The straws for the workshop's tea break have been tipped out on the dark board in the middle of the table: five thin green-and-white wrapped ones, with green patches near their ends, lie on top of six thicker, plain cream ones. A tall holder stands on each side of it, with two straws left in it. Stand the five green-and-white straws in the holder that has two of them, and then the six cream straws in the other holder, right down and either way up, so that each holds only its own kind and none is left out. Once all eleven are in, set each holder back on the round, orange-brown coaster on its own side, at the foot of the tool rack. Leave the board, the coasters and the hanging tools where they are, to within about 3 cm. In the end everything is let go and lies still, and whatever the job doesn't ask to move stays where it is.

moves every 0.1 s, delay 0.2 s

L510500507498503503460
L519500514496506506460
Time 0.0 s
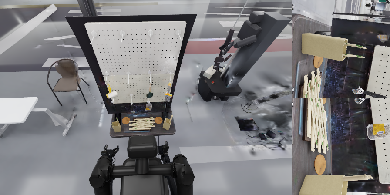C552 R531809360478525594597513519107e557755234 L417814355505516599599484498107e436759234

L526497521495509508460e472500504
L529496524494511510460e462500508
L524496517496510508460
L524495517497509507463
L528499520494511510479e469502517
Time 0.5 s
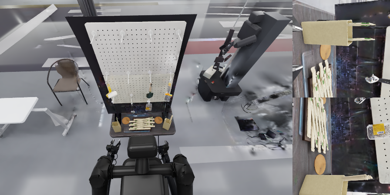C552 R531809360478525594597513519107e557755234 L428814363515527595599497485038e427759236

L520495518497508507491e467500516
L521494517497509508500
L527500519493511510500
L530494524494513511500
L529493525494514512500e482507537
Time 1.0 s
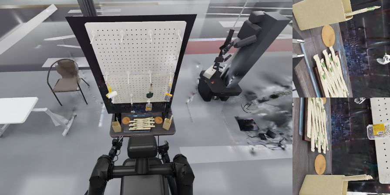C552 R531809360478525594597513519107e557755234 L439816371525542587595509469017e416760245

L527494523494513512500e484507541
L527494524494513512500
L526495522494513511500
L525494522494514511500
L522496521494514512500
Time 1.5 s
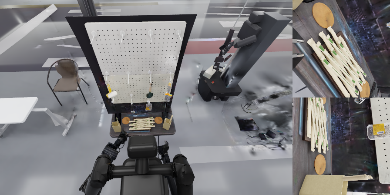C552 R531809360478525594597513519107e557755234 L452817380532561572582521446017e409763263

L520496521494513512500
L519497519494512512500
L518497519494513512500
L516499517493513512500
L513499517494513513500
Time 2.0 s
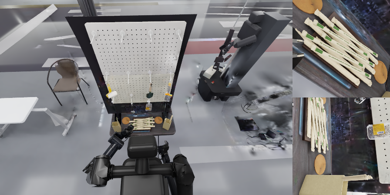C552 R531809360478525594597513519107e557755234 L461818388533578554562525426017e407762287

L512499515494513513500
L510500514494511511500
L507498512497507507500
L506499509497507507500
L505502505496508508500
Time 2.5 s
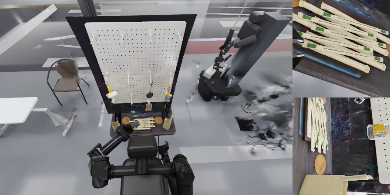C552 R531809360478525594597513519107e557755234 L466820393527589538541525412017e409756307

L505501507496508508500
L503500506498505505500
L503500506499504504500
L503504503497505504500
L504503504498504504500
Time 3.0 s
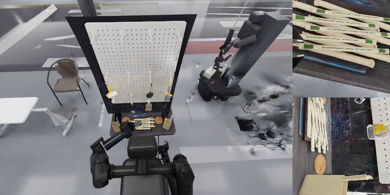C552 R531809360478525594597513519107e557755234 L468821395520594529529522407017e412752316

L502500504
L502499501
hold
hold
L500509504
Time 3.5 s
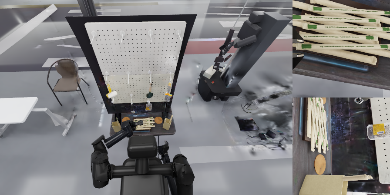C552 R531809360478525594597513519107e557755234 L469822395518595526525521406017e414751319

L501517506
L501519505
L502516503
L501511502
L500509501
L500508501
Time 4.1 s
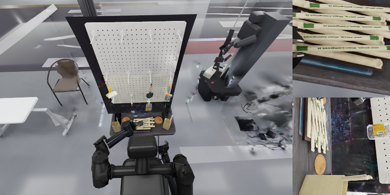C552 R531809360478525594597513519107e557755234 L469830398518595526525522405017e417752319

L500509500
L501508501
L500507500
L500506500
L500506501
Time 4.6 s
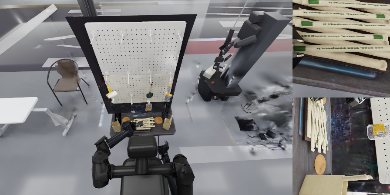C552 R531809360478525594597513519107e557755234 L469833399518595526525522405017e419752319

L501504500499499499494
L501502500499499500494
L501501500500500500491
L500500499500500500493
L500500499500500500495
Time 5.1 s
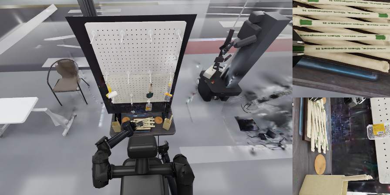C552 R531809360478525594597513519107e557755234 L469835399518595526525521406009e419753320

L500501499500500500495
L500501499500500500495
L500501499500500500495
L500501499500500500504
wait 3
L499492499500500500506
L499483499
L497471501503504506500
L495463504506508512500
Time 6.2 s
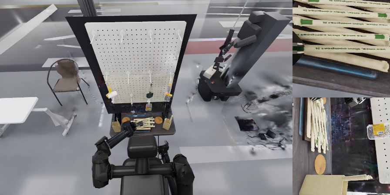C552 R531809360478525594597513519107e557755234 L469833398518595526526521406007e418752320

L494459507508511514500
L491459508509511515500
L488460508509511516500
L488460508508511516500
L485460510508511516500
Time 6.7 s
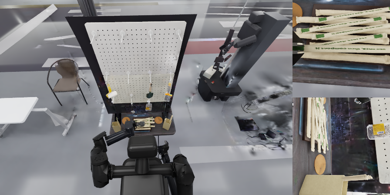C552 R531809360478525594597513519107e557755234 L464815398499594534503534406007e412744326

L484460511509511515500
L483461510509511515500
L482461509508511516500
L482461509508510516500
L481461509509510515500e487472507
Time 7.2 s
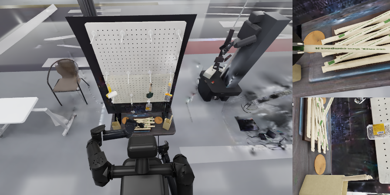C552 R531809360478525594597513519107e557755234 L456797400481587546474540412007e406730333

L480461508509511515500e485473504
L479464506508510516500
L479463506508510516500
L480462506508511516500
L478463505508510516500
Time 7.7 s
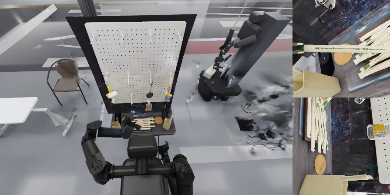C552 R531809360478525594597513519107e557755234 L446780402468572561447539425007e399716335

L477463505508510515500
L477464504508510515500
L477463502508509515500
L477464501508509516500
L476463501508510516500
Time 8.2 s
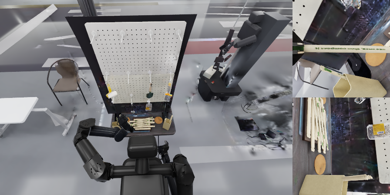C552 R531809360478525594597513519107e557755234 L436764403463554575424529442007e389703331

L475464500508510515500e472481474
L476464499508509515500e471485470
L475466497508509515500
L475465497508510514500
L477471498506507511500
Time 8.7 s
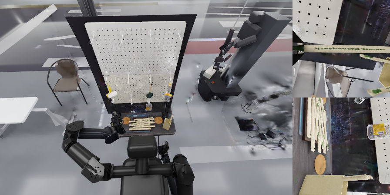C552 R531809360478525594597513519107e557755234 L425748401466534588409510461007e378694319

L480474500506504508500
L490484501504502504500
L496492501
L501496501
L501497500
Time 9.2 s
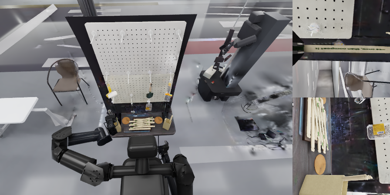C552 R531809360478525594597513519107e557755234 L418739400469524592405500468007e371691307

L501497500
L500497501
L500498501
hold
hold
L500512500
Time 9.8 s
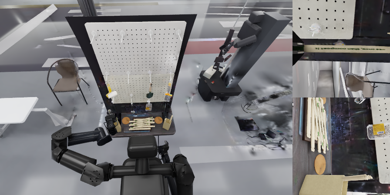C552 R531809360478525594597513519107e557755234 L418739400469524592405500468007e371692308

L500525500
L500539499
L500542498
L500540498
L500540498
L500541498e508525509
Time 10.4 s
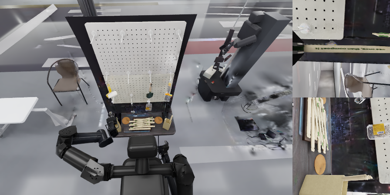C552 R531809360478525594597513519107e557755234 L418752401469523592405501468007e374697314

L501540497e508526507
L500539497
L501536498
L501531498
L502525498
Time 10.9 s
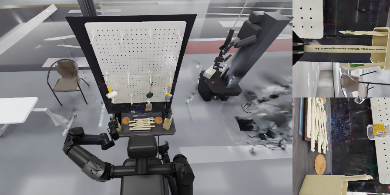C552 R531809360478525594597513519107e557755234 L417770400469523592405500468007e378707318

L502521499
L501517499
L501513499
L501511499
L502509500
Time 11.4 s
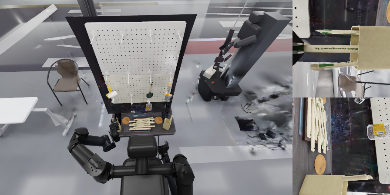C552 R531809360478525594597513519107e557755234 L417779400469524592405500468007e382713321

L502509500
L501509500e501509497
L501509499e500509497
L499507498
L500503499
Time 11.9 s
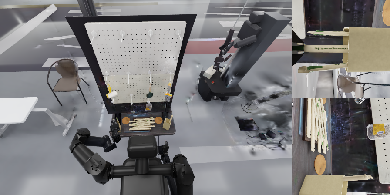C552 R531809360478525594597513519107e557755234 L418783400469524592405500468007e383716321

hold
hold
hold
L501501500500500500514
L501501500500500500510
L500501500500500500506
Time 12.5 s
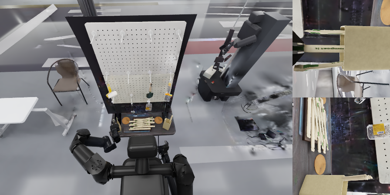C552 R531809360478525594597513519107e557755234 L418783400469524592405500468010e383717321

hold
hold
hold
L502491498498497497500
L505483497496495494500
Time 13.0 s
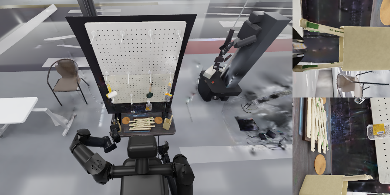C552 R531809360478525594597513519107e557755234 L418784400469524592405500468017e383717321

L517478499496492490500
L527479501495489488500
L525485502496494491500
L527496503496494491500
L529509501494489489500
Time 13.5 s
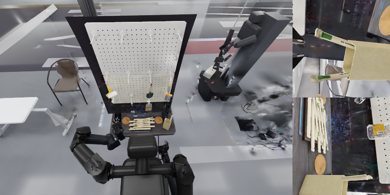C552 R531809360478525594597513519107e557755234 L426776399462536585411511456017e386715324

L526506501496494492500e518515510
L523513500495494492500e516518506
L522522500493489488500
L528526500493488486500
L525527499492487486500
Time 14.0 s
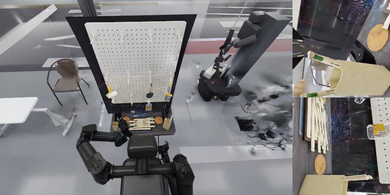C552 R531809360478525594597513519107e557755234 L437782401456552574423521439017e395721330

L521527499492487486500
L520526500492488486500
L518527499492488487500
L516525499493488487500
L514525499493488486500
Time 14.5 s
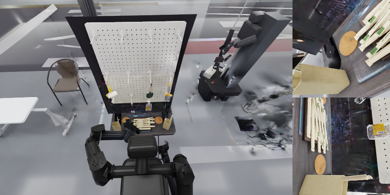C552 R531809360478525594597513519107e557755234 L447795401456571555446529420017e406730333

L513524499492487486500
L511523499492487486500
L511522499492487486500
L509521498492487486500
L509519499492487486500
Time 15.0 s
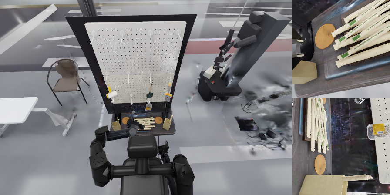C552 R531809360478525594597513519107e557755234 L453807401466587535474527408017e414738332

L507517499492487486500
L507517500493487486500
L506515500493487487500
L505513499493489488500
L504508500495493492500
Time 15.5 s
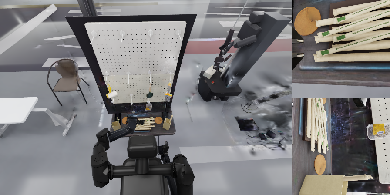C552 R531809360478525594597513519107e557755234 L456815401482596520500520402017e419743330

L502507500495493493500
L504507500495492491500
L503507501496492491500
L503507501496493492500
L503507501496494493500
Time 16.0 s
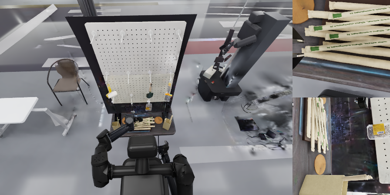C552 R531809360478525594597513519107e557755234 L458820401498600508519509402017e422745329

L502505501497496496500
L501502500
hold
hold
hold
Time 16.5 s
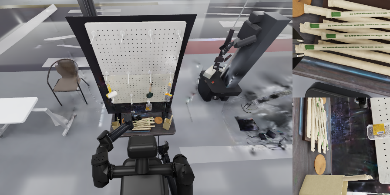C552 R531809360478525594597513519107e557755234 L459822401503600504525503403017e425746329

L505510502
L508518503
L508519502500499500500
L507516501
L505511500
L503509500
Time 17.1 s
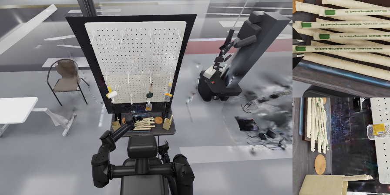C552 R531809360478525594597513519107e557755234 L461829403503600505526504403017e429746329

L500509500
L500508500
L500508499
L500507499e500497503
L500506499e500496503
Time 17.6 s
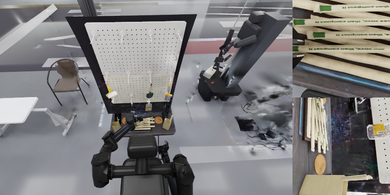C552 R531809360478525594597513519107e557755234 L462833403504600505526504403017e433747330

L497504503
L498502503501500500494
L499501501500500500494
L499501500500500500491
L498501500500500500493
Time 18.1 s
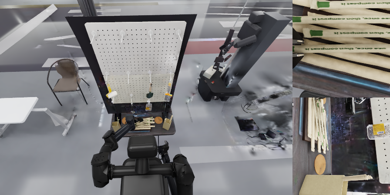C552 R531809360478525594597513519107e557755234 L462835403504600505526504403012e433746330

L498501500500500500495
L498501500500500500495
L499500500500500501495
L499500500500500501495
L499500500500500500504
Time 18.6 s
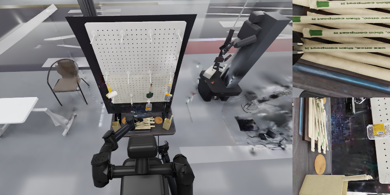C552 R531809360478525594597513519107e557755234 L462835403504600505525503403006e433746330

hold
hold
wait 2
L500493500500500500506
L499485500
L498475501503504505500
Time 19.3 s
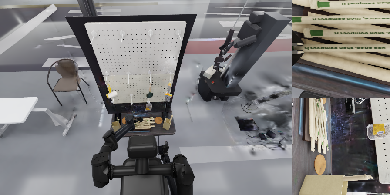C552 R531809360478525594597513519107e557755234 L462834403504600505526503403007e432745330

L497468503507509511500
L497465504509512513500
L495466504508512513500
L492466504508511514500
L492465505509511514500
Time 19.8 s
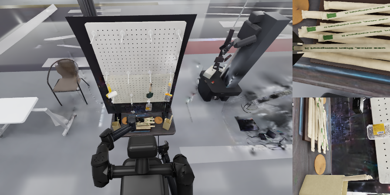C552 R531809360478525594597513519107e557755234 L459820403488598514511515402007e425743332

L491465505508512514500
L489466505508512514500
L487465505509511514500
L487466504508511514500
L487466504508511514500
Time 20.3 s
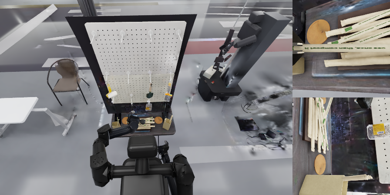C552 R531809360478525594597513519107e557755234 L454804404467589532486528405007e418734335

L486466504509511514500
L485467503509511514500
L485467503508511514500
L484466503508511514500
L483467502508511514500e488467507
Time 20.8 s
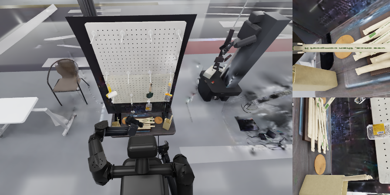C552 R531809360478525594597513519107e557755234 L447788405454573551460534415007e411723339

L483468501508511514500e489467506
L483465502509511515500
L482467501508510515500
L481469499508510514500
L481468499508511514500
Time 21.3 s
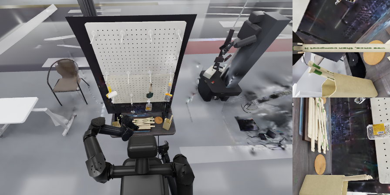C552 R531809360478525594597513519107e557755234 L438772405450552569435530430007e404710340

L480469498508510514500
L480469498508510514500
L480470497508510514500
L479470497508510514500
L479470496508510514500
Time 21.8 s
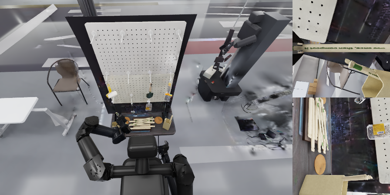C552 R531809360478525594597513519107e557755234 L430757403455529584417519448007e394699335

L478470496508510514500
L477471496508510514500e468486470
L479476497506507511500e470492470
L481481498505504507500
L491487500503502503500
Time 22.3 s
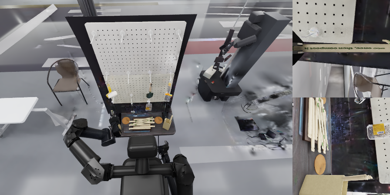C552 R531809360478525594597513519107e557755234 L420745401467509594406502466007e383691325

L496495500
L501498500
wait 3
L500511500
L500523500
L500535499
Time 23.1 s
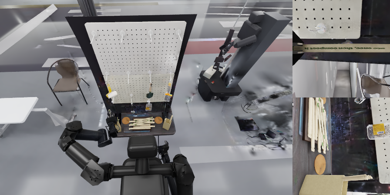C552 R531809360478525594597513519107e557755234 L418742401468505595405501468007e379691321

L501539499e504534504
L501537499e502533500
L499538498
L500539498
L502536498
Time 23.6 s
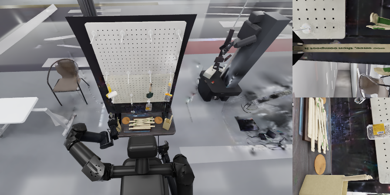C552 R531809360478525594597513519107e557755234 L417758401468505595405500468007e382704323

L502535498e505531496
L501533499e504532493
L498531497
L500525498
L503519499
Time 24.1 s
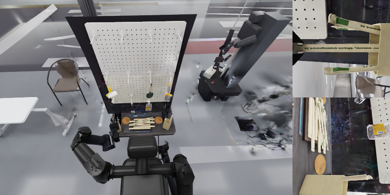C552 R531809360478525594597513519107e557755234 L417773401468505595405500468007e385715324

L502515499
L501513499e500514493
L501511499e499513492
L498510498
L500510499
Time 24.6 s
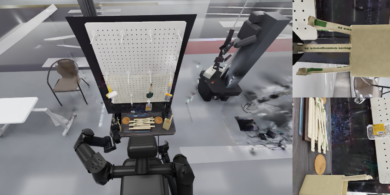C552 R531809360478525594597513519107e557755234 L418781401468505595405500468007e388722323

L501508500
L502508499
L501505499
L501503500e499504496
Le498503496
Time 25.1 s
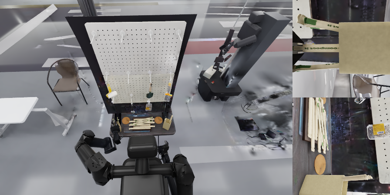C552 R531809360478525594597513519107e557755234 L417784400468505595405500468007e388725322

hold
hold
hold
hold
L500500500500500500514
L500500500500500500510
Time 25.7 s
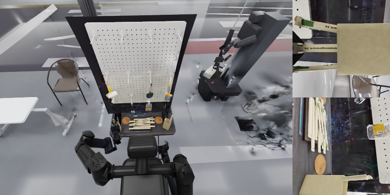C552 R531809360478525594597513519107e557755234 L418785400468506595405500468007e388726322

L500500500500500500506
hold
hold
hold
L502492498499498497500
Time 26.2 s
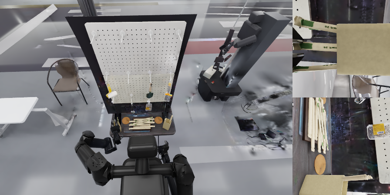C552 R531809360478525594597513519107e557755234 L418785400468505595405500468017e388725322

L504484496497496494500
L516479495495494489500
L527478495494493486500
L524484497496496489500e500500500
L527495500496496489500e507510501
L529507497494492486500
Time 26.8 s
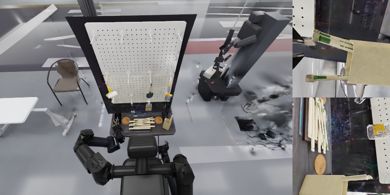C552 R531809360478525594597513519107e557755234 L426777398462518591409513460017e388723323

L527506497496495489500
L527510500495496489500
L528518500493493486500
L523511501496496490500e514518500
L520514501495495490500e513520496
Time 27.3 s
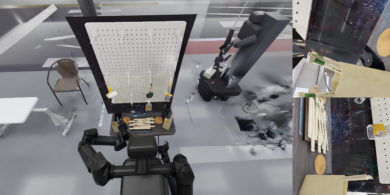C552 R531809360478525594597513519107e557755234 L438782399457535583420528447017e395729326

L521521501492492486500
L528524502492492483500
L526523503493492483500
L523524504492491483500
L522523504492491483500
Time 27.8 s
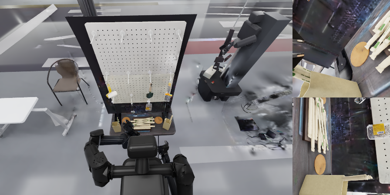C552 R531809360478525594597513519107e557755234 L448791400459554573436539434017e404737327

L521522504493491483500
L519522503492491484500
L517521503492491484500
L516519504493491483500
L514519503492491483500
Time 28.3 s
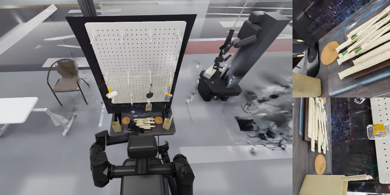C552 R531809360478525594597513519107e557755234 L457803403468574558460545420017e414744326

L513519503492491484500
L511517504492491484500
L511516503492491483500
L510514503492491483500
L509515502492491483500
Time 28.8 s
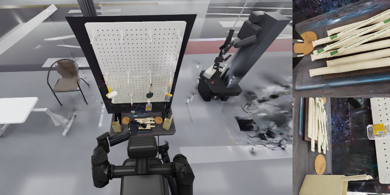C552 R531809360478525594597513519107e557755234 L462812405482587545485543411017e419748324

L508513502492491484500
L506511502493492486500
L505507502495495490500
L504506501495495491500
L505506501495494490500
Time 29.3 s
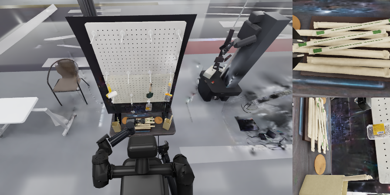C552 R531809360478525594597513519107e557755234 L466818407502594533508533406017e422751322

L505506501495494489500
L504506501496495490500
L503506501496495492500
L503505500497497495500
L503502500
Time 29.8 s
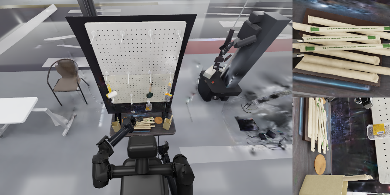C552 R531809360478525594597513519107e557755234 L467821408517595526523522405017e423753321

L503500500
L503500499
L502499500
hold
hold
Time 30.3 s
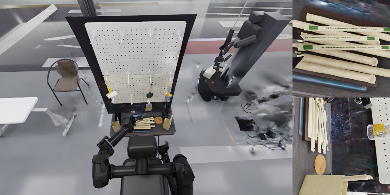C552 R531809360478525594597513519107e557755234 L468822408518595526524521405017e425753321

L502510503
L502518505
L501519505
L501514505
L501508504
L500507503
L500507504
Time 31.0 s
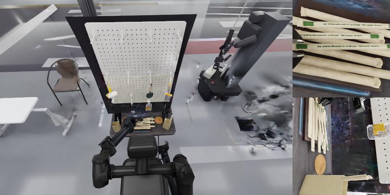C552 R531809360478525594597513519107e557755234 L469830409518595525524520405017e428753322

L499507503e500495506
L499505503e499494507
L496502504501500501494
L497501503500499501494
L498503502500500501495
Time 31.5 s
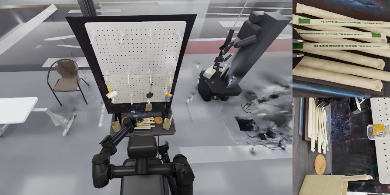C552 R531809360478525594597513519107e557755234 L469833410519595525525520405016e430752324

L499505502
L499504501500500500494
L500501501500500500495
L500500500500500500495
L500500500500500500495
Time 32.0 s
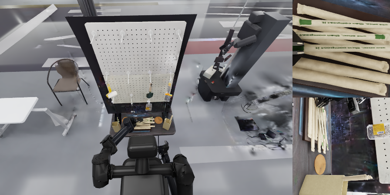C552 R531809360478525594597513519107e557755234 L468835411518595526525521405007e430751325

L500500500500500500495
L500500500500500500504
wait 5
L499492499500500500506
L499483498
L496473498503504506500
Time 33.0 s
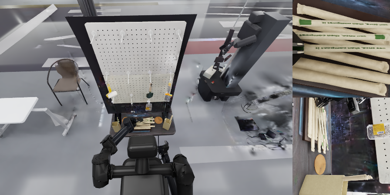C552 R531809360478525594597513519107e557755234 L469833411519595526525521405006e429751325

L493467498506508513500
L492464498507511515500
L490462500508511515500
L486463501508510516500
L486463501508511516500
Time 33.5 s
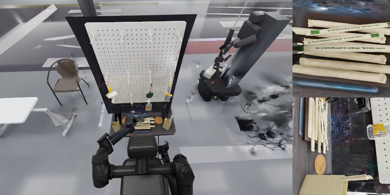C552 R531809360478525594597513519107e557755234 L465818409503595532508531405007e421748325

L485463501508511515500
L483463501507511515500
L481464500507510516500
L480464501508510516500
L480465500508511516500
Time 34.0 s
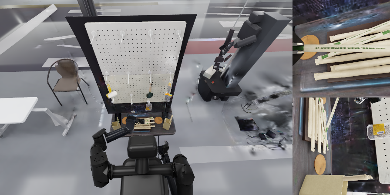C552 R531809360478525594597513519107e557755234 L458800408484589544480540411007e411740328

L479464500508511516500
L479465500508510516500
L479465499507510516500
L478466498507510515500
L477465499508510515500
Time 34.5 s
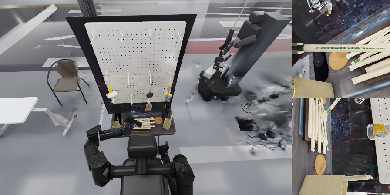C552 R531809360478525594597513519107e557755234 L449783407470576558452540422007e400729329

L476466498507510516500
L477466497507510516500
L476466497508509515500
L476467496508509515500
L475467495507510516500
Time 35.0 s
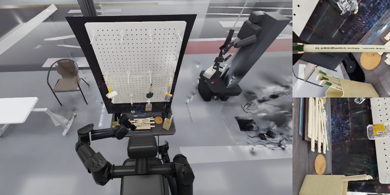C552 R531809360478525594597513519107e557755234 L438766405464558573428532439007e388718325

L475467495507510516500
L475467495508509515500
L475467495508509515500
L474468495507509515500
L473467494507509515500
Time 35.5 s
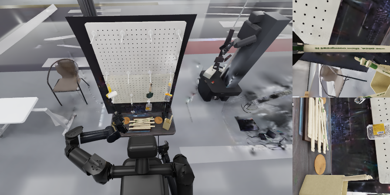C552 R531809360478525594597513519107e557755234 L428752403464540584412516455007e377710316

L477473495506507512500
L480478497505505509500
L488488499503502504500
L494495500
hold
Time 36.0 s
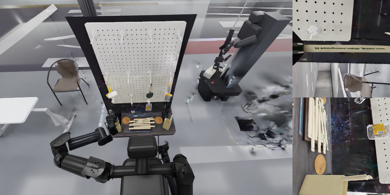C552 R531809360478525594597513519107e557755234 L418739400469525592405500468007e369703302

hold
L500511500
L500524500
L500538498
L500541498
L500539498
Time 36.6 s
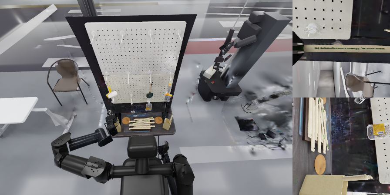C552 R531809360478525594597513519107e557755234 L418745400469523592405501468007e369706303

L500539499
L501540499
L501539498
L501539498
L501536498
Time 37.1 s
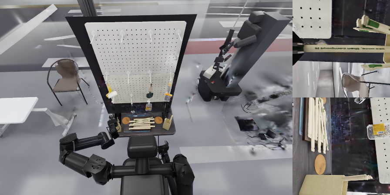C552 R531809360478525594597513519107e557755234 L418763401469523592405501468007e373713307

L501531497e507519501
L501525498e506516499
L500521499
L501516499
L501512499
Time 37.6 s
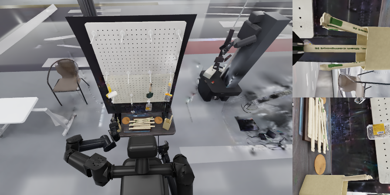C552 R531809360478525594597513519107e557755234 L417777400469524592405500468007e376720309

L501510499
L501510499
L501510499
L501509499
L500509499
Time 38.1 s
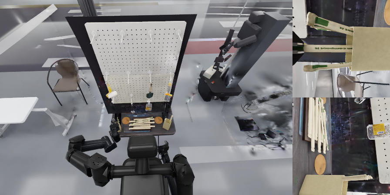C552 R531809360478525594597513519107e557755234 L418781400469524592405500468007e378723310

L500506499
L501504499
hold
hold
hold
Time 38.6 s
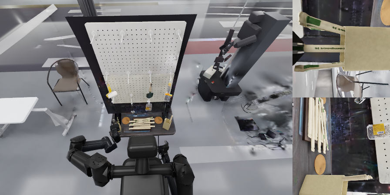C552 R531809360478525594597513519107e557755234 L418783400469524592405500468007e379724310

hold
L500500500500500500514
L500500500500500500510
L500500500500500500507
hold
hold
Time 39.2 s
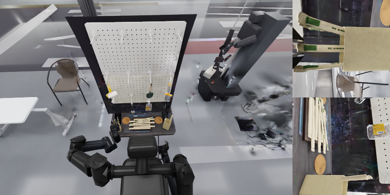C552 R531809360478525594597513519107e557755234 L418783400469524592405500468016e379724310

hold
L504492498499498497500
L509483497497496493500
L522482500497495490500
L531486504497493488500
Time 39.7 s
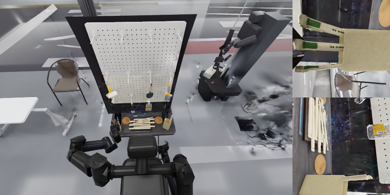C552 R531809360478525594597513519107e557755234 L420782399468529590406504465016e380725311

L532491503497495489500
L533497505498495489500
L533504506496493487500
L529506505497496489500e519517509
L527509505497495489500e521519507
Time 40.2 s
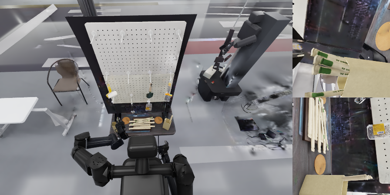C552 R531809360478525594597513519107e557755234 L434780401464541584414520453016e386728317

L528516505495492487500
L524511505496495490500
L523513506496495489500
L524519507495492486500
L520512505497495491500
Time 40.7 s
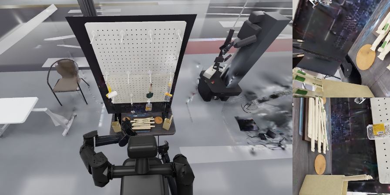C552 R531809360478525594597513519107e557755234 L445785404465552577425533443016e397736323

L518514505497495490500
L519520508495492486500
L522523508494491484500
L521523508494491484500
L518524508494490484500e524519494
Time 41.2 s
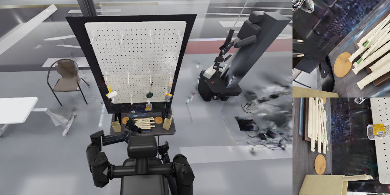C552 R531809360478525594597513519107e557755234 L456795408469566569442545432016e408743324

L516523507495490483500e523518493
L513525505494490483500
L511523506494491484500
L509520507494491484500
L508519506494490483500
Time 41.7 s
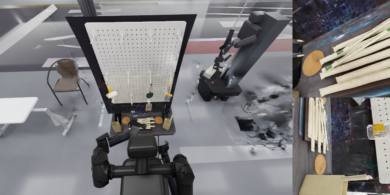C552 R531809360478525594597513519107e557755234 L463806412479578559466551421016e418749323

L506518506494490483500
L506518505494491484500
L503510503496495491500
L503509503496494491500
L504510504496493488500
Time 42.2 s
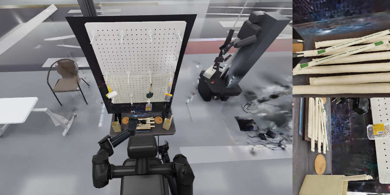C552 R531809360478525594597513519107e557755234 L466815415494587549495549413016e425753321

L502508503497494490500
L501507502497495491500
L502507502496495490500
L501506503496494490500
L501504502498496493500
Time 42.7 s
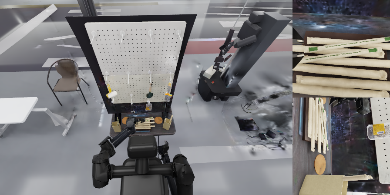C552 R531809360478525594597513519107e557755234 L467820417506590544512543410016e427754321

L502504502499497495500e497497504
L502506501498497494500e497496505
L498503504499497496500
L498500504
L500499502
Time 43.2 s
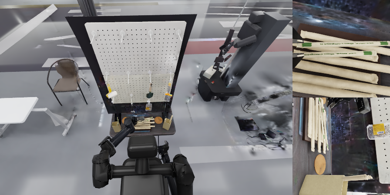C552 R531809360478525594597513519107e557755234 L468823417513590541523538410016e428753321

L501498502
L500498502
L500498501
hold
L501509506
L501517509
L501517508
L501513507
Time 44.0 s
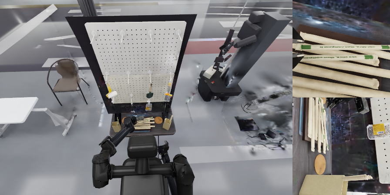C552 R531809360478525594597513519107e557755234 L468826419514590542523538411016e430753323

L501508506
L500507504
L500507504e502493508
L499506502e500493508
L497501503500500501494
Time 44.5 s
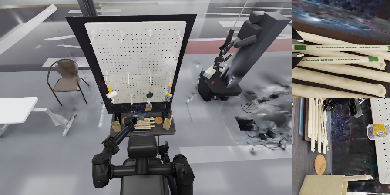C552 R531809360478525594597513519107e557755234 L469832421515590541525537410016e434751325

L497501502500500501494
L498504502500500501494
L500506502
L500507502
L500505502
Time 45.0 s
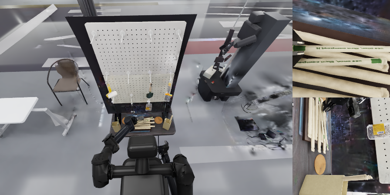C552 R531809360478525594597513519107e557755234 L468833423514590541524538411009e435749327

L500502501500500500495
L500500500500500500495e497497503
L500500500500500500495e496497503
L498500500500501501495
L498500500500500501495
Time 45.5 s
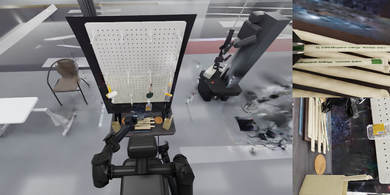C552 R531809360478525594597513519107e557755234 L469835423514590541524537410006e436748329

L499501499500500500504
hold
hold
hold
hold
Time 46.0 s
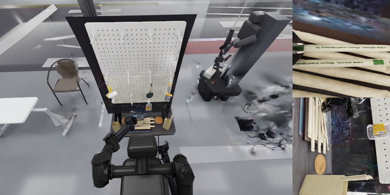C552 R531809360478525594597513519107e557755234 L468835423514590542524538411006e435748329

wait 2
L500491498500500500506
L500483496
L498473491502504506500
L494468486504507512500
L494466484505510515500
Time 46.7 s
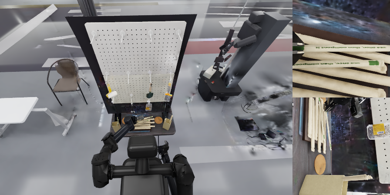C552 R531809360478525594597513519107e557755234 L467828422511590542522539411007e430748328

L491467483505510516500
L490466485506509515500
L489465486506509515500
L486466485506510516500
L485465486506510516500
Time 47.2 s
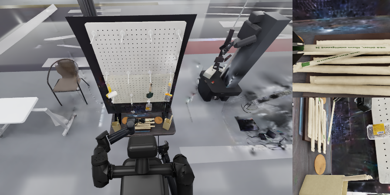C552 R531809360478525594597513519107e557755234 L463811413493587549495549413007e417745327

L483466486506509516500
L483465487506509516500
L482466487506509516500
L482465489507509516500
L480465490506509516500
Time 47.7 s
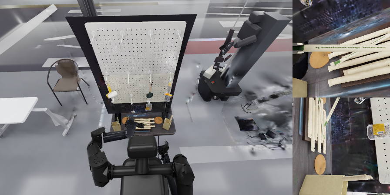C552 R531809360478525594597513519107e557755234 L455794405478578559466550421007e405734330

L480466491506509515500
L478465492506509516500
L478466492506509516500
L477465495506509516500
L476465495506509516500
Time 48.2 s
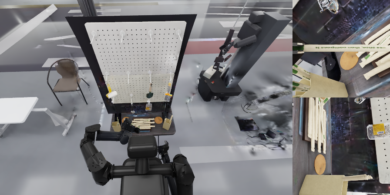C552 R531809360478525594597513519107e557755234 L446777399469564570440544433007e395721330

L476464497506508515500
L475464498506508515500
L475464501506508516500
L475464503506508516500
L475464506507508515500
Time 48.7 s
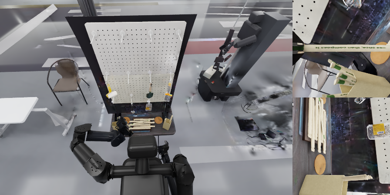C552 R531809360478525594597513519107e557755234 L435761396465548581419527448007e383709323

L474464507507508515500
L473465508506508515500
L473464509507507515500
L476469508506505512500
L480476505504504509500
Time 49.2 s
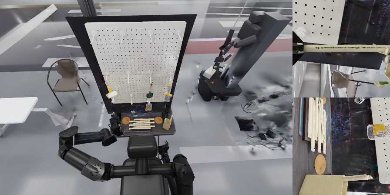C552 R531809360478525594597513519107e557755234 L423744399468530590407506465007e373699311

L489486503503502504500
L495493501
hold
hold
hold
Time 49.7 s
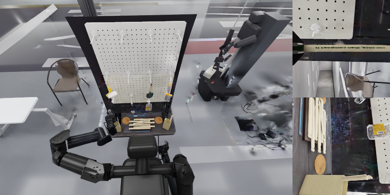C552 R531809360478525594597513519107e557755234 L418738400469524592405500468007e369698304

hold
L500512501
L500525500
L500539499
L500542499
L500540498
L500540498
L500541498
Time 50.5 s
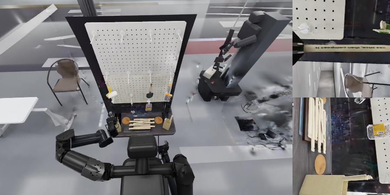C552 R531809360478525594597513519107e557755234 L418752401470523593405501469007e372702309

L500540498
L501540497
L501537498e509523505
L501532498e507521503
L500526498
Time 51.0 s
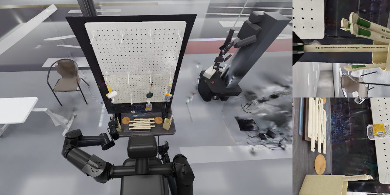C552 R531809360478525594597513519107e557755234 L418770400469523592405500469007e376710314

L501521498
L501516499
L501513500
L501511500
L501509500
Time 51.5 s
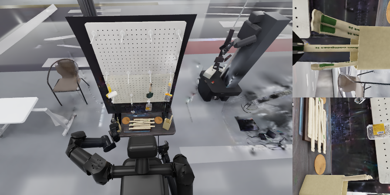C552 R531809360478525594597513519107e557755234 L417779400469524592405500468007e379717315

L501509499
L501508500
L501509500
L501506500
L501503499
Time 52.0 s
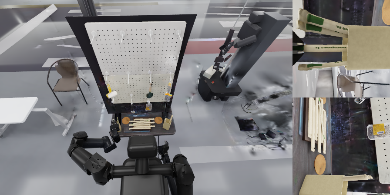C552 R531809360478525594597513519107e557755234 L417783400469524592405500468007e380719316

hold
hold
hold
L501501500500500500514
L501500500500500500510
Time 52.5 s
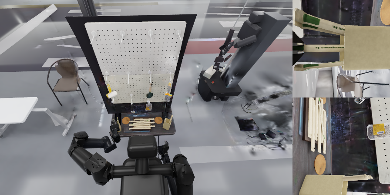C552 R531809360478525594597513519107e557755234 L417783400469524592405500468007e381720316

L500500500500500500507
hold
hold
hold
L502492499498497497500
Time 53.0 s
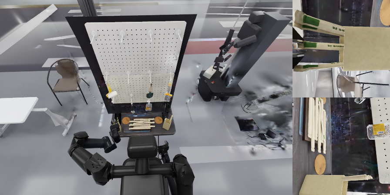C552 R531809360478525594597513519107e557755234 L418783400469524592405500469016e381719317

L505483497497495494500
L518478501497493490500
L528480503496490488500
L526485503497494491500
L528497505497494491500
L529509506495490489500
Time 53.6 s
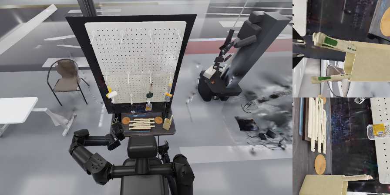C552 R531809360478525594597513519107e557755234 L426776400463535586411512456016e384719320

L527507506497495491500e519516510
L523513505496494491500e518519507
L523523504494490488500
L520515503496494491500
L517516503496494491500
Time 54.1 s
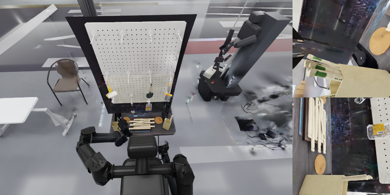C552 R531809360478525594597513519107e557755234 L437782403457549576423524441016e393725327

L517522505495490488500
L523526506494489486500
L521527505493489486500
L518526505494488486500
L517525504494488486500
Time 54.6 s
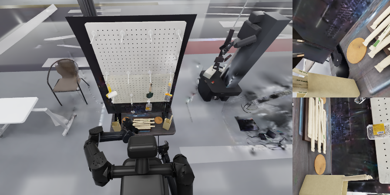C552 R531809360478525594597513519107e557755234 L445793406457564564440533427016e405733330

L515525503493489486500
L513524504493489485500
L511523504494488485500
L511521503494487486500
L510520502493488486500
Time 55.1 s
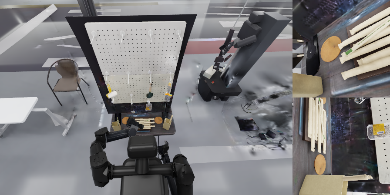C552 R531809360478525594597513519107e557755234 L452805409465581548466537413016e415740330

L510519503494488486500
L507518503494488486500
L508517501493488485500
L504510501496493491500
L504508502496493492500
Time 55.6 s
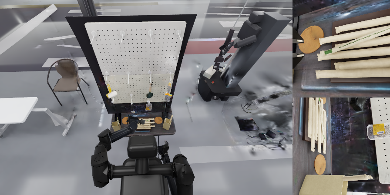C552 R531809360478525594597513519107e557755234 L456815410479592532496532405016e423745329

L505511501495492490500
L504507502497493492500
L503507501497494492500
L504507501496493491500
L502507502495492491500
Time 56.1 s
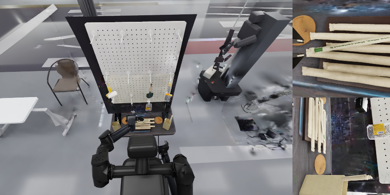C552 R531809360478525594597513519107e557755234 L458819411490596524511526404016e426746329

L504507502496493492500
L503507502497494493500
L503505500498497495500
L502502500
hold
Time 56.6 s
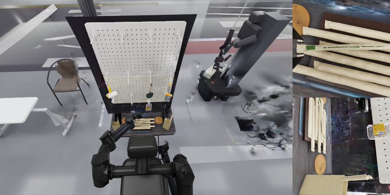C552 R531809360478525594597513519107e557755234 L459822411500598518525518405016e429746329

hold
hold
L504510503
L507518506
L508518505500499500500
L507512505
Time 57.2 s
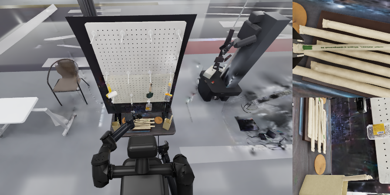C552 R531809360478525594597513519107e557755234 L460827412501598518525517405016e432746330

L505507504
L502506504
L501506504
L500506503
L500505503e505492506
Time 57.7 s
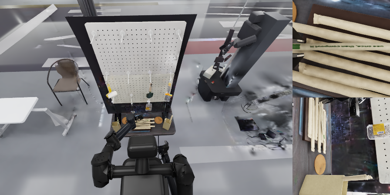C552 R531809360478525594597513519107e557755234 L462832414500598518525517405016e438745331

L500504503e503492506
L497501505
L498503504
L500502502500500500494
L499501500500500500494
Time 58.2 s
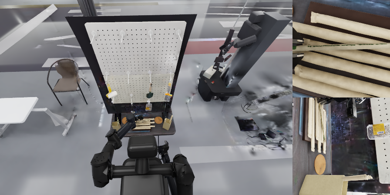C552 R531809360478525594597513519107e557755234 L462835415501598518525518405017e441743333

L499501500500500500491
L499501499500500501493
L499501499500499501494
L499501500500500500495
L499501500500500500495
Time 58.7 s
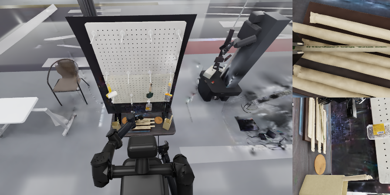C552 R531809360478525594597513519107e557755234 L462835415501598518526518405007e442743333

L499500500500500500495
L499500500500500500504
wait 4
L500492498500500500506
L500484497
L498474497503505506500
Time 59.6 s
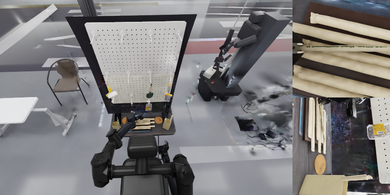C552 R531809360478525594597513519107e557755234 L462834414501598518526517405006e439743333

L496467496506509512500
L496465493507511515500
L494465492508511515500
L493464493508512515500
L491465493508512515500
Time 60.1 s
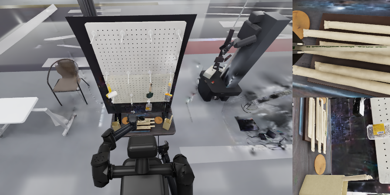C552 R531809360478525594597513519107e557755234 L459819411484595527509529405006e428743332

L489464494508512516500
L488464494508511516500e480477512
L487464494508511515500
L486463495508512515500
L485464495508511516500
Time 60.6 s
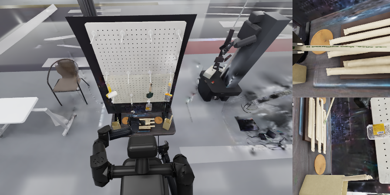C552 R531809360478525594597513519107e557755234 L453802406466584542481538410006e417735334

L484464495508511516500
L484464496508511516500
L483464496508511516500
L483464497508511515500e481476502
L482464498508511515500e479477499
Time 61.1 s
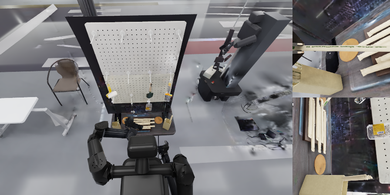C552 R531809360478525594597513519107e557755234 L446785401454566560453539421006e409723338

L480466497508510515500
L480466498508510516500
L479465499508511516500
L479465500508511515500
L478466500507510515500e470481484
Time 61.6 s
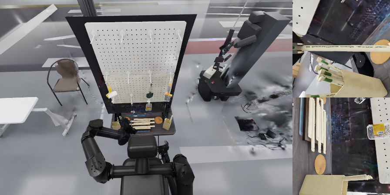C552 R531809360478525594597513519107e557755234 L438770399452546575431532436006e400712337

L479466501508510515500e468484480
L477467502508509515500
L476467503508509515500
L476466505508510515500
L476467505508510515500e468486465
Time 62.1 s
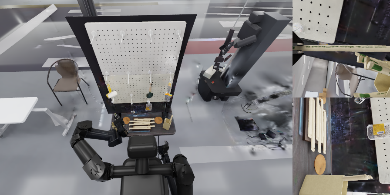C552 R531809360478525594597513519107e557755234 L428755399458523588413516454006e386703328

L478472504506507512500e472492466
L479478502505504508500
L490485502504502504500
L495494500
L501497500
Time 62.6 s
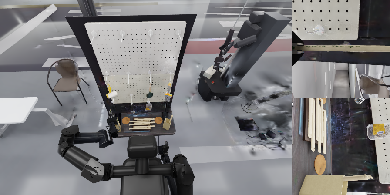C552 R531809360478525594597513519107e557755234 L417742400468506595405500468006e375697314

L501497501
L501497501
L501497501
hold
hold
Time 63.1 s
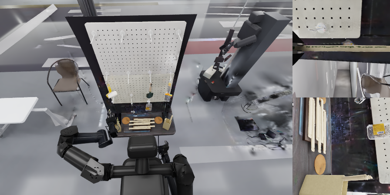C552 R531809360478525594597513519107e557755234 L417741400468505595405500468006e374697314

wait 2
L501512500
L501524500
L500536499
L500540499
L500537499e506526503
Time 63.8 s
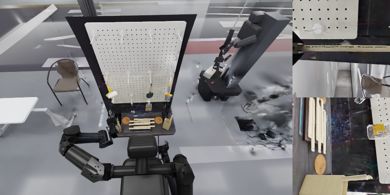C552 R531809360478525594597513519107e557755234 L418748401468504595405500468006e376701316

L500537498e505528501
L498540498
L499538498
L500535498
L500532498
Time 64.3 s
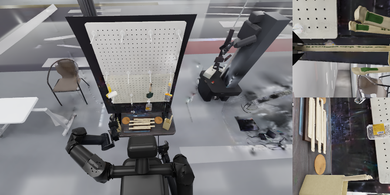C552 R531809360478525594597513519107e557755234 L418766401468505595405500468006e381712320

L500529498e506523496
L500524499e504521494
L499521498
L500517498
L501512499
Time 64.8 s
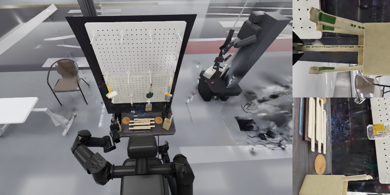C552 R531809360478525594597513519107e557755234 L417778401468505595405500468006e385721320

L500510499
L500509499
L500509499
L501509500e500509494
L500508500e499509494
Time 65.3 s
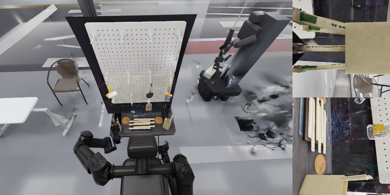C552 R531809360478525594597513519107e557755234 L417783400468505595405500468006e387725320

L498506498
L498503498
hold
hold
hold
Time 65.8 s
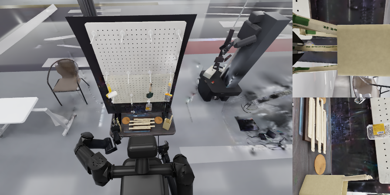C552 R531809360478525594597513519107e557755234 L418784400468505595405500468006e387727319

hold
hold
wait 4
R498493508499496497460 L499500500500500500515
R495486516498492494460 L499500500500500500515
R494476526498488491460e542506520 L502491498498499497511
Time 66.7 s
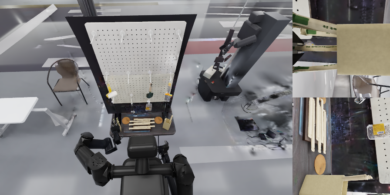C552 R530810360476527593597512521101e560756236 L418785400468505595405500468009e387727319

R493472530498485489460e553507529 L505482496496497493500
R491471529499484489466 L516475497495496489500
R490474526498486491477 L525474498494495487500
R494481519499490493491 L523479499496496490500e499496501
R495480520499490493500e524503530 L527493503496496490500e508507504
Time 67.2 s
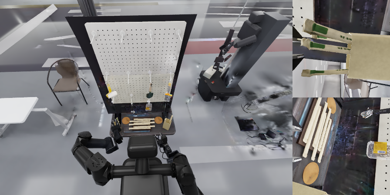C552 R527800371461539583590497543037e576758247 L423778398464517591408510461020e385724320

R493482520497487491500e527503539 L530508504493494487500
R495481519500490493500 L528508503495497490500
R495482518500490493500 L524512507495497490500
R493485518497487490500 L522523510493494487500
R496483518500491493500 L520515507496497490500e516516503
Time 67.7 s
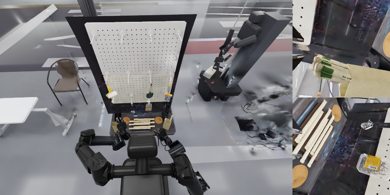C552 R524794378452548573579488560035e585759263 L434779401460532586415523452020e391727323

R495483518500490493500 L517519507495497490500e514517500
R494486517496486490500 L516528509492494486500
R495480524498484488500 L519529511492493484500
R495481523498484488500 L517528511492493484500
R496485521497484488500 L514528511492493484500
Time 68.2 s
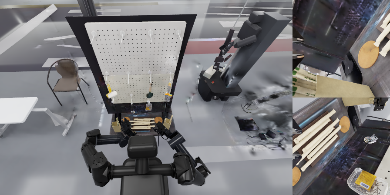C552 R521787387445560558560480577035e592756284 L442791406462551577428536441020e399734326

R496485521498485488500 L513527511492493484500
R496488520498485488500 L511525510492493485500
R495489518497484488500 L510524509492494485500
R497491518497484487500 L510523509492493484500
R497492518498485488500 L508522508492493484500
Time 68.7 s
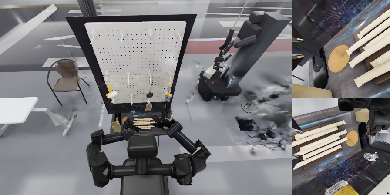C552 R518783394445575537530477592035e596745309 L447805412471571565448545427020e407740326

R497496516497485488500 L508520508492493484500
R496499513497485488500 L506519508492493484500
R495501511498488490500 L507517508492493484500
R497503508498491493500 L506516507492493484500
R498501505499495496500 L505514506492493485500
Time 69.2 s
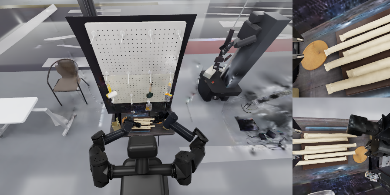C552 R516782400455587519501479598035e594735324 L450816416486585550472545415020e411744325

R500499504 L504512505493493486500
R499498502 L503507504496495491500e506505498
L503506503496496491500
R499498501 L505508501495496490500
R499498501 L503507503495495490500
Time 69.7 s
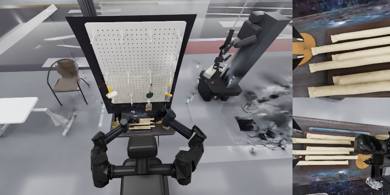C552 R516783401457589516496480598035e592733328 L452822418502592540490540409020e414745325

L503504502497498494500
L503503503498498495500
L504505502497498494500
L503504502498498495500
L502501502
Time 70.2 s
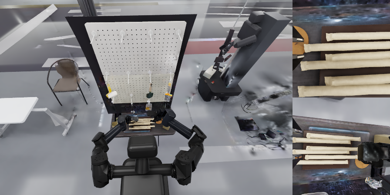C552 R516783401457589517495480598035e592733328 L452825419511593534501535406020e415746326

L503500501
L503500500
L503500500
L503500500
L503499500
L501500500
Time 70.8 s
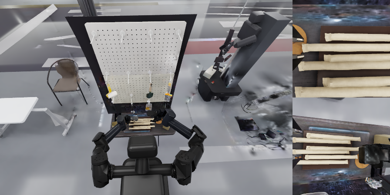C552 R516783401457589517495479598035e592733328 L452825420512593534502534406020e417746326

hold
L503509504
L504517507
L503517508
L503513507
L502507505
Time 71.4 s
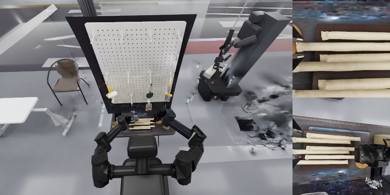C552 R516783401457589517495479598035e592733328 L454831421513593534502534406020e421746328

L501506504
L500506505
L499506504
L500505505
L500504504
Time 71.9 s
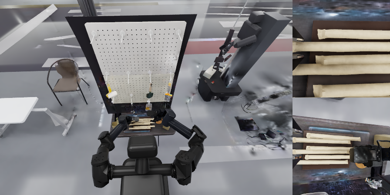C552 R516783401457589517495479598035e592733328 L454835423513593534502534406020e427745330

L500503504
L500503504
L499501503500499500494
L500499502500499500494
L499498502500500500489
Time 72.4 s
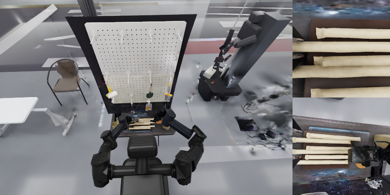C552 R516783401457589517495479598035e592733328 L454838424513593534503534406019e432744332

L499498502500500500491
L499498502501500500493
L500498502501500500493
L499499501500500500495
L498500500500500501495
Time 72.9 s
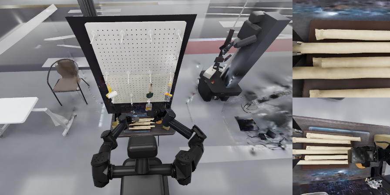C552 R516783401457589517495479598035e592733328 L455837424513593535503535406011e432744332

L500500500500500500504
hold
hold
hold
hold
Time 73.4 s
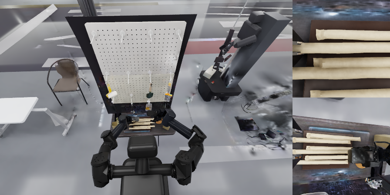C552 R516783401457589517495479598035e592733328 L454838424513593534503534406011e429744331

L500490497500500500506
L501480494
L503468484498500500500
L505461475496500500500
L508458472496500499500
L508460469496500499500
L509461469496501500500
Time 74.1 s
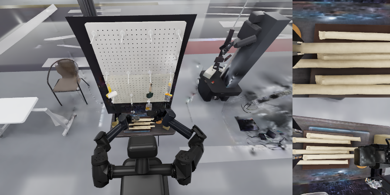C552 R516783401457589517495479598035e592733328 L457821416513595529504529404011e417745327

L509460470496501500500
L508457476496500500500
L506452483497500500500
L504469494
L501489501
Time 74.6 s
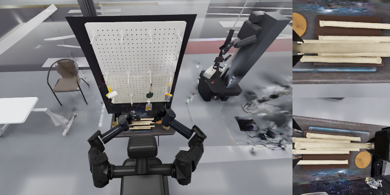C552 R516783401457589517495479598035e592733328 L461799402513597521505520402011e408743324

hold
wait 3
R499511504
R498520507
R499519504
R500518500
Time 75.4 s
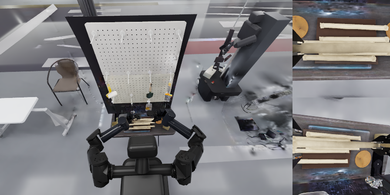C552 R515785403457589518495478598035e591734328 L461797402513597521504521402011e406741325

R499519499
R499519498
R500516498
R500513498
R500511498
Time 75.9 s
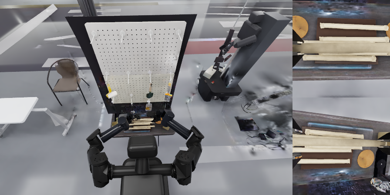C552 R515791405457589518495478598035e588736328 L461797402513597521504521402011e406741325

R500511497
R501512497
R500513496
R500511496
R500507496499500500494
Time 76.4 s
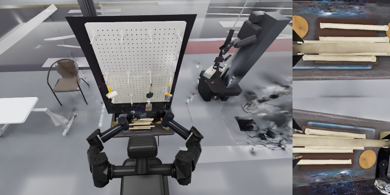C552 R515794405457589518496478598035e587737328 L461797402513597521504521402011e406741325

R500505497499500500494
R500505497499500500488
R500505497500500500488
R500505497500500500488
R500503497499500501488
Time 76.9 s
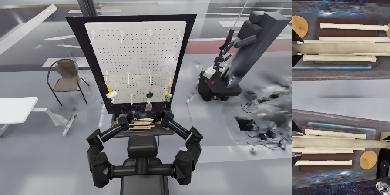C552 R515795405457589518496478598023e587737328 L461797402513597521504521402011e406741325

R501501499499500500489
R501501500500501500491
R501500500500501500493
R501501500500500500494
R501500500500500500495
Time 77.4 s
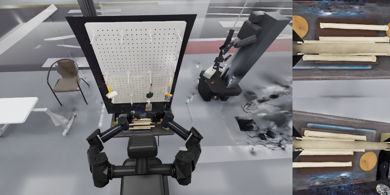C552 R514796404457589517496479598011e587738328 L461797402513597521504521402011e406741325

R501500500500500500504
hold
hold
hold
hold
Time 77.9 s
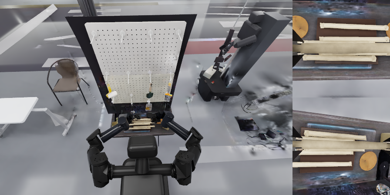C552 R514796404457589517495479598010e587738327 L461797402513597521504521402011e406741325

R500500500500500500506 L500500500500500500514
L500500500500500500513
L500500500500500500510
hold
hold
hold
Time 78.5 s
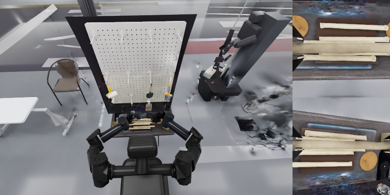C552 R515796404457589517496479598011e588737328 L461797402513597521504521402023e406740325

hold
R500493500502498497500 L499493498501502502500
R501487500504496493500 L497486497503505505500
R502476503507493489500 L489485490507509509500
R504467507510491487500 L481488483509511512500
R506465509511491486500 L476499479508512512500
R508467509510491485500 L476506481508512512500
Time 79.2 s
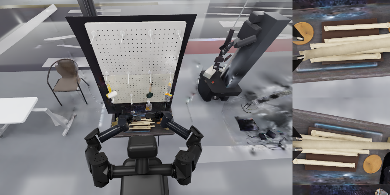C552 R516791404466592520486474596011e588734329 L458792399506596527493528404023e402738324

R510468510510490485500 L475511483508512513500
R511468511510490486500 L476514482507512513500
R513469511510491486500 L476514483507512513500
R513469510510491485500 L477514484507512512500
R514469509510491485500 L478514486507511512500
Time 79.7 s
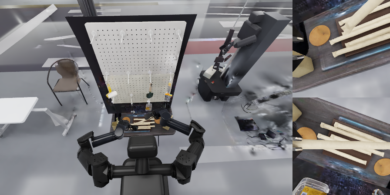C552 R522776408488593534461464585011e591723334 L445795390490590543463537415023e389734316

R515469509510490485500 L478513487507511513500
R516470508509491486500 L480513488507512513500
R517471507509491486500 L480513489507512512500
R518471505510491485500 L480513491507512512540
R518471504510491485500 L481512492507511513540
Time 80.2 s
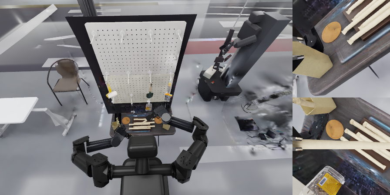C552 R530762412504587549439463570011e596714335 L435800386482579559438537431023e382731309

R518472502509490485500 L481512493507511513540
R519472501510491485500 L483512493507511513540
R520472499510491486500 L483511495507511513540
R519473497509491486500 L484511496507512512527e494502487
R521473497509491485500 L484510498507511512512e495502488
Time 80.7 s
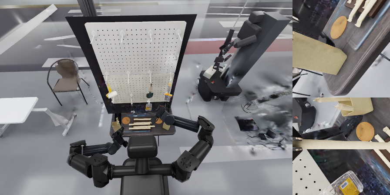C552 R540750413516574565420471552011e603707331 L427804383479564574418529451094e378730303

R520474495509491485500 L485511498507510513500
R521475494510491485500 L489510501508511513500
R518477493509491487500 L490510501507511512500
R511485495505495492500 L494507500503507507500
R509486497505496493500 L497506500503505506500
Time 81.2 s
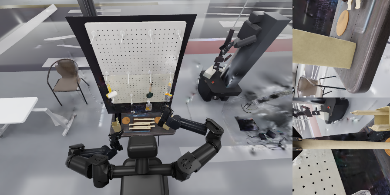C552 R550738411521557579407486535011e611701323 L421807384483548586405514473107e377731300

R510486496505495492500 L498503502504506507500
R511487496504496493500 L498505501503506506500
R508488497504496494500 L499504501503505505500
R505491499503497496500 L499503501502503503500
R504492499502498497500 L501503501501502502500
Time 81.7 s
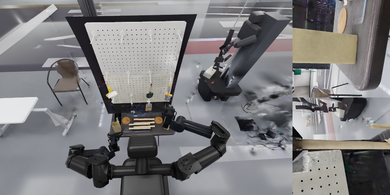C552 R555733409522548585404495527011e616699317 L419808385486541590402505483107e377731300

R504491499503498497500 L501502501501502502500
R505491500503498497500 L501503501501503502500
R505492500502498497500 L501503502501503503500
R504491499502498497500 L501503502502502503500
R502493500 L501502501
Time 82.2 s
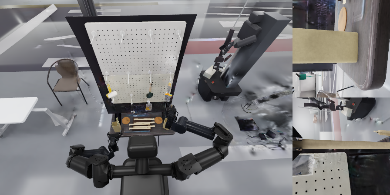C552 R558731408521544587403499524011e617698314 L419809386488538592401501487107e378732300

R501495501
R500496501 L501502498
R500496501 L501501499
R500496501
R500496501
R500497500
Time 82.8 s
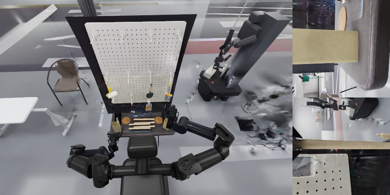C552 R558730408521543588403500523011e618698313 L419809387489537592401500488107e378732300

hold
hold
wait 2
R500514500
R500528500
R500544498
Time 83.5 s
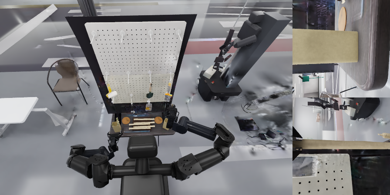C552 R558729409521541589403500523011e618699313 L419809387489537592401500488107e378732300

R499546497
R499546497
R500533497
R500534497
R500537499
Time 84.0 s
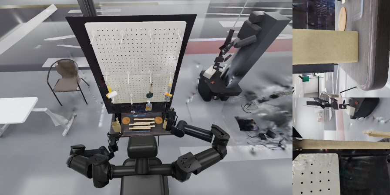C552 R558746409521542588403500523011e617705314 L419809387489537592401500488107e378732300

R499546496
R500533496
R500532496
R500534498
R499539496
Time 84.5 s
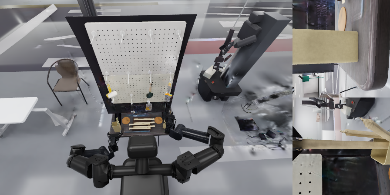C552 R558759409521541589403500523011e615711316 L419809387489537592401500488107e378732300

R500534496
R500521496
R500517496
R499517498
R499519497
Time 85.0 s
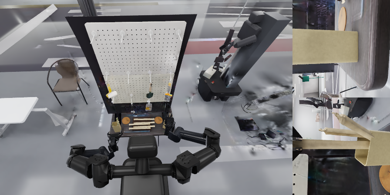C552 R559771409521541589403500523011e612716317 L419809387489537592401500488107e378732300

R499517496
R499515497
R499514497
R500513497
R500513496
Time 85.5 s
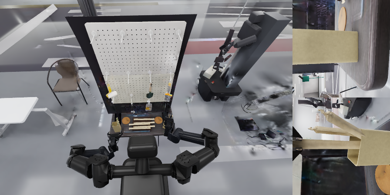C552 R558776409521542589403500523011e611718317 L419809387489537592401500488107e378732300

R499512496
R499509497
R499507497
R499506497
R499505497
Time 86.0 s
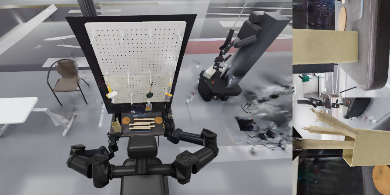C552 R559778409521542588403500523011e610719317 L419809387489537592401500488107e378732300

R499505497
R500505497
R500504498
R500502499
hold
hold
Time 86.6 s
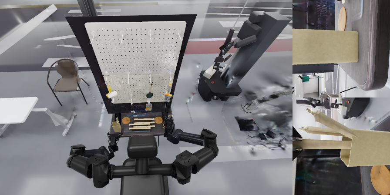C552 R559780409521542588403500523011e610720317 L419809387489537592401500488107e378732300

hold
R499500499500500500514
R500500500500500500511
R500500500500500500507
hold
hold
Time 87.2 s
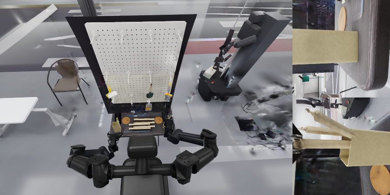C552 R558780408521542588403500523020e610720317 L419809386489537592401500488107e378732300

hold
R495490498499502503500
R490481496497505506500
R478479499496507509500
R469480503497508510500
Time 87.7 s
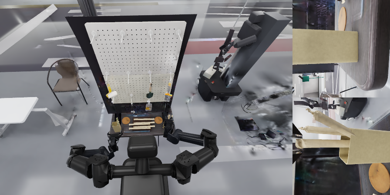C552 R557778406523547585404498527020e609720319 L419809386489537592401500488107e378732300

R467483504498506509500
R468493504497506509500
R467502504496508510500
R472504503496506508500
R476514500495507509500
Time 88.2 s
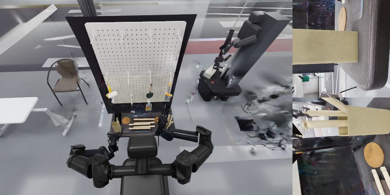C552 R541774406525557578410485541020e601724325 L419809386489537592401500488107e378732300

R476520501494509511500
R480518500495506508500
R486520501495508508500
R485527500494510511500
R487520499496506508500
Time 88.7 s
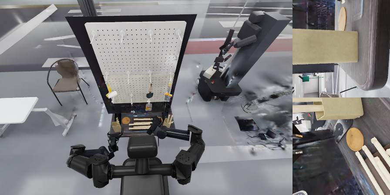C552 R531782406525568569418477552020e591731330 L419809386489537592401500488107e378732300

R492521500495507508500
R492527501494510512500
R491531500493511513500
R494532499492512513500
R496529500492512513500
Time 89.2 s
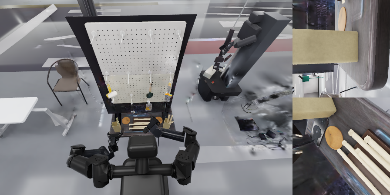C552 R524796405520580556434469568020e582739329 L419809386489537592401500488107e378732300

R497528500493511513500
R499526501493511513500
R500525500492512513500
R501522501493512513500
R501521501493512513500
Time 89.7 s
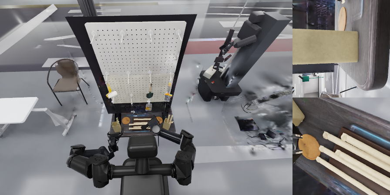C552 R522811405509591540458467584020e576745327 L419809386489537592401500488107e378732300

R502512500495507507500
R502510501496507507500
R499512501495508510500
R501511501496507508500
R501508501496506507500
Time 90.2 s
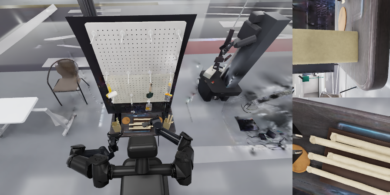C552 R522819405498596529477471593020e573748325 L419809386489537592401500488107e378732300

R500508500495506508500
R501507502496506508500
R500505502497505505500
R500505501498504504500
R498506501498504505500
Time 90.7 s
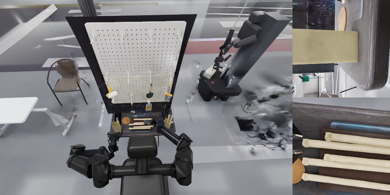C552 R522822405490597523490476597020e571750324 L419809386489537592401500488107e378732300

R500507501497504505500
R500504501498502502500
hold
hold
R500498502
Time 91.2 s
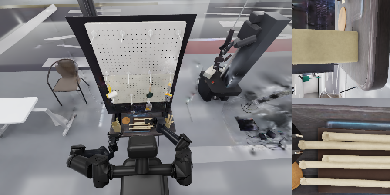C552 R522825405485597520496480598020e569751324 L419809386489537592401500488107e378732300

R500498502
R500499501
R499510503
R498518505
R498519504
R498514505500501500500
R498508505
R499506505
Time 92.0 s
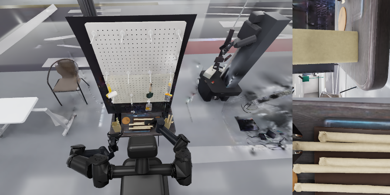C552 R521833406486597519496480598020e565751325 L419809386489537592401500488107e378732300

R500505505
R500505504
R499505504
R499504504
R500503504
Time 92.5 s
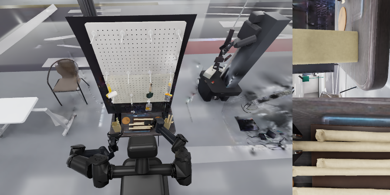C552 R521837407486597519497480598020e562751326 L419809386489537592401500488107e378732300

R500502504e500495506
R500500504501500500494e502495505
R502498505501500499494
R503498504501500500490
R501498503501500500491
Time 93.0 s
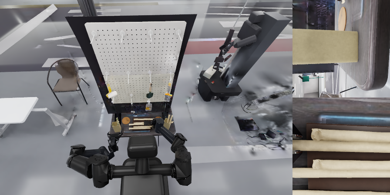C552 R520839407485597519496480598016e561750327 L419809386489537592401500488107e378732300

R501497502501500500492
R501498502500500500493
R501499501500500500495
R500499502500500500495
R499498501500500500504
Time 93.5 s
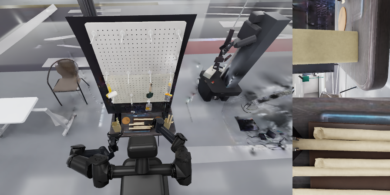C552 R521839408486597520497480598011e561750327 L419809386489537592401500488107e378732300

hold
hold
hold
hold
R500491500500500500506
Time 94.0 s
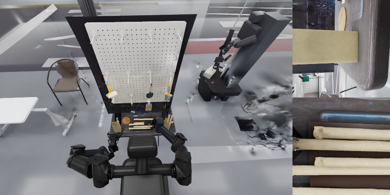C552 R521838408485597520497479598011e563749327 L419809386489537592401500488107e378732300

R500482499
R500470500504496495500
R501464500507493489500
R498461501509491487500
R499459504509490486500
R501459505509491486500
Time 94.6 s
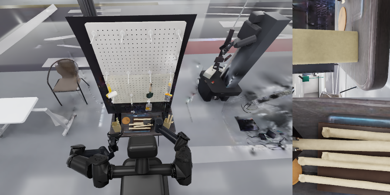C552 R521823408496596527486473595011e568748328 L419809386489537592401500488107e378732300

R501459506509491486500
R502459506509491487500
R504459506509491487500
R506459506509491486500
R506459506509491486500
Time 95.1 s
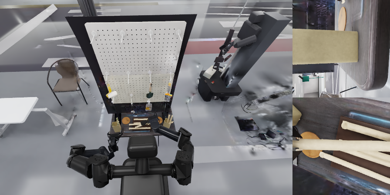C552 R523802411514589543464464586011e574741332 L419809386489537592401500488107e378732300

R508459505509491486500
R509460505509491486500
R510460504509490485500
R511460503509490485500
R514460502509491486500
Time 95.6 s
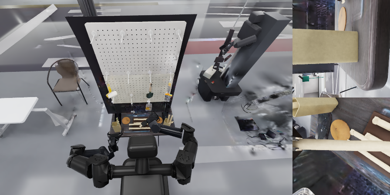C552 R527782414527575561441463572011e581732335 L419809386489537592401500488107e378732300

R514461501508491486500
R516461499508491486500
R517461498509491486500
R519463497509492486500
R519464496509492486500
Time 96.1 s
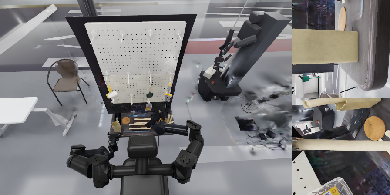C552 R535762414532556577422470555011e592721335 L419809386489537592401500488107e378732300

R520464495509491486500
R521465494508491486500
R523466492508491486500
R523466492509492486500
R525468491509492485500
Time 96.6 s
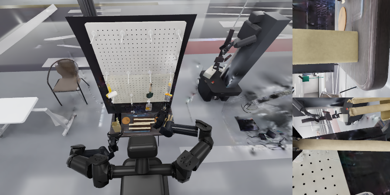C552 R545746412531536588410482539011e603712329 L419809386489537592401500488107e378732300

R525469490509491486500
R524475492507493489500
R519480495505496492500
R510489498502498496500
R503496499
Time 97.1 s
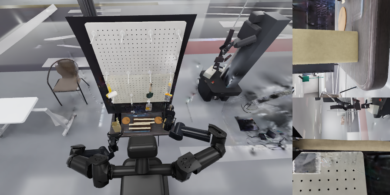C552 R557730408523515596403499524011e616704316 L419809386489537592401500488107e378732300

hold
hold
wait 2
R500514500
R500528500
R500543499
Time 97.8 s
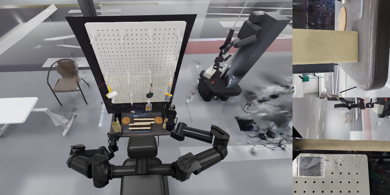C552 R558729409523512597403499523011e617704314 L419809386489537592401500488107e378732300

R500545498
R500545498
R499532498
R499532497
R499536498
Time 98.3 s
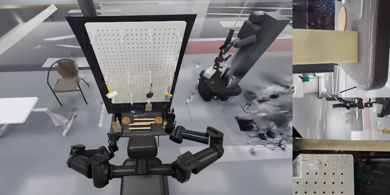C552 R559746409523514596403500523011e614711316 L419809386489537592401500488107e378732300

R500545497
R500532497
R500531497
R499533498
R499537497e491523499
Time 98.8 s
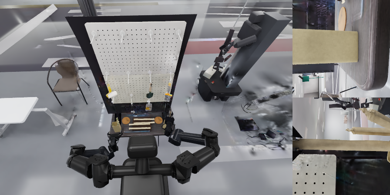C552 R559760409523513597403499523011e611717318 L419809386489537592401500488107e378732300

R499532497e492520497
R500520497
R499515497
R499515498
R499517498
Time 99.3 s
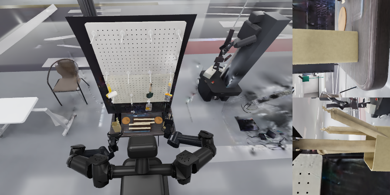C552 R559771409523513596403500523011e608724318 L419809386489537592401500488107e378732300

R499515497
R499513497
R499513497
R499513497
R498513496
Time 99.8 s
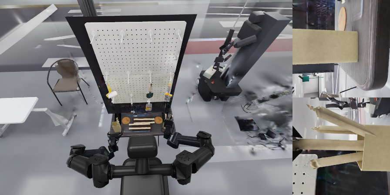C552 R559776409523513596403500523011e606726318 L419809386489537592401500488107e378732300

R498512496
R499509497
R499506497
R499505497
R499505497
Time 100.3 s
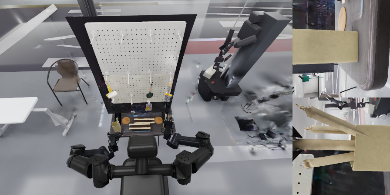C552 R559778409523513596403500523011e605728318 L419809386489537592401500488107e378732300

R499505497
R499505497
R499503498
R499502499
hold
hold
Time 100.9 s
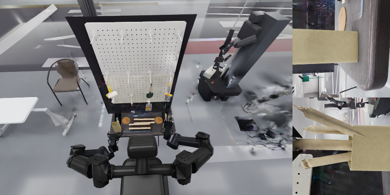C552 R558779409523514596403500523011e605728318 L419809386489537592401500488107e378732300

hold
hold
R500500499500500500514
R500500499500500500510
R500500500500500500507
hold
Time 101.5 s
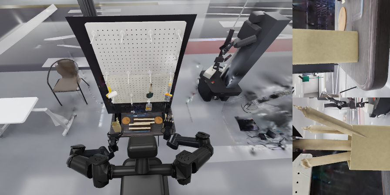C552 R558779408523514596403500523020e605728318 L419809386489537592401500488107e378732300

hold
hold
R498492498498502503500
R495483496496504506500
R482478496495506509500
R471476497494507511500
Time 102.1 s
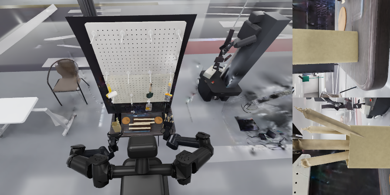C552 R558779407524518595403498525020e605728318 L419809386489537592401500488107e378732300

R471482498496504509500
R471490500496505509500
R469501498493507511500
R471499500495504509500
R475506500495505509500e481517506
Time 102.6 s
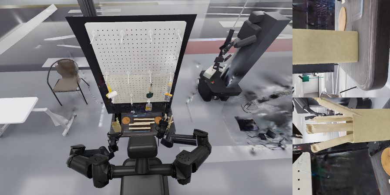C552 R544775403532536588409485539020e600729323 L419809386489537592401500488107e378732300

R473515498492508512500e475522505
R479513498494506509500
R482515499494506509500
R479522499491508512500
R483514500495505508500
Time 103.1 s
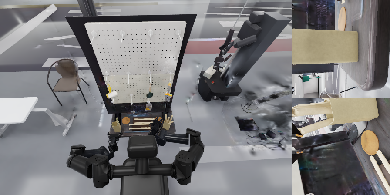C552 R533781402534552579417476551020e589737327 L419809386489537592401500488107e378732300

R487515501495506508500
R485523500491509512500
R479526500490509514500
R483526501491509514500
R486526501490510514500
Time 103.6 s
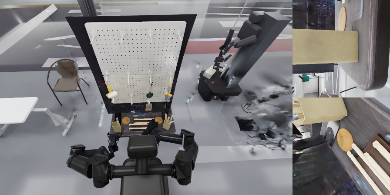C552 R523792401531569565430470565020e579743328 L419809386489537592401500488107e378732300

R487525501490510514500
R488523502490510514500
R490523502490510514500
R491521503491510514500
R492521502490510514500
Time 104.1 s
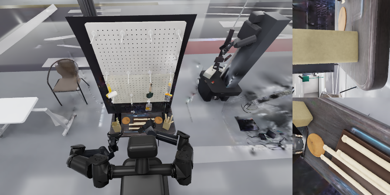C552 R516805401520587545450470581020e570748327 L419809386489537592401500488107e378732300

R493520502490510514500
R494518503490509513500
R495517502490509513500
R495515502490510514500
R496514502490510514500
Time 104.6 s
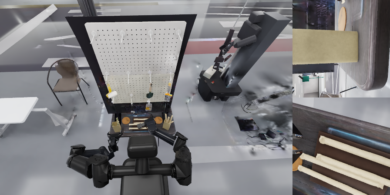C552 R512815401504597525471477593020e564750326 L419809386489537592401500488107e378732300

R497511503492509512500
R499507503495506508500
R498506502495505508500
R497507501493506509500
R498507502493506509500
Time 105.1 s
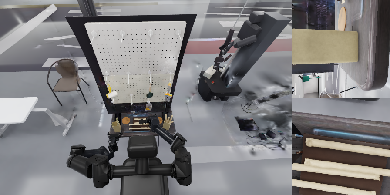C552 R510821402488599511488487598020e561751326 L419809386489537592401500488107e378732300

R499503502497504505500e502495506
R500502504498503504500e503494506
R500501506497503505500
R500499507498503504500
R499496507
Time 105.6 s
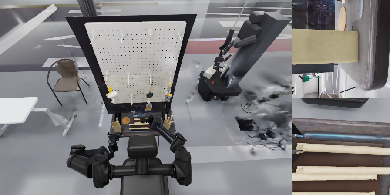C552 R509825400477597502497497600020e560750327 L419809386489537592401500488107e378732300

R498495506
R499495506
R499495505
R499494505
R499496504
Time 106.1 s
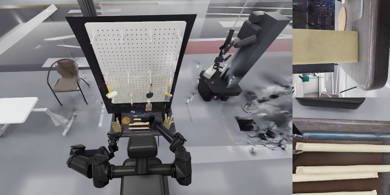C552 R509825401476597502498497600020e559750328 L419809386489537592401500488107e378732300

R500498503
hold
hold
hold
R499511500
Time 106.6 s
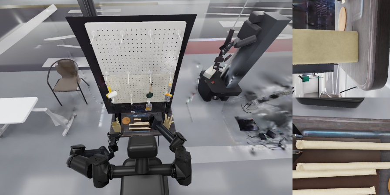C552 R509824402476597503498497600020e559749328 L419809386489537592401500488107e378732300

R498519501
R498521499
R499517499
R499512499
R500510499
R500508500e499495505
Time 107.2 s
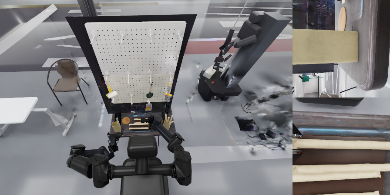C552 R508832402476597503498496600020e555749329 L419809386489537592401500488107e378732300

R500508500e500494506
R504508501
R503507500
R500507499
R499506500
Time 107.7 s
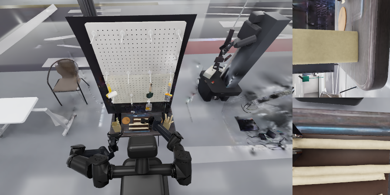C552 R508836403476597503498496600020e553748330 L419809386489537592401500488107e378732300

R501504499500501500494
R501502499500501500494
R501502498499500500490
R502503498499500500491
R501502498500500500492
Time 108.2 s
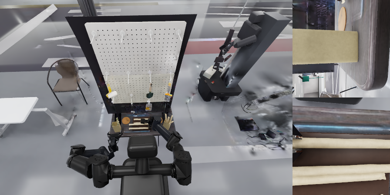C552 R508837403475597503498496600014e552747331 L419809386489537592401500488107e378732300

R501502498500500499494
R501502498500500499495
R501503497499500500495
R501502497499500500504
R500502498
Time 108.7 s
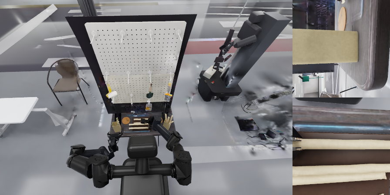C552 R508837403476597504498496600010e552747331 L419809386489537592401500488107e378732300

hold
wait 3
R500491499500500500506
R501482500
R504470503505496495500
R506462505508492489500
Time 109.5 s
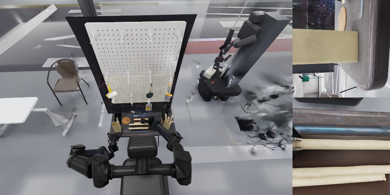C552 R508834403476597503499497600010e555747330 L419809386489537592401500488107e378732300

R505459505510489487500
R507457509511489487500
R511455513511489487500e522482511
R511455513511489487500e521480513
R514455513512489486500
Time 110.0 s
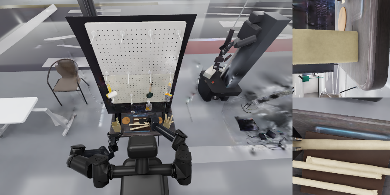C552 R512818404494599514482485597010e564746331 L419809386489537592401500488107e378732300

R514456512512489486500
R516457511511489486500
R516456511511490487500
R518456511511490487500
R517457510511489486500
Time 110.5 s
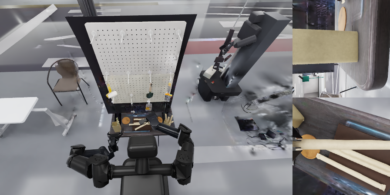C552 R520796409514592536457473586010e574736336 L419809386489537592401500488107e378732300

R519457509511489486500
R519457507511490486500
R520457506511490486500
R519458505510489487500
R521458504511490487500
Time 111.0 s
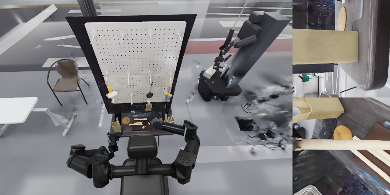C552 R529776412527578556435472571010e585726337 L419809386489537592401500488107e378732300

R521457503511490486500
R521459501510490486500
R522458500511490486500
R522459498511490486500
R521459497511490487500
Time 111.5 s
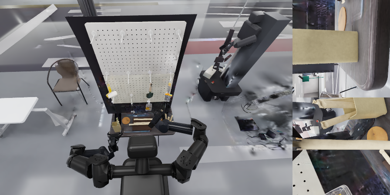C552 R540757412531559574417478552010e598715333 L419809386489537592401500488107e378732300

R522459495511490487500
R523460494511490486500
R523461492510490486500
R523461492510490487500
R521466494509492490500
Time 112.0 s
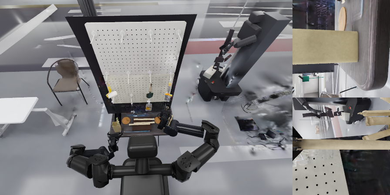C552 R551740410527536589406492532010e611706323 L419809386489537592401500488107e378732300

R519473496507495492500
R510484498504498496500
R504492500
R499495501
R500495501
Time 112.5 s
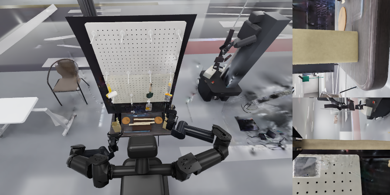C552 R558730408523525594403500524010e618701313 L419809386489537592401500488107e378732300

R500495501
R500495501
R500496501
R500498500
hold
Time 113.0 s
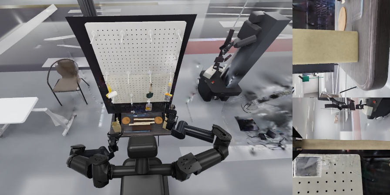C552 R558729408523525594403500523010e618701313 L419809386489537592401500488107e378732300

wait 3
R500514500
R500528500
R500543499
R500546498
R499546498
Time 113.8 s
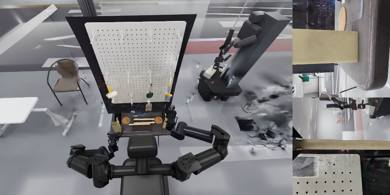C552 R558736408523522595403499523010e617704314 L419809386489537592401500488107e378732300

R499533497
R500532497
R500536499
R500546497
R499533497
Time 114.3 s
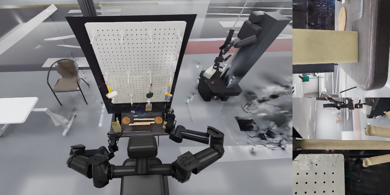C552 R558751409523522595403499523010e615710316 L419809386489537592401500488107e378732300

R499532497
R499534498e493520499
R500538496e493522498
R501532496
R500519498
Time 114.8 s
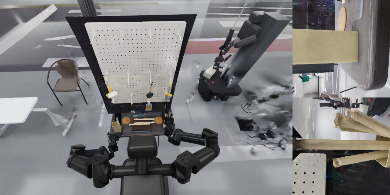C552 R558767408523523595403500523010e611718317 L419809386489537592401500488107e378732300

R499516498
R499517497
R499518497
R499517497
R499514497
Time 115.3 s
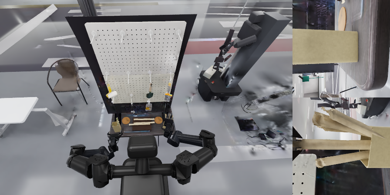C552 R559773409523523595403500524010e609722318 L419809386489537592401500488107e378732300

R499514496
R499513497
R499513497
R499512497
R499509496
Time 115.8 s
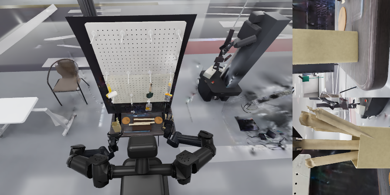C552 R558777409523523595403500524010e608724318 L419809386489537592401500488107e378732300

R499507496
R499505497
R499505497
R499505497
R499505497
R499504498
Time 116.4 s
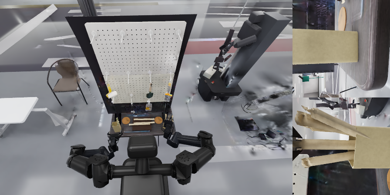C552 R558778409523523595403500524010e607725318 L419809386489537592401500488107e378732300

R499503499
hold
hold
hold
hold
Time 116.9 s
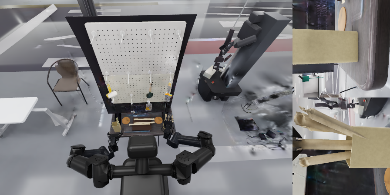C552 R558779408523524594403500523010e607725318 L419809386489537592401500488107e378732300

R500500500500500500514
R500500500500500500512
R500500500500500500508
hold
hold
hold
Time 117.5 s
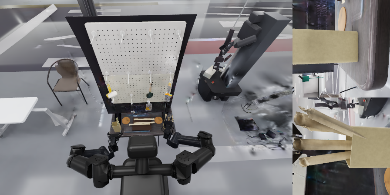C552 R558779408523524594403500523020e607725318 L419809386489537592401500488107e378732300

hold
R496490498498502503500
R491480497497503506500
R478476501497505510500
R470479505497506512500
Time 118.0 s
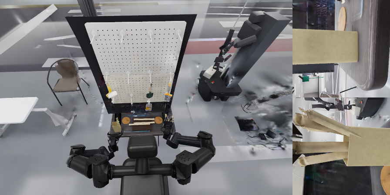C552 R556778406524529593403497526020e606725319 L419809386489537592401500488107e378732300

R467483506497504510500
R470493507497505510500
R468503509496506512500
R473506507497506510500
R477514505496506510500e478520506
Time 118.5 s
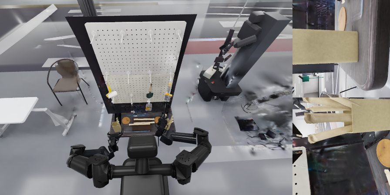C552 R541775407526542587409481537020e599728325 L419809386489537592401500488107e378732300

R477522506494507513500e475523504
R482517505495506510500
R485519505496506510500
R484526506494508513500
R488519503496505509500
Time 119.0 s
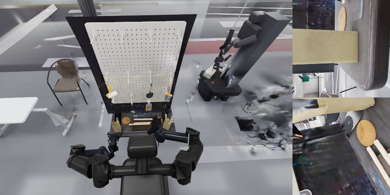C552 R531784410526555580418469548020e588736328 L419809386489537592401500488107e378732300

R491519504496506510500
R490527506494508513500
R488530506493509515500
R492530505492509515500
R495528505492509516500
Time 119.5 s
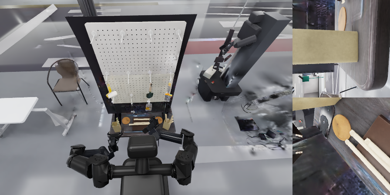C552 R523797411522569569433459562020e579743328 L419809386489537592401500488107e378732300

R496527505493510516500
R498525505493510515500
R499524504493509515500
R501521505493509515500
R501521504492509516500
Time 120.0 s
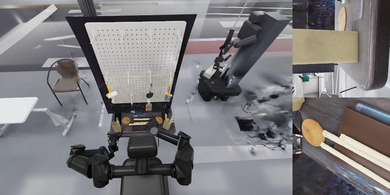C552 R521811414510583555457453577020e572748326 L419809386489537592401500488107e378732300

R501518504493509515500
R502515503494509514500
R501510502496506509500
R502507502496505508500
R500507502495505510500
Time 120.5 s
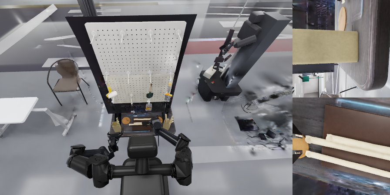C552 R521820415497590544480456588020e569751324 L419809386489537592401500488107e378732300

R502506503496505509500
R502504502498504506500
R501505501498503505500
R501506501497503505500
R503506502497503505500
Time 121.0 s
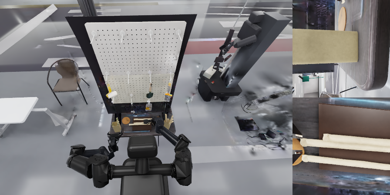C552 R521824415488591538492460591020e568751324 L419809386489537592401500488107e378732300

R502503502499502503500
hold
hold
hold
hold
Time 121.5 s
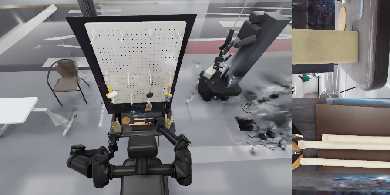C552 R521825416485592537496462593020e566751324 L419809386489537592401500488107e378732300

R498509504
R497518507
R498518508
R500511510
R500505509
R500504507
R500503508
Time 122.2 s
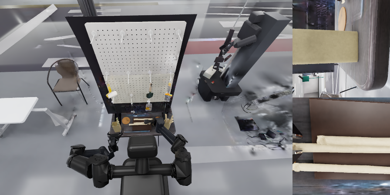C552 R521835417485592536496463593020e561751326 L419809386489537592401500488107e378732300

R500503508
R500502508
R499500507e498492509
R500500506e499492509
R502500507
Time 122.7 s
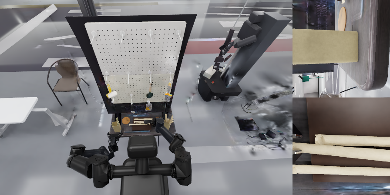C552 R520838418484592536497463593020e558750328 L419809386489537592401500488107e378732300

R502500506501500500494
R499497504501500500494
R499497503500500500489
R500497503500500500491
R500498502500500500492
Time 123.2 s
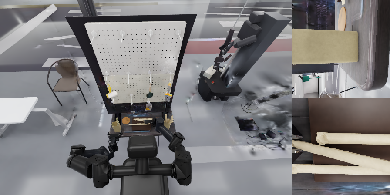C552 R520839420485592537497462593014e557748329 L419809386489537592401500488107e378732300

R500498502500500500494
R500498502500500500494
R500499501500500500495
R500499500500500500495
hold
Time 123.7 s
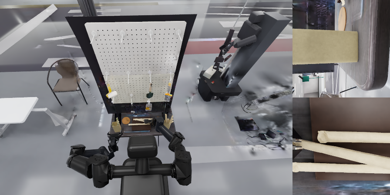C552 R520838420485592537497462593005e557748330 L419809386489537592401500488107e378732300

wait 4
R500500500500500500504
hold
hold
hold
R500495498
R500489496
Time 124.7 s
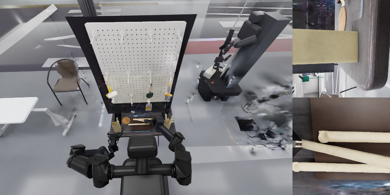C552 R520838420485592537497462593000e558748329 L419809386489537592401500488107e378732300

R501486493500499500521
R502485491500499500521
R503479490500500500516
R503474487500500500505
R502483492
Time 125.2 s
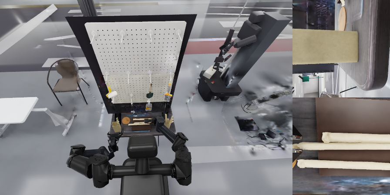C552 R521830417485592536496463593019e564749327 L419809386489537592401500488107e378732300

R500495497
hold
hold
hold
hold
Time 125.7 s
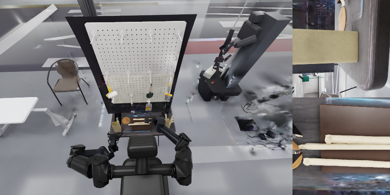C552 R521825415484592536496463593020e569749325 L419809386489537592401500488107e378732300

hold
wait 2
R499510506502500500512
R498518510503500500512
R497519509501500500508
R497514509501500500500
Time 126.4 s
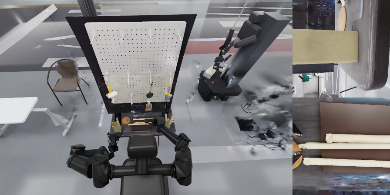C552 R522830417485591538496461592029e567750326 L419809386489537592401500488107e378732300

R498506511
R498504509
R498503508
R498503508
R498502508
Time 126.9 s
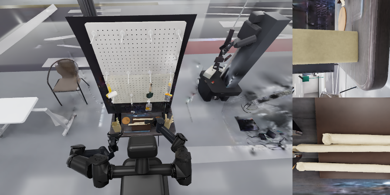C552 R521836419485591539496460592031e561750327 L419809386489537592401500488107e378732300

R498500507
R498500507
R497500507
R498498506501500501494e499494506
R498496505502500501494e502495505
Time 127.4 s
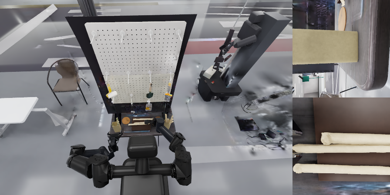C552 R521839420485591539496461592031e558749329 L419809386489537592401500488107e378732300

R501495505502499499488
R499496505501499499488
R499495505501499500488
R498495505501500500490
R498496503500500500491
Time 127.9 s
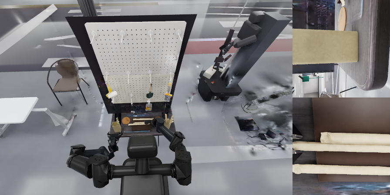C552 R521839421484591539496460591016e558748330 L419809386489537592401500488107e378732300

R500498502500500500493
R500499501500500500493
R500500500500500500495
R500500500500500500495
R500500500500500500504
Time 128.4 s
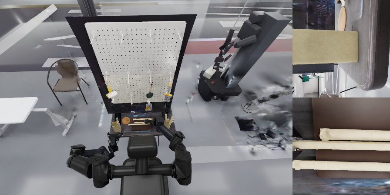C552 R521838422484590540496459591011e558747330 L419809386489537592401500488107e378732300

hold
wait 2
R500490498500500500506
R500481496
R500470492503497494500
R500465487506494487500
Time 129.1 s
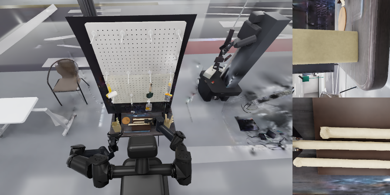C552 R521833422485590540496459591011e561747330 L419809386489537592401500488107e378732300

R496462486507491485500
R497463485506491485500
R501459489507492485500
R501456492508492485500
R503457492508491485500
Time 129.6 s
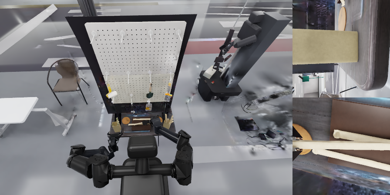C552 R522813417503586550474452584011e572745329 L419809386489537592401500488107e378732300

R504457492508491484500
R506457493508492484500
R506457493508492485500
R509457493508492485500
R511457494508492484500
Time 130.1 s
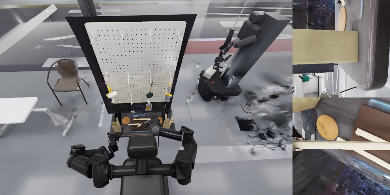C552 R525791413517575564449451571011e581736332 L419809386489537592401500488107e378732300

R512458494508492484500
R513458495507492484500
R515458495507492484500
R516457496508492484500
R518459495508493484500
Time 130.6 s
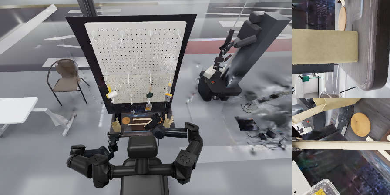C552 R532770410526558577427460555011e590725334 L419809386489537592401500488107e378732300

R520460496508493485500
R522461497508492485500e526481485
R523461497508493484500e527482481
R524461497508493484500
R525460498508493485500
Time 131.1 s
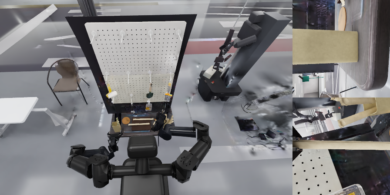C552 R543750408529537588411477539011e603713329 L419809386489537592401500488107e378732300

R528463499508493485500
R528464499508493484500
R526471499506495487500
R521477499504496491500
R511487499502498495500
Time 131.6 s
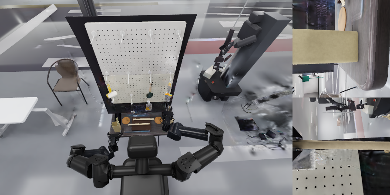C552 R556732408524517595403497525011e614704318 L419809386489537592401500488107e378732300

R504495500
hold
hold
hold
hold
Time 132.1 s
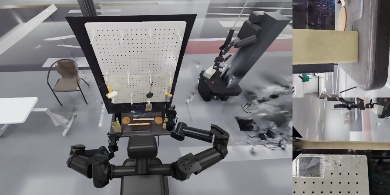C552 R558729408523514596403500523011e617702314 L419809386489537592401500488107e378732300

R500514500
R500528500
R500542498
R500545497
R501545498
R501532498
R501531497
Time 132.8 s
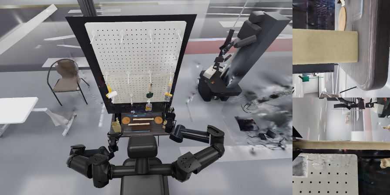C552 R558744409523513596403500523011e615708317 L419809386489537592401500488107e378732300

R500535498
R500545497e492525501
R500531497e495519498
R501531497
R500532499
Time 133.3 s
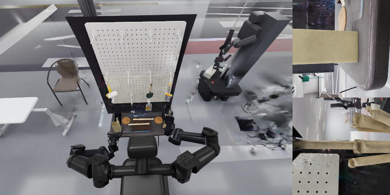C552 R558759409523514596403501523011e611716319 L419809386489537592401500488107e378732300

R501536497
R501531497
R500520497
R500516497
R500516497
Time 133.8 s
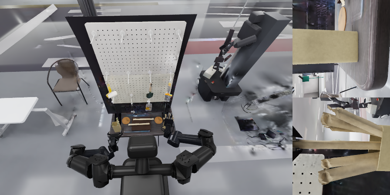C552 R558770409523513596403501524011e608722320 L419809386489537592401500488107e378732300

R500518497
R500516497
R500514497
R500513497
R500512497
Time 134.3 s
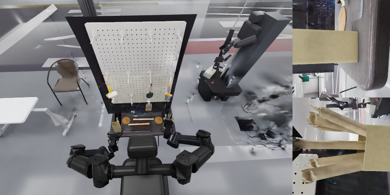C552 R558775409523513596403500524011e606725320 L419809386489537592401500488107e378732300

R500512496
R500511496
R500508497
R500506497
R499505497
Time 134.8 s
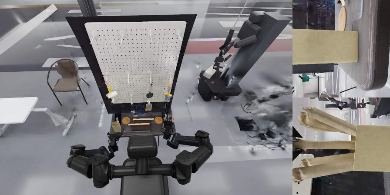C552 R559778409523513596403501524011e605727320 L419809386489537592401500488107e378732300

R499505497
R500504497
R500504497
R500503498
R500502499
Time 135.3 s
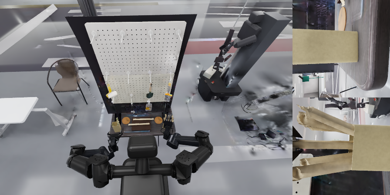C552 R558779409523514596403501523011e604727320 L419809386489537592401500488107e378732300

hold
hold
hold
R500500500500500501514
R500500500500500500510
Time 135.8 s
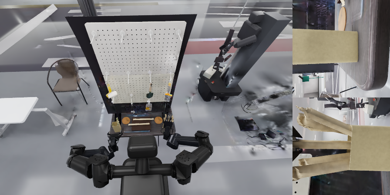C552 R558779408523514596403501523011e604727320 L419809386489537592401500488107e378732300

R500500500500500500507
hold
hold
hold
R496490498499501503500
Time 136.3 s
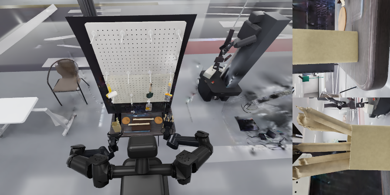C552 R558780408523514596403500523020e605727320 L419809386489537592401500488107e378732300

R491480495498502507500
R479475497498503510500
R470475500499503511500
R466478500499502511500
R465487502498503511500
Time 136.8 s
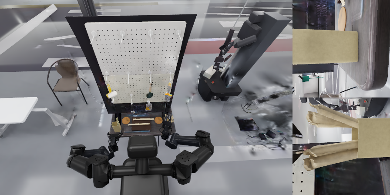C552 R553775406525521594404492528020e604726321 L419809386489537592401500488107e378732300

R463495505497504512500
R466499505498503511500e478517510
R471508506498503511509e478521505
R472520506496504512509
R476517505497504511506
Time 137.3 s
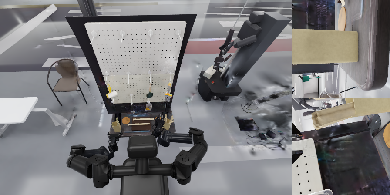C552 R535773406526532591410474535023e594732327 L419809386489537592401500488107e378732300

R481520507497504511500
R481526510496504513500
R485521507497503510500
R489522507496504510500
R489529510495505513500
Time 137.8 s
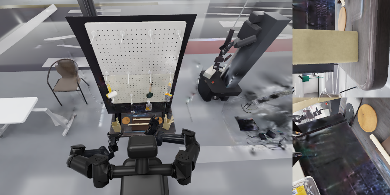C552 R524783410523543587419459542028e582741328 L419809386489537592401500488107e378732300

R491520507497504509500
R494521507497504510500
R494528511496505514500
R495532511495506516500
R496531510495506516500e483516489
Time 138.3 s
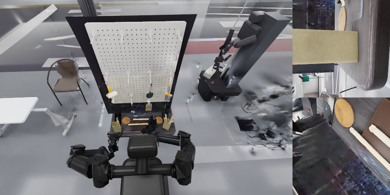C552 R519796414519555581433447552028e574747326 L419809386489537592401500488107e378732300

R498528509495506516500e485514490
R499528508494506516500
R501525509495506515500
R501523508495506515500
R502522507494506516500
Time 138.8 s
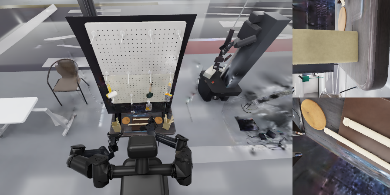C552 R518811419509567574455437563028e568752322 L419809386489537592401500488107e378732300

R502520507495506516500
R502511504498504509500
R502511502497504509500
R500513503496504512500
R503509504497504509500
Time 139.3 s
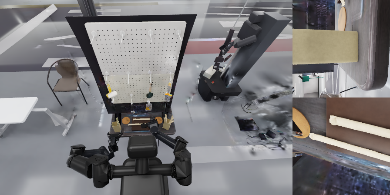C552 R518820422498574567476435572028e565754321 L419809386489537592401500488107e378732300

R502507503497503508500
R500508502497503510500
R502507503497504509500
R501505502498503506500
R500504502499502505500
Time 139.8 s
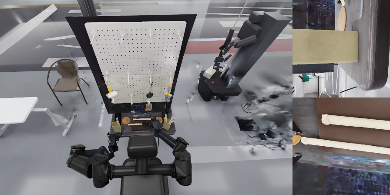C552 R519824423491577563490436576028e565755320 L419809386489537592401500488107e378732300

R501507501498502506500e503497503
R502507501498502506500e504497504
R503500504
R501495506
R500494506
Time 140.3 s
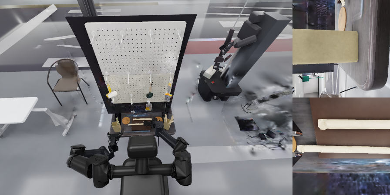C552 R519829422485579560499439580028e565754320 L419809386489537592401500488107e378732300

R500494505
R500494505
R500495505
R500496504
R500498502
hold
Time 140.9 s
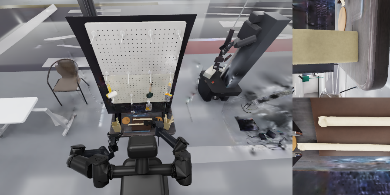C552 R519828423485578561499439579028e564754321 L419809386489537592401500488107e378732300

hold
R499508508
R498515513
R499516513
R499513511
R500509508
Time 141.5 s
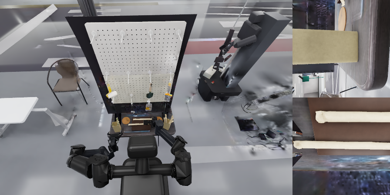C552 R518831427485578561499438579028e561753324 L419809386489537592401500488107e378732300

R499507506
R500507505
R499507504
R499506504
R499505503
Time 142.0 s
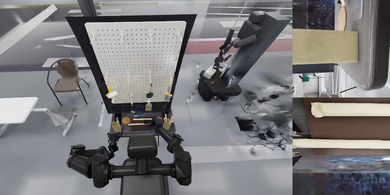C552 R519836431485578561500438579028e553750328 L419809386489537592401500488107e378732300

R500505503
R500505503
R499503502500500499494
R499501500500500499494
R499501499500500500488
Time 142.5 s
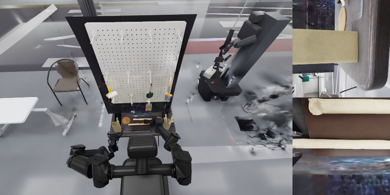C552 R519838433486578561500438579027e548747331 L419809386489537592401500488107e378732300

R499501499500500500488
R500502498500500500489
R500502498500500500491
R500502498499500500493e502498502
R501502498499500500493e502498502
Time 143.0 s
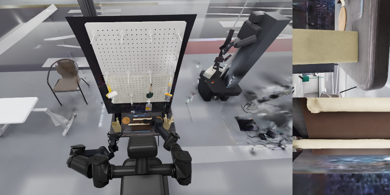C552 R518837433485577561500438578012e547746331 L419809386489537592401500488107e378732300

R501501499500499498495
R501501499500500499495
R499502498500500500504
R499502498
R499502498
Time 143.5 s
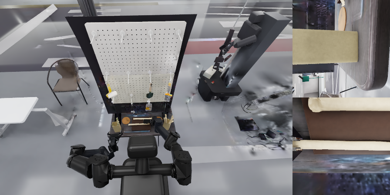C552 R518837433486578561499438578011e547746332 L419809386489537592401500488107e378732300

hold
hold
hold
R501490496499500500506
R501480492
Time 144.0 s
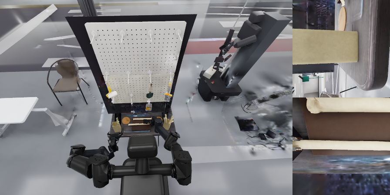C552 R518838433486578561499438578011e550747330 L419809386489537592401500488107e378732300

R501466487503497494500
R500458482506494487500
R499455478506493484500
R500457477506493483500
R502456478506492483500
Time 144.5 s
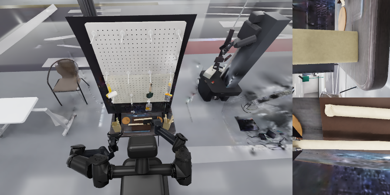C552 R521821426496576564485436575011e566750326 L419809386489537592401500488107e378732300

R505455479506492483500
R508450484508493483500
R508451484507493482500
R510452485507492482500
R511450487507492482500
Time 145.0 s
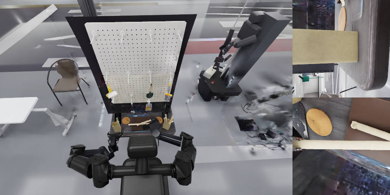C552 R526801413512568572456438565011e580744325 L419809386489537592401500488107e378732300

R514450488507493482500
R513449490507493483500
R515451491507493483500
R516450493507493482500
R518449495507493482500
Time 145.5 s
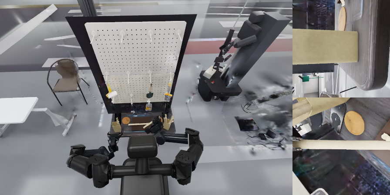C552 R534778405521554582430450551011e592732327 L419809386489537592401500488107e378732300

R518448497508493482500
R520448499508494482500
R521449501507494482500
R523448505507494482500
R523448507508494482500
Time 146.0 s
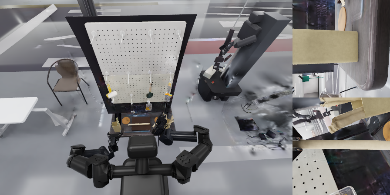C552 R544755403526536590412471537011e605718324 L419809386489537592401500488107e378732300

R524449510508493482500e523475478
R526450512507493482500e521477475
R525457510507496487500
R520464508506497490500
R510479505503498494500
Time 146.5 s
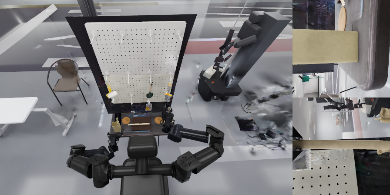C552 R556735407524518595403496525011e615707316 L419809386489537592401500488107e378732300

R504487503
R499493502
R499493502
R499493502
R500495501
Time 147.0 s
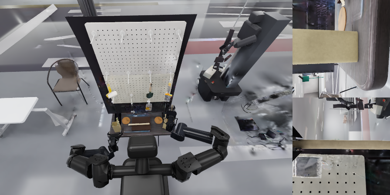C552 R558730408523515596403501523011e618704313 L419809386489537592401500488107e378732300

R500497501
hold
hold
hold
hold
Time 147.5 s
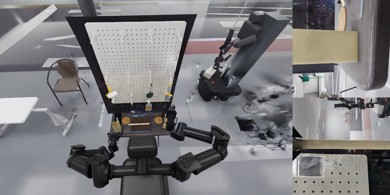C552 R558729408523514596403501523011e617704313 L419809386489537592401500488107e378732300

R500514500
R500528500
R500544498
R500547497
R500546497
R500533497
R500533497
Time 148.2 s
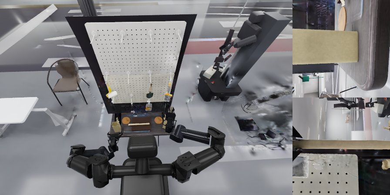C552 R558743409523512597403500523011e615710315 L419809386489537592401500488107e378732300

R499537498
R500546497
R501532496e494519498
R501532496e494520497
R501534497
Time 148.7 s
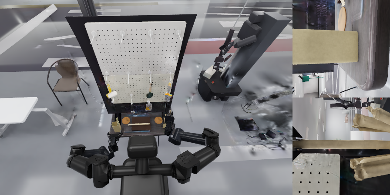C552 R558758409522513597403501523011e612717317 L419809386489537592401500488107e378732300

R500538497
R500532496
R500521496
R499518496
R499518497
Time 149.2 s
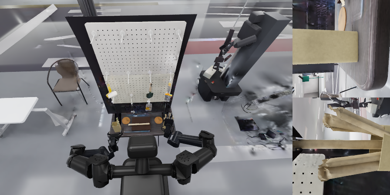C552 R559770409523513596403500523011e608724317 L419809386489537592401500488107e378732300

R499519496
R500517496
R499515496
R499514496
R499513496
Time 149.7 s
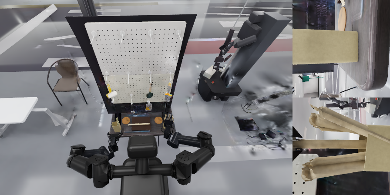C552 R559774409523513596403500523011e607726318 L419809386489537592401500488107e378732300

R499513496
R499512496
R499509496
R499507496
R499506496
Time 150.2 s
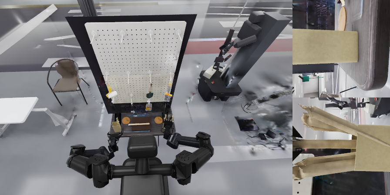C552 R558778409523513596403500523011e605728318 L419809386489537592401500488107e378732300

R499506496
R499506496
R499506496
R500504497
R500502498
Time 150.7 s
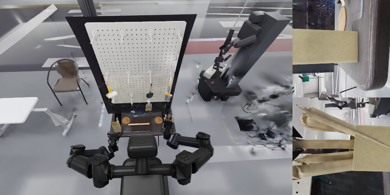C552 R558779409523514596403501523011e605729318 L419809386489537592401500488107e378732300

hold
hold
hold
hold
R500500500500500500514
R500500500500500501510
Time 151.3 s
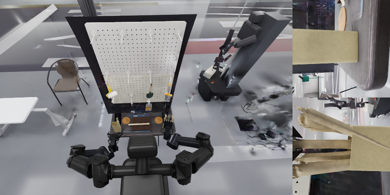C552 R558779408523514596403501523012e605729317 L419809386489537592401500488107e378732300

R500500500500500500507
hold
hold
hold
R496490498499502504500
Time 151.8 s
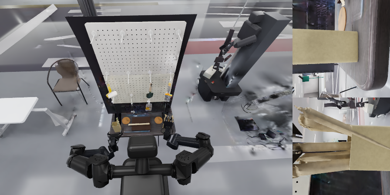C552 R558779408523514596403500523020e605728318 L419809386489537592401500488107e378732300

R493480496497504507500
R481474497495505510500
R472473499495505511500
R467477499496504511500
R467488501496504511500
R464497503495505511500
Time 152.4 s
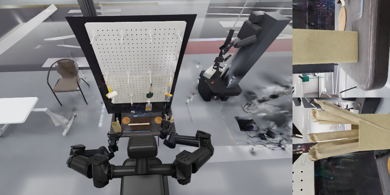C552 R549773404528529591406489533020e603728320 L419809386489537592401500488107e378732300

R467500503496505510500
R471507504496505511506e477519508
R472516504494506513506e475523505
R477517502494505510500
R480518503494506510500
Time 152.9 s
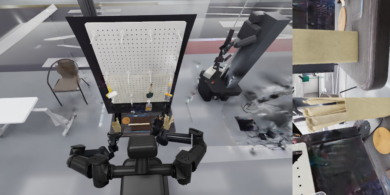C552 R533776404529544585413475543024e593734326 L419809386489537592401500488107e378732300

R479524505492507513500
R482518503494505510500
R485519504495506510500
R483527506492508514500
R487518504495505509500
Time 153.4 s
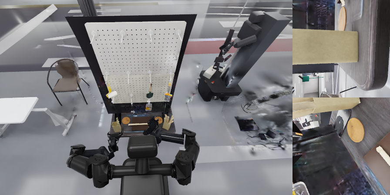C552 R524786406528559576424466555025e582741328 L419809386489537592401500488107e378732300

R491517504495505509500
R488526505492507514500
R485528506491509516500
R487528506491509515500
R490526506491509515500e481512494
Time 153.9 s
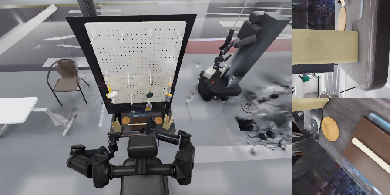C552 R516799408520575563439460568025e572747327 L419809386489537592401500488107e378732300

R491525506491509516500
R492524506490509516500
R493523505491509515500
R494520506491509516500
R495520504490508516500
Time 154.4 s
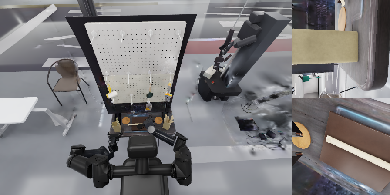C552 R510811410506589546462459583025e564751325 L419809386489537592401500488107e378732300

R499510504495505509500
R499509503495505508500
R495512503493506512500
R499509504495506509500
R499508503495506508500e500495506
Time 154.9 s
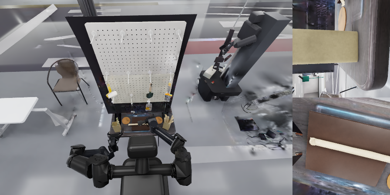C552 R508818411492594534477465591025e561751325 L419809386489537592401500488107e378732300

R496508501494505509500e500495506
R501502507496504507500
R500499508498504506500
R499500507498503505500
R497501506498503506500
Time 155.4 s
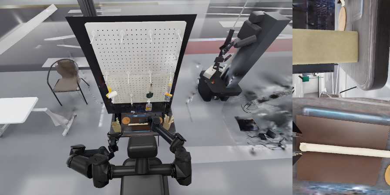C552 R507824411480595525491473596025e559750327 L419809386489537592401500488107e378732300

R499501507498503506500
R499498506499502503500e501494507
R500496506e503494506
R501494506
R501495505
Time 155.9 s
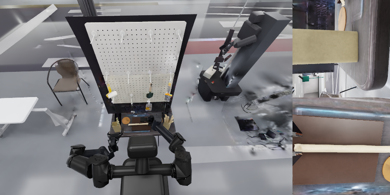C552 R506826412475594521496477597025e558750328 L419809386489537592401500488107e378732300

R501496505
R501496505
R501497503
R500498502
hold
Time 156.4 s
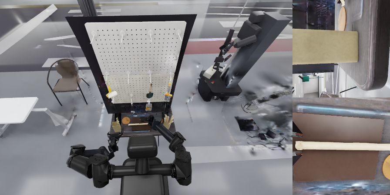C552 R506825413475594522496476597025e558749329 L419809386489537592401500488107e378732300

hold
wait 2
R499511502
R498519504
R498520503
R498515503
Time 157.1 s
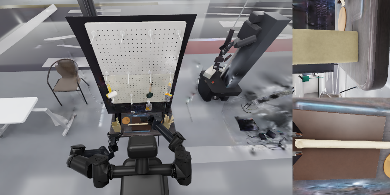C552 R506828414475594522496476597025e556748330 L419809386489537592401500488107e378732300

R499510502
R499508502
R499507502
R499507501e497494506
R499507501e496493506
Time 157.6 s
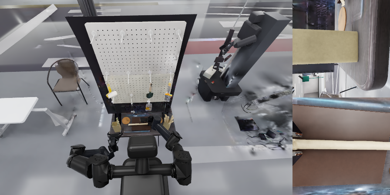C552 R506834415475594522496476597025e551747331 L419809386489537592401500488107e378732300

R502505503
R501503501500500500494
R498502500500500500494
R499503501500500500489
R499504501500500500492
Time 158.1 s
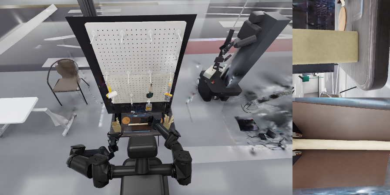C552 R506837416475594522497476597022e548744333 L419809386489537592401500488107e378732300

R500503500500500500490
R500503498500500500491
R500503498500500500493
R500503497499500500494
R500503497499500500495
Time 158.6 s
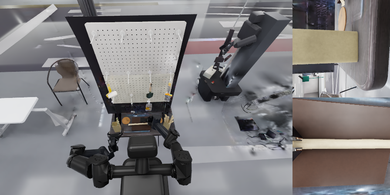C552 R505837417475594523497475597011e546744334 L419809386489537592401500488107e378732300

R500502497499500500495
R500502497500500500504
R500502497
R501503497
R501503498e501498502
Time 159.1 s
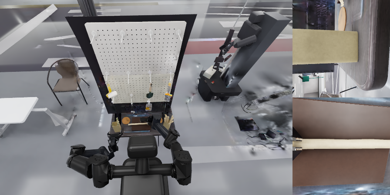C552 R505836417474594523497475597010e547743334 L419809386489537592401500488107e378732300

hold
R502501499
R502501499
R502501499
R502501499
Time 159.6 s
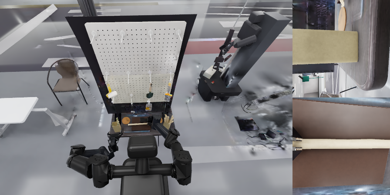C552 R505837417474594523497475597010e549744334 L419809386489537592401500488107e378732300

R502491498499500499506
R503481496
R503468496504496494500
R504460494508492489500
R503457492509490487500
R506458491509490486500
R509456493510489485500
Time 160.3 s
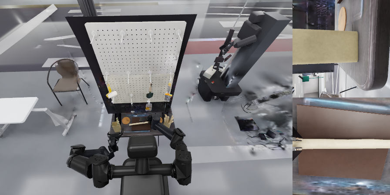C552 R509822414487595529486470594010e562744333 L419809386489537592401500488107e378732300

R511452497511489485500
R514453497510490485500
R514455497510490486500
R516455497510490486500
R517455496510490485500
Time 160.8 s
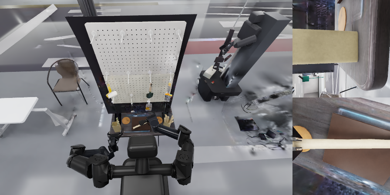C552 R517801411506590544460462583010e575737334 L419809386489537592401500488107e378732300

R517455497510490485500
R518456496510490485500
R519456496510490485500
R520457496510491485500
R520456497510491485500
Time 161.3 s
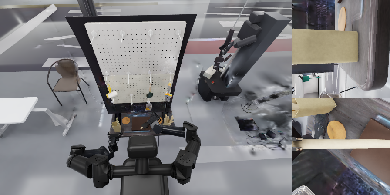C552 R527780409520577561437463568010e587726336 L419809386489537592401500488107e378732300

R520457497509490485500
R521457497509490485500
R522457497510490486500
R522457497510490486500
R523457497510491485500
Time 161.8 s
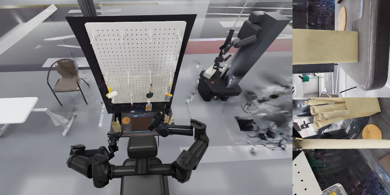C552 R539760408527558577418473550010e599714332 L419809386489537592401500488107e378732300

R522457498510491485500
R522458498509491485500
R524457498510491486500
R524457499510490486500
R522465499508493488500
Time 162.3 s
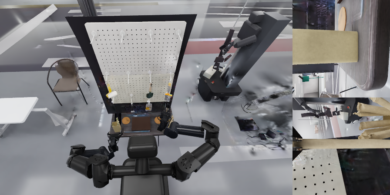C552 R551740407526536590406490531010e611704323 L419809386489537592401500488107e378732300

R518471499506495492500
R508484499503497496500
R502491499
R497495499
R497496499
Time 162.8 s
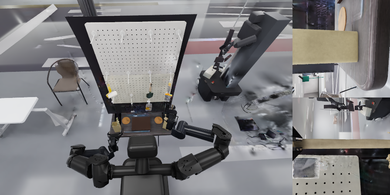C552 R559731408524526594403501524010e618699313 L419809386489537592401500488107e378732300

R497496499
R497496499
R498497499
R499498500
hold
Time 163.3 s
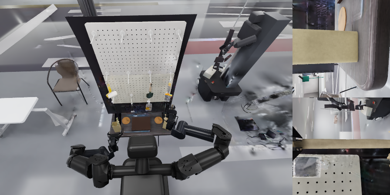C552 R558730407523525594403500523010e618699313 L419809386489537592401500488107e378732300

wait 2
R500513500
R500528500
R500543498
R500546497
R500546497
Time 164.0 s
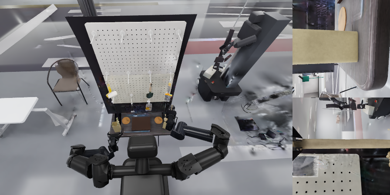C552 R558736408523523595403500523010e617701315 L419809386489537592401500488107e378732300

R500533497
R500532497
R500536499
R501546497
R501532496
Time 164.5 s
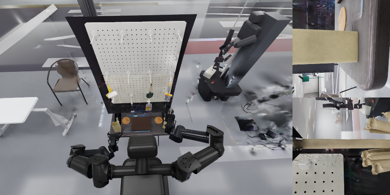C552 R558751408523523595403500523010e614708317 L419809386489537592401500488107e378732300

R500532496
R499534498e493521500
R500538496e493522499
R501532497
R500519498
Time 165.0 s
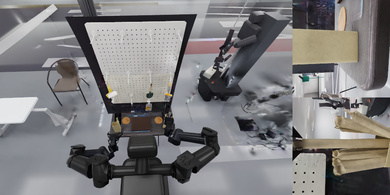C552 R558766408523524594403500523010e611715319 L419809386489537592401500488107e378732300

R500516497
R500517497
R500519497
R500516496
R499514496
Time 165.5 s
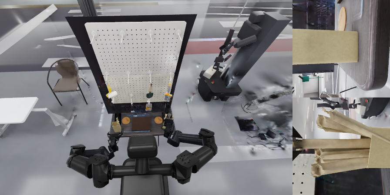C552 R558773408523524594403500524010e609720319 L419809386489537592401500488107e378732300

R499514497
R500514497
R500513496
R500512496
R499509497
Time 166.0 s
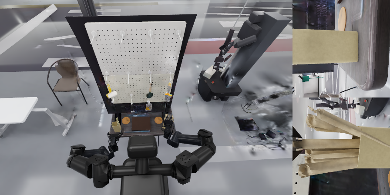C552 R558776408523524594403500524010e607722320 L419809386489537592401500488107e378732300

R500507497
R499506497
R500505496
R500505496
R500505497
R500504498
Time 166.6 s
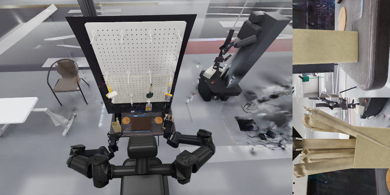C552 R558778408523524594403500523010e607723320 L419809386489537592401500488107e378732300

R500502499
hold
hold
hold
R500501499500500500514
R500501500500500500511
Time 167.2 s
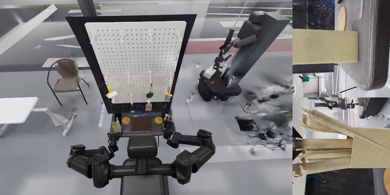C552 R558779408523525594403500523010e607723320 L419809386489537592401500488107e378732300

R500500500500500500508
hold
hold
hold
R496492494
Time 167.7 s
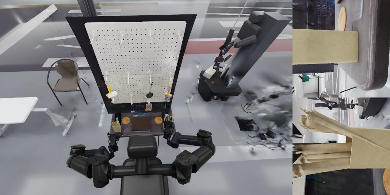C552 R558779407523525594403500523020e607723319 L419809386489537592401500488107e378732300

R492484487499501501500
R487483479499502501500
R483484476500503501500
R487491483
R486502482499501501540
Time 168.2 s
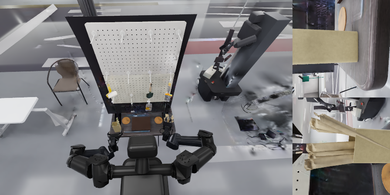C552 R554774399526527593404500527020e608723319 L419809386489537592401500488107e378732300

R485510476499503500540
R483523476498503501540
R487530482497503501540e487527495
R494532490497503500540e488526492
R499532496498504501533
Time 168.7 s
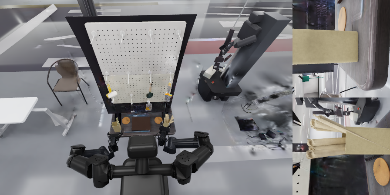C552 R548780389530528591405500531073e604728320 L419809386489537592401500488107e378732300

R502530501498504501519
R502528503498504501508
R503525506498504501500
R504523507498504501500e489516494
R505520508499504500500e490516493
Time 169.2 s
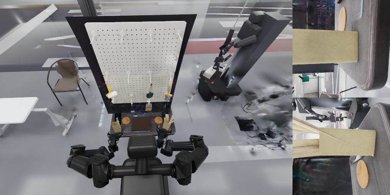C552 R548795389535533588407500537107e598738318 L419809386489537592401500488107e378732300

R505520506498505500500
R503512504499503500500
R503509505499502501500
R504511505499503501500
R502508504
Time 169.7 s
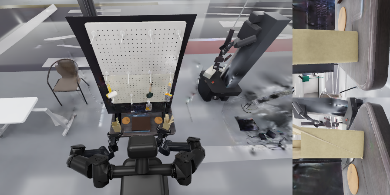C552 R550803392540535585409500542107e593743317 L419809386489537592401500488107e378732300

R502507503499502501500
R503507504
R502506504499502500500
R501505503
R501505503499502500500e496506496
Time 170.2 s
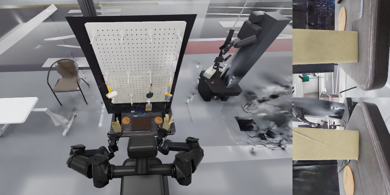C552 R551807394542536583411500545107e591745317 L419809386489537592401500488107e378732300

R503506503e496506495
R502506503500502501500
R501503502
hold
hold
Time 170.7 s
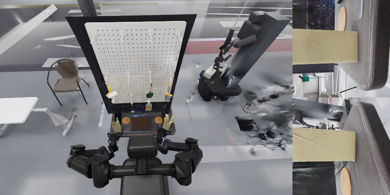C552 R551809396544537582412500548107e589747316 L419809386489537592401500488107e378733300

hold
R506505509 L499505511
R511509518 L498509521
R510505514 L499505517
R508502513 L500502516
R508502515 L499504517
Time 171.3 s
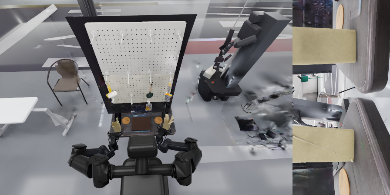C552 R554812400545538581412500548107e588747316 L419812391489537592401500488107e380734302

R509502516 L499502518
R507500515 L499502515
R505498513 L500501512
R505497512 L500501510
R504497511 L500500509
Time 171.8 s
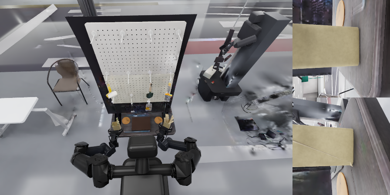C552 R558815405544538581412500548107e586748317 L418814398489537592401500488107e383736305

R503496511 L499500509
R503496511 L499500509
R503496511 L500500509
R502496508501500500460 L500500506500500500460
R501495506501500500460 L500499503500500500460
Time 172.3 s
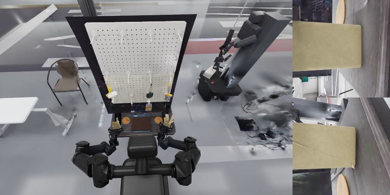C552 R559816408544538581412500548107e585748318 L418815401489537592401500488107e384736306

R500495505501500500460 L500499501500500500460
R500495505501500500474 L500499501500500500476
R500496505500500500484 L500499501500500500483
R500496504500500500484 L500499501500500500483
R500497502501500500484 L500499501500500500483
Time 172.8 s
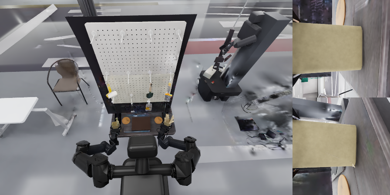C552 R560816409544538581412500548072e585748318 L418815402489538592401500488072e384737307

hold
hold
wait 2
R499494501 L501493502
R498488502 L502487504
R490483512500493500490 L509483515
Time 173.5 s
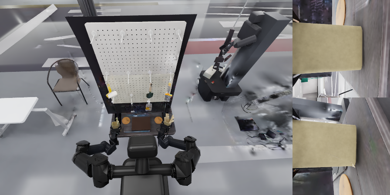C552 R559815410544538581412500548072e586747319 L418814402489538592401500488072e385736307

R484482519500487500490 L515482524
R489487514501490500490 L515485520
R487493515500491499490 L517490521
R480497519499489499490 L519496525
R485495517500492500490 L517495522
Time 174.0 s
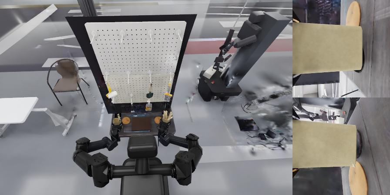C552 R554808415533538587407500535072e589743321 L422808410489538592401500488072e386734311

R484498517501492500490 L517496523
R480502520500489500490 L519501526
R484501516500492500490 L518499521
R489503514500493499490 L516501518
R488507513500491499490 L513506517
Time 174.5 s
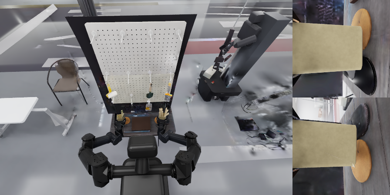C552 R543807425516538591402500518072e585742325 L431807422489538592401500488072e394737319

R488506512500492500490 L514504517
R491505510500494500490 L511503514
R495503506500496500490 L507502509
R497505503 L505504506
R498506502500498499490 L504506504e508508498
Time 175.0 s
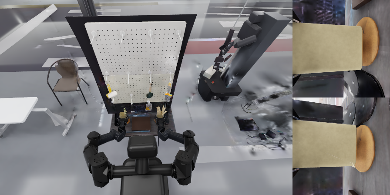C552 R538810430504537593400499505072e582742327 L436809429489538592401500488072e402740323

R496507502 L504507503e508508498
R498508501 L503510502
R497507500499499500490 L503508502
R498508498 L502507500
R500510497 L501508499
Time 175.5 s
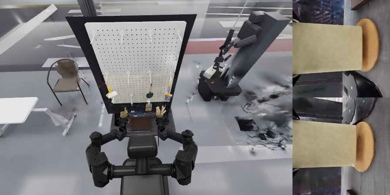C552 R537811432503537593400500503072e580743328 L437812432489538592401499488072e405742324

R499509497 L501507498
R499508496 L501504499
R499506496 L501502499
R499506495
R499506495 L501501499
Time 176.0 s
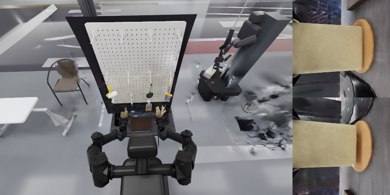C552 R537813433503537593400501503072e578743328 L437814432489538592401499488072e407743324

R499506496 L501501499
R500504497
R500502498
hold
hold
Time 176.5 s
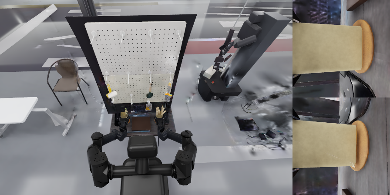C552 R537814432503538593400500503072e578744327 L437814432489538592401500488072e407743324

hold
hold
R500500500500500500529 L500500500500501500528
R500500500500500500529 L500500500500501500528
R500500500500500500524 L499501500500500500523
R500500500500500500508 L499501500500500500507
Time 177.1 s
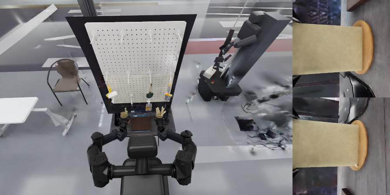C552 R537814432502538593400500503092e578744327 L438814432489538592401500488093e407743324

hold
hold
hold
hold
R500497492 L501497491
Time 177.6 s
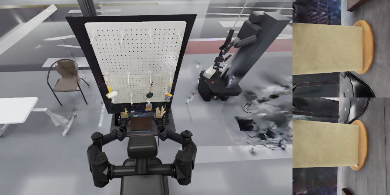C552 R537814432502538593400500503100e580743327 L437814432489538592401500489100e405743323

R499494483 L501494483
R498490473 L501490474
R496488470 L501488470
R497492480 L501492479
R497490479 L501489479
R498485472 L501483473
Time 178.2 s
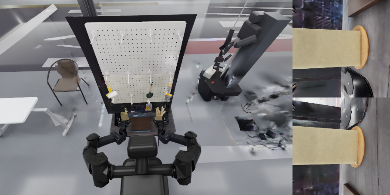C552 R537809421503538593400500503100e588741324 L439809421489538592401500489100e398740319

R497485473 L502483474
R496487479 L501485481
R498493489 L500491490
R499497497 L499497497
hold
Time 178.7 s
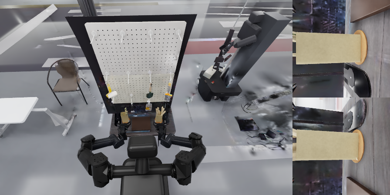C552 R536803410502538593400500503100e595738321 L440803411490538592401500489100e391737316

hold
hold
hold
hold
hold
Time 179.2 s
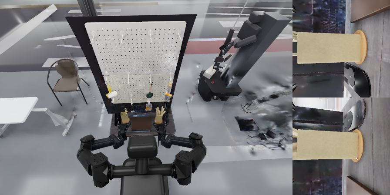C552 R536803410502538592400500503100e595738321 L440803411490538592401500489100e390736315

hold
hold
hold
hold
hold
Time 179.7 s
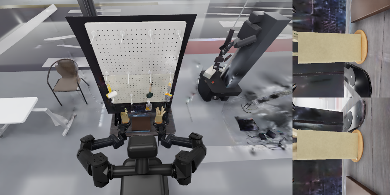C552 R536803410502538592400500503100e595738321 L440803411489538592401500489100e390736316

hold
hold
hold
hold
hold
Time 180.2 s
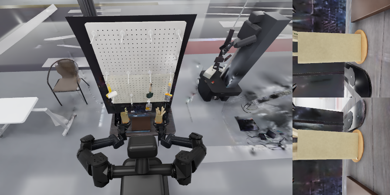C552 R536803410502538592400500503100e595738321 L440803411489538592401500489100e390736316

done
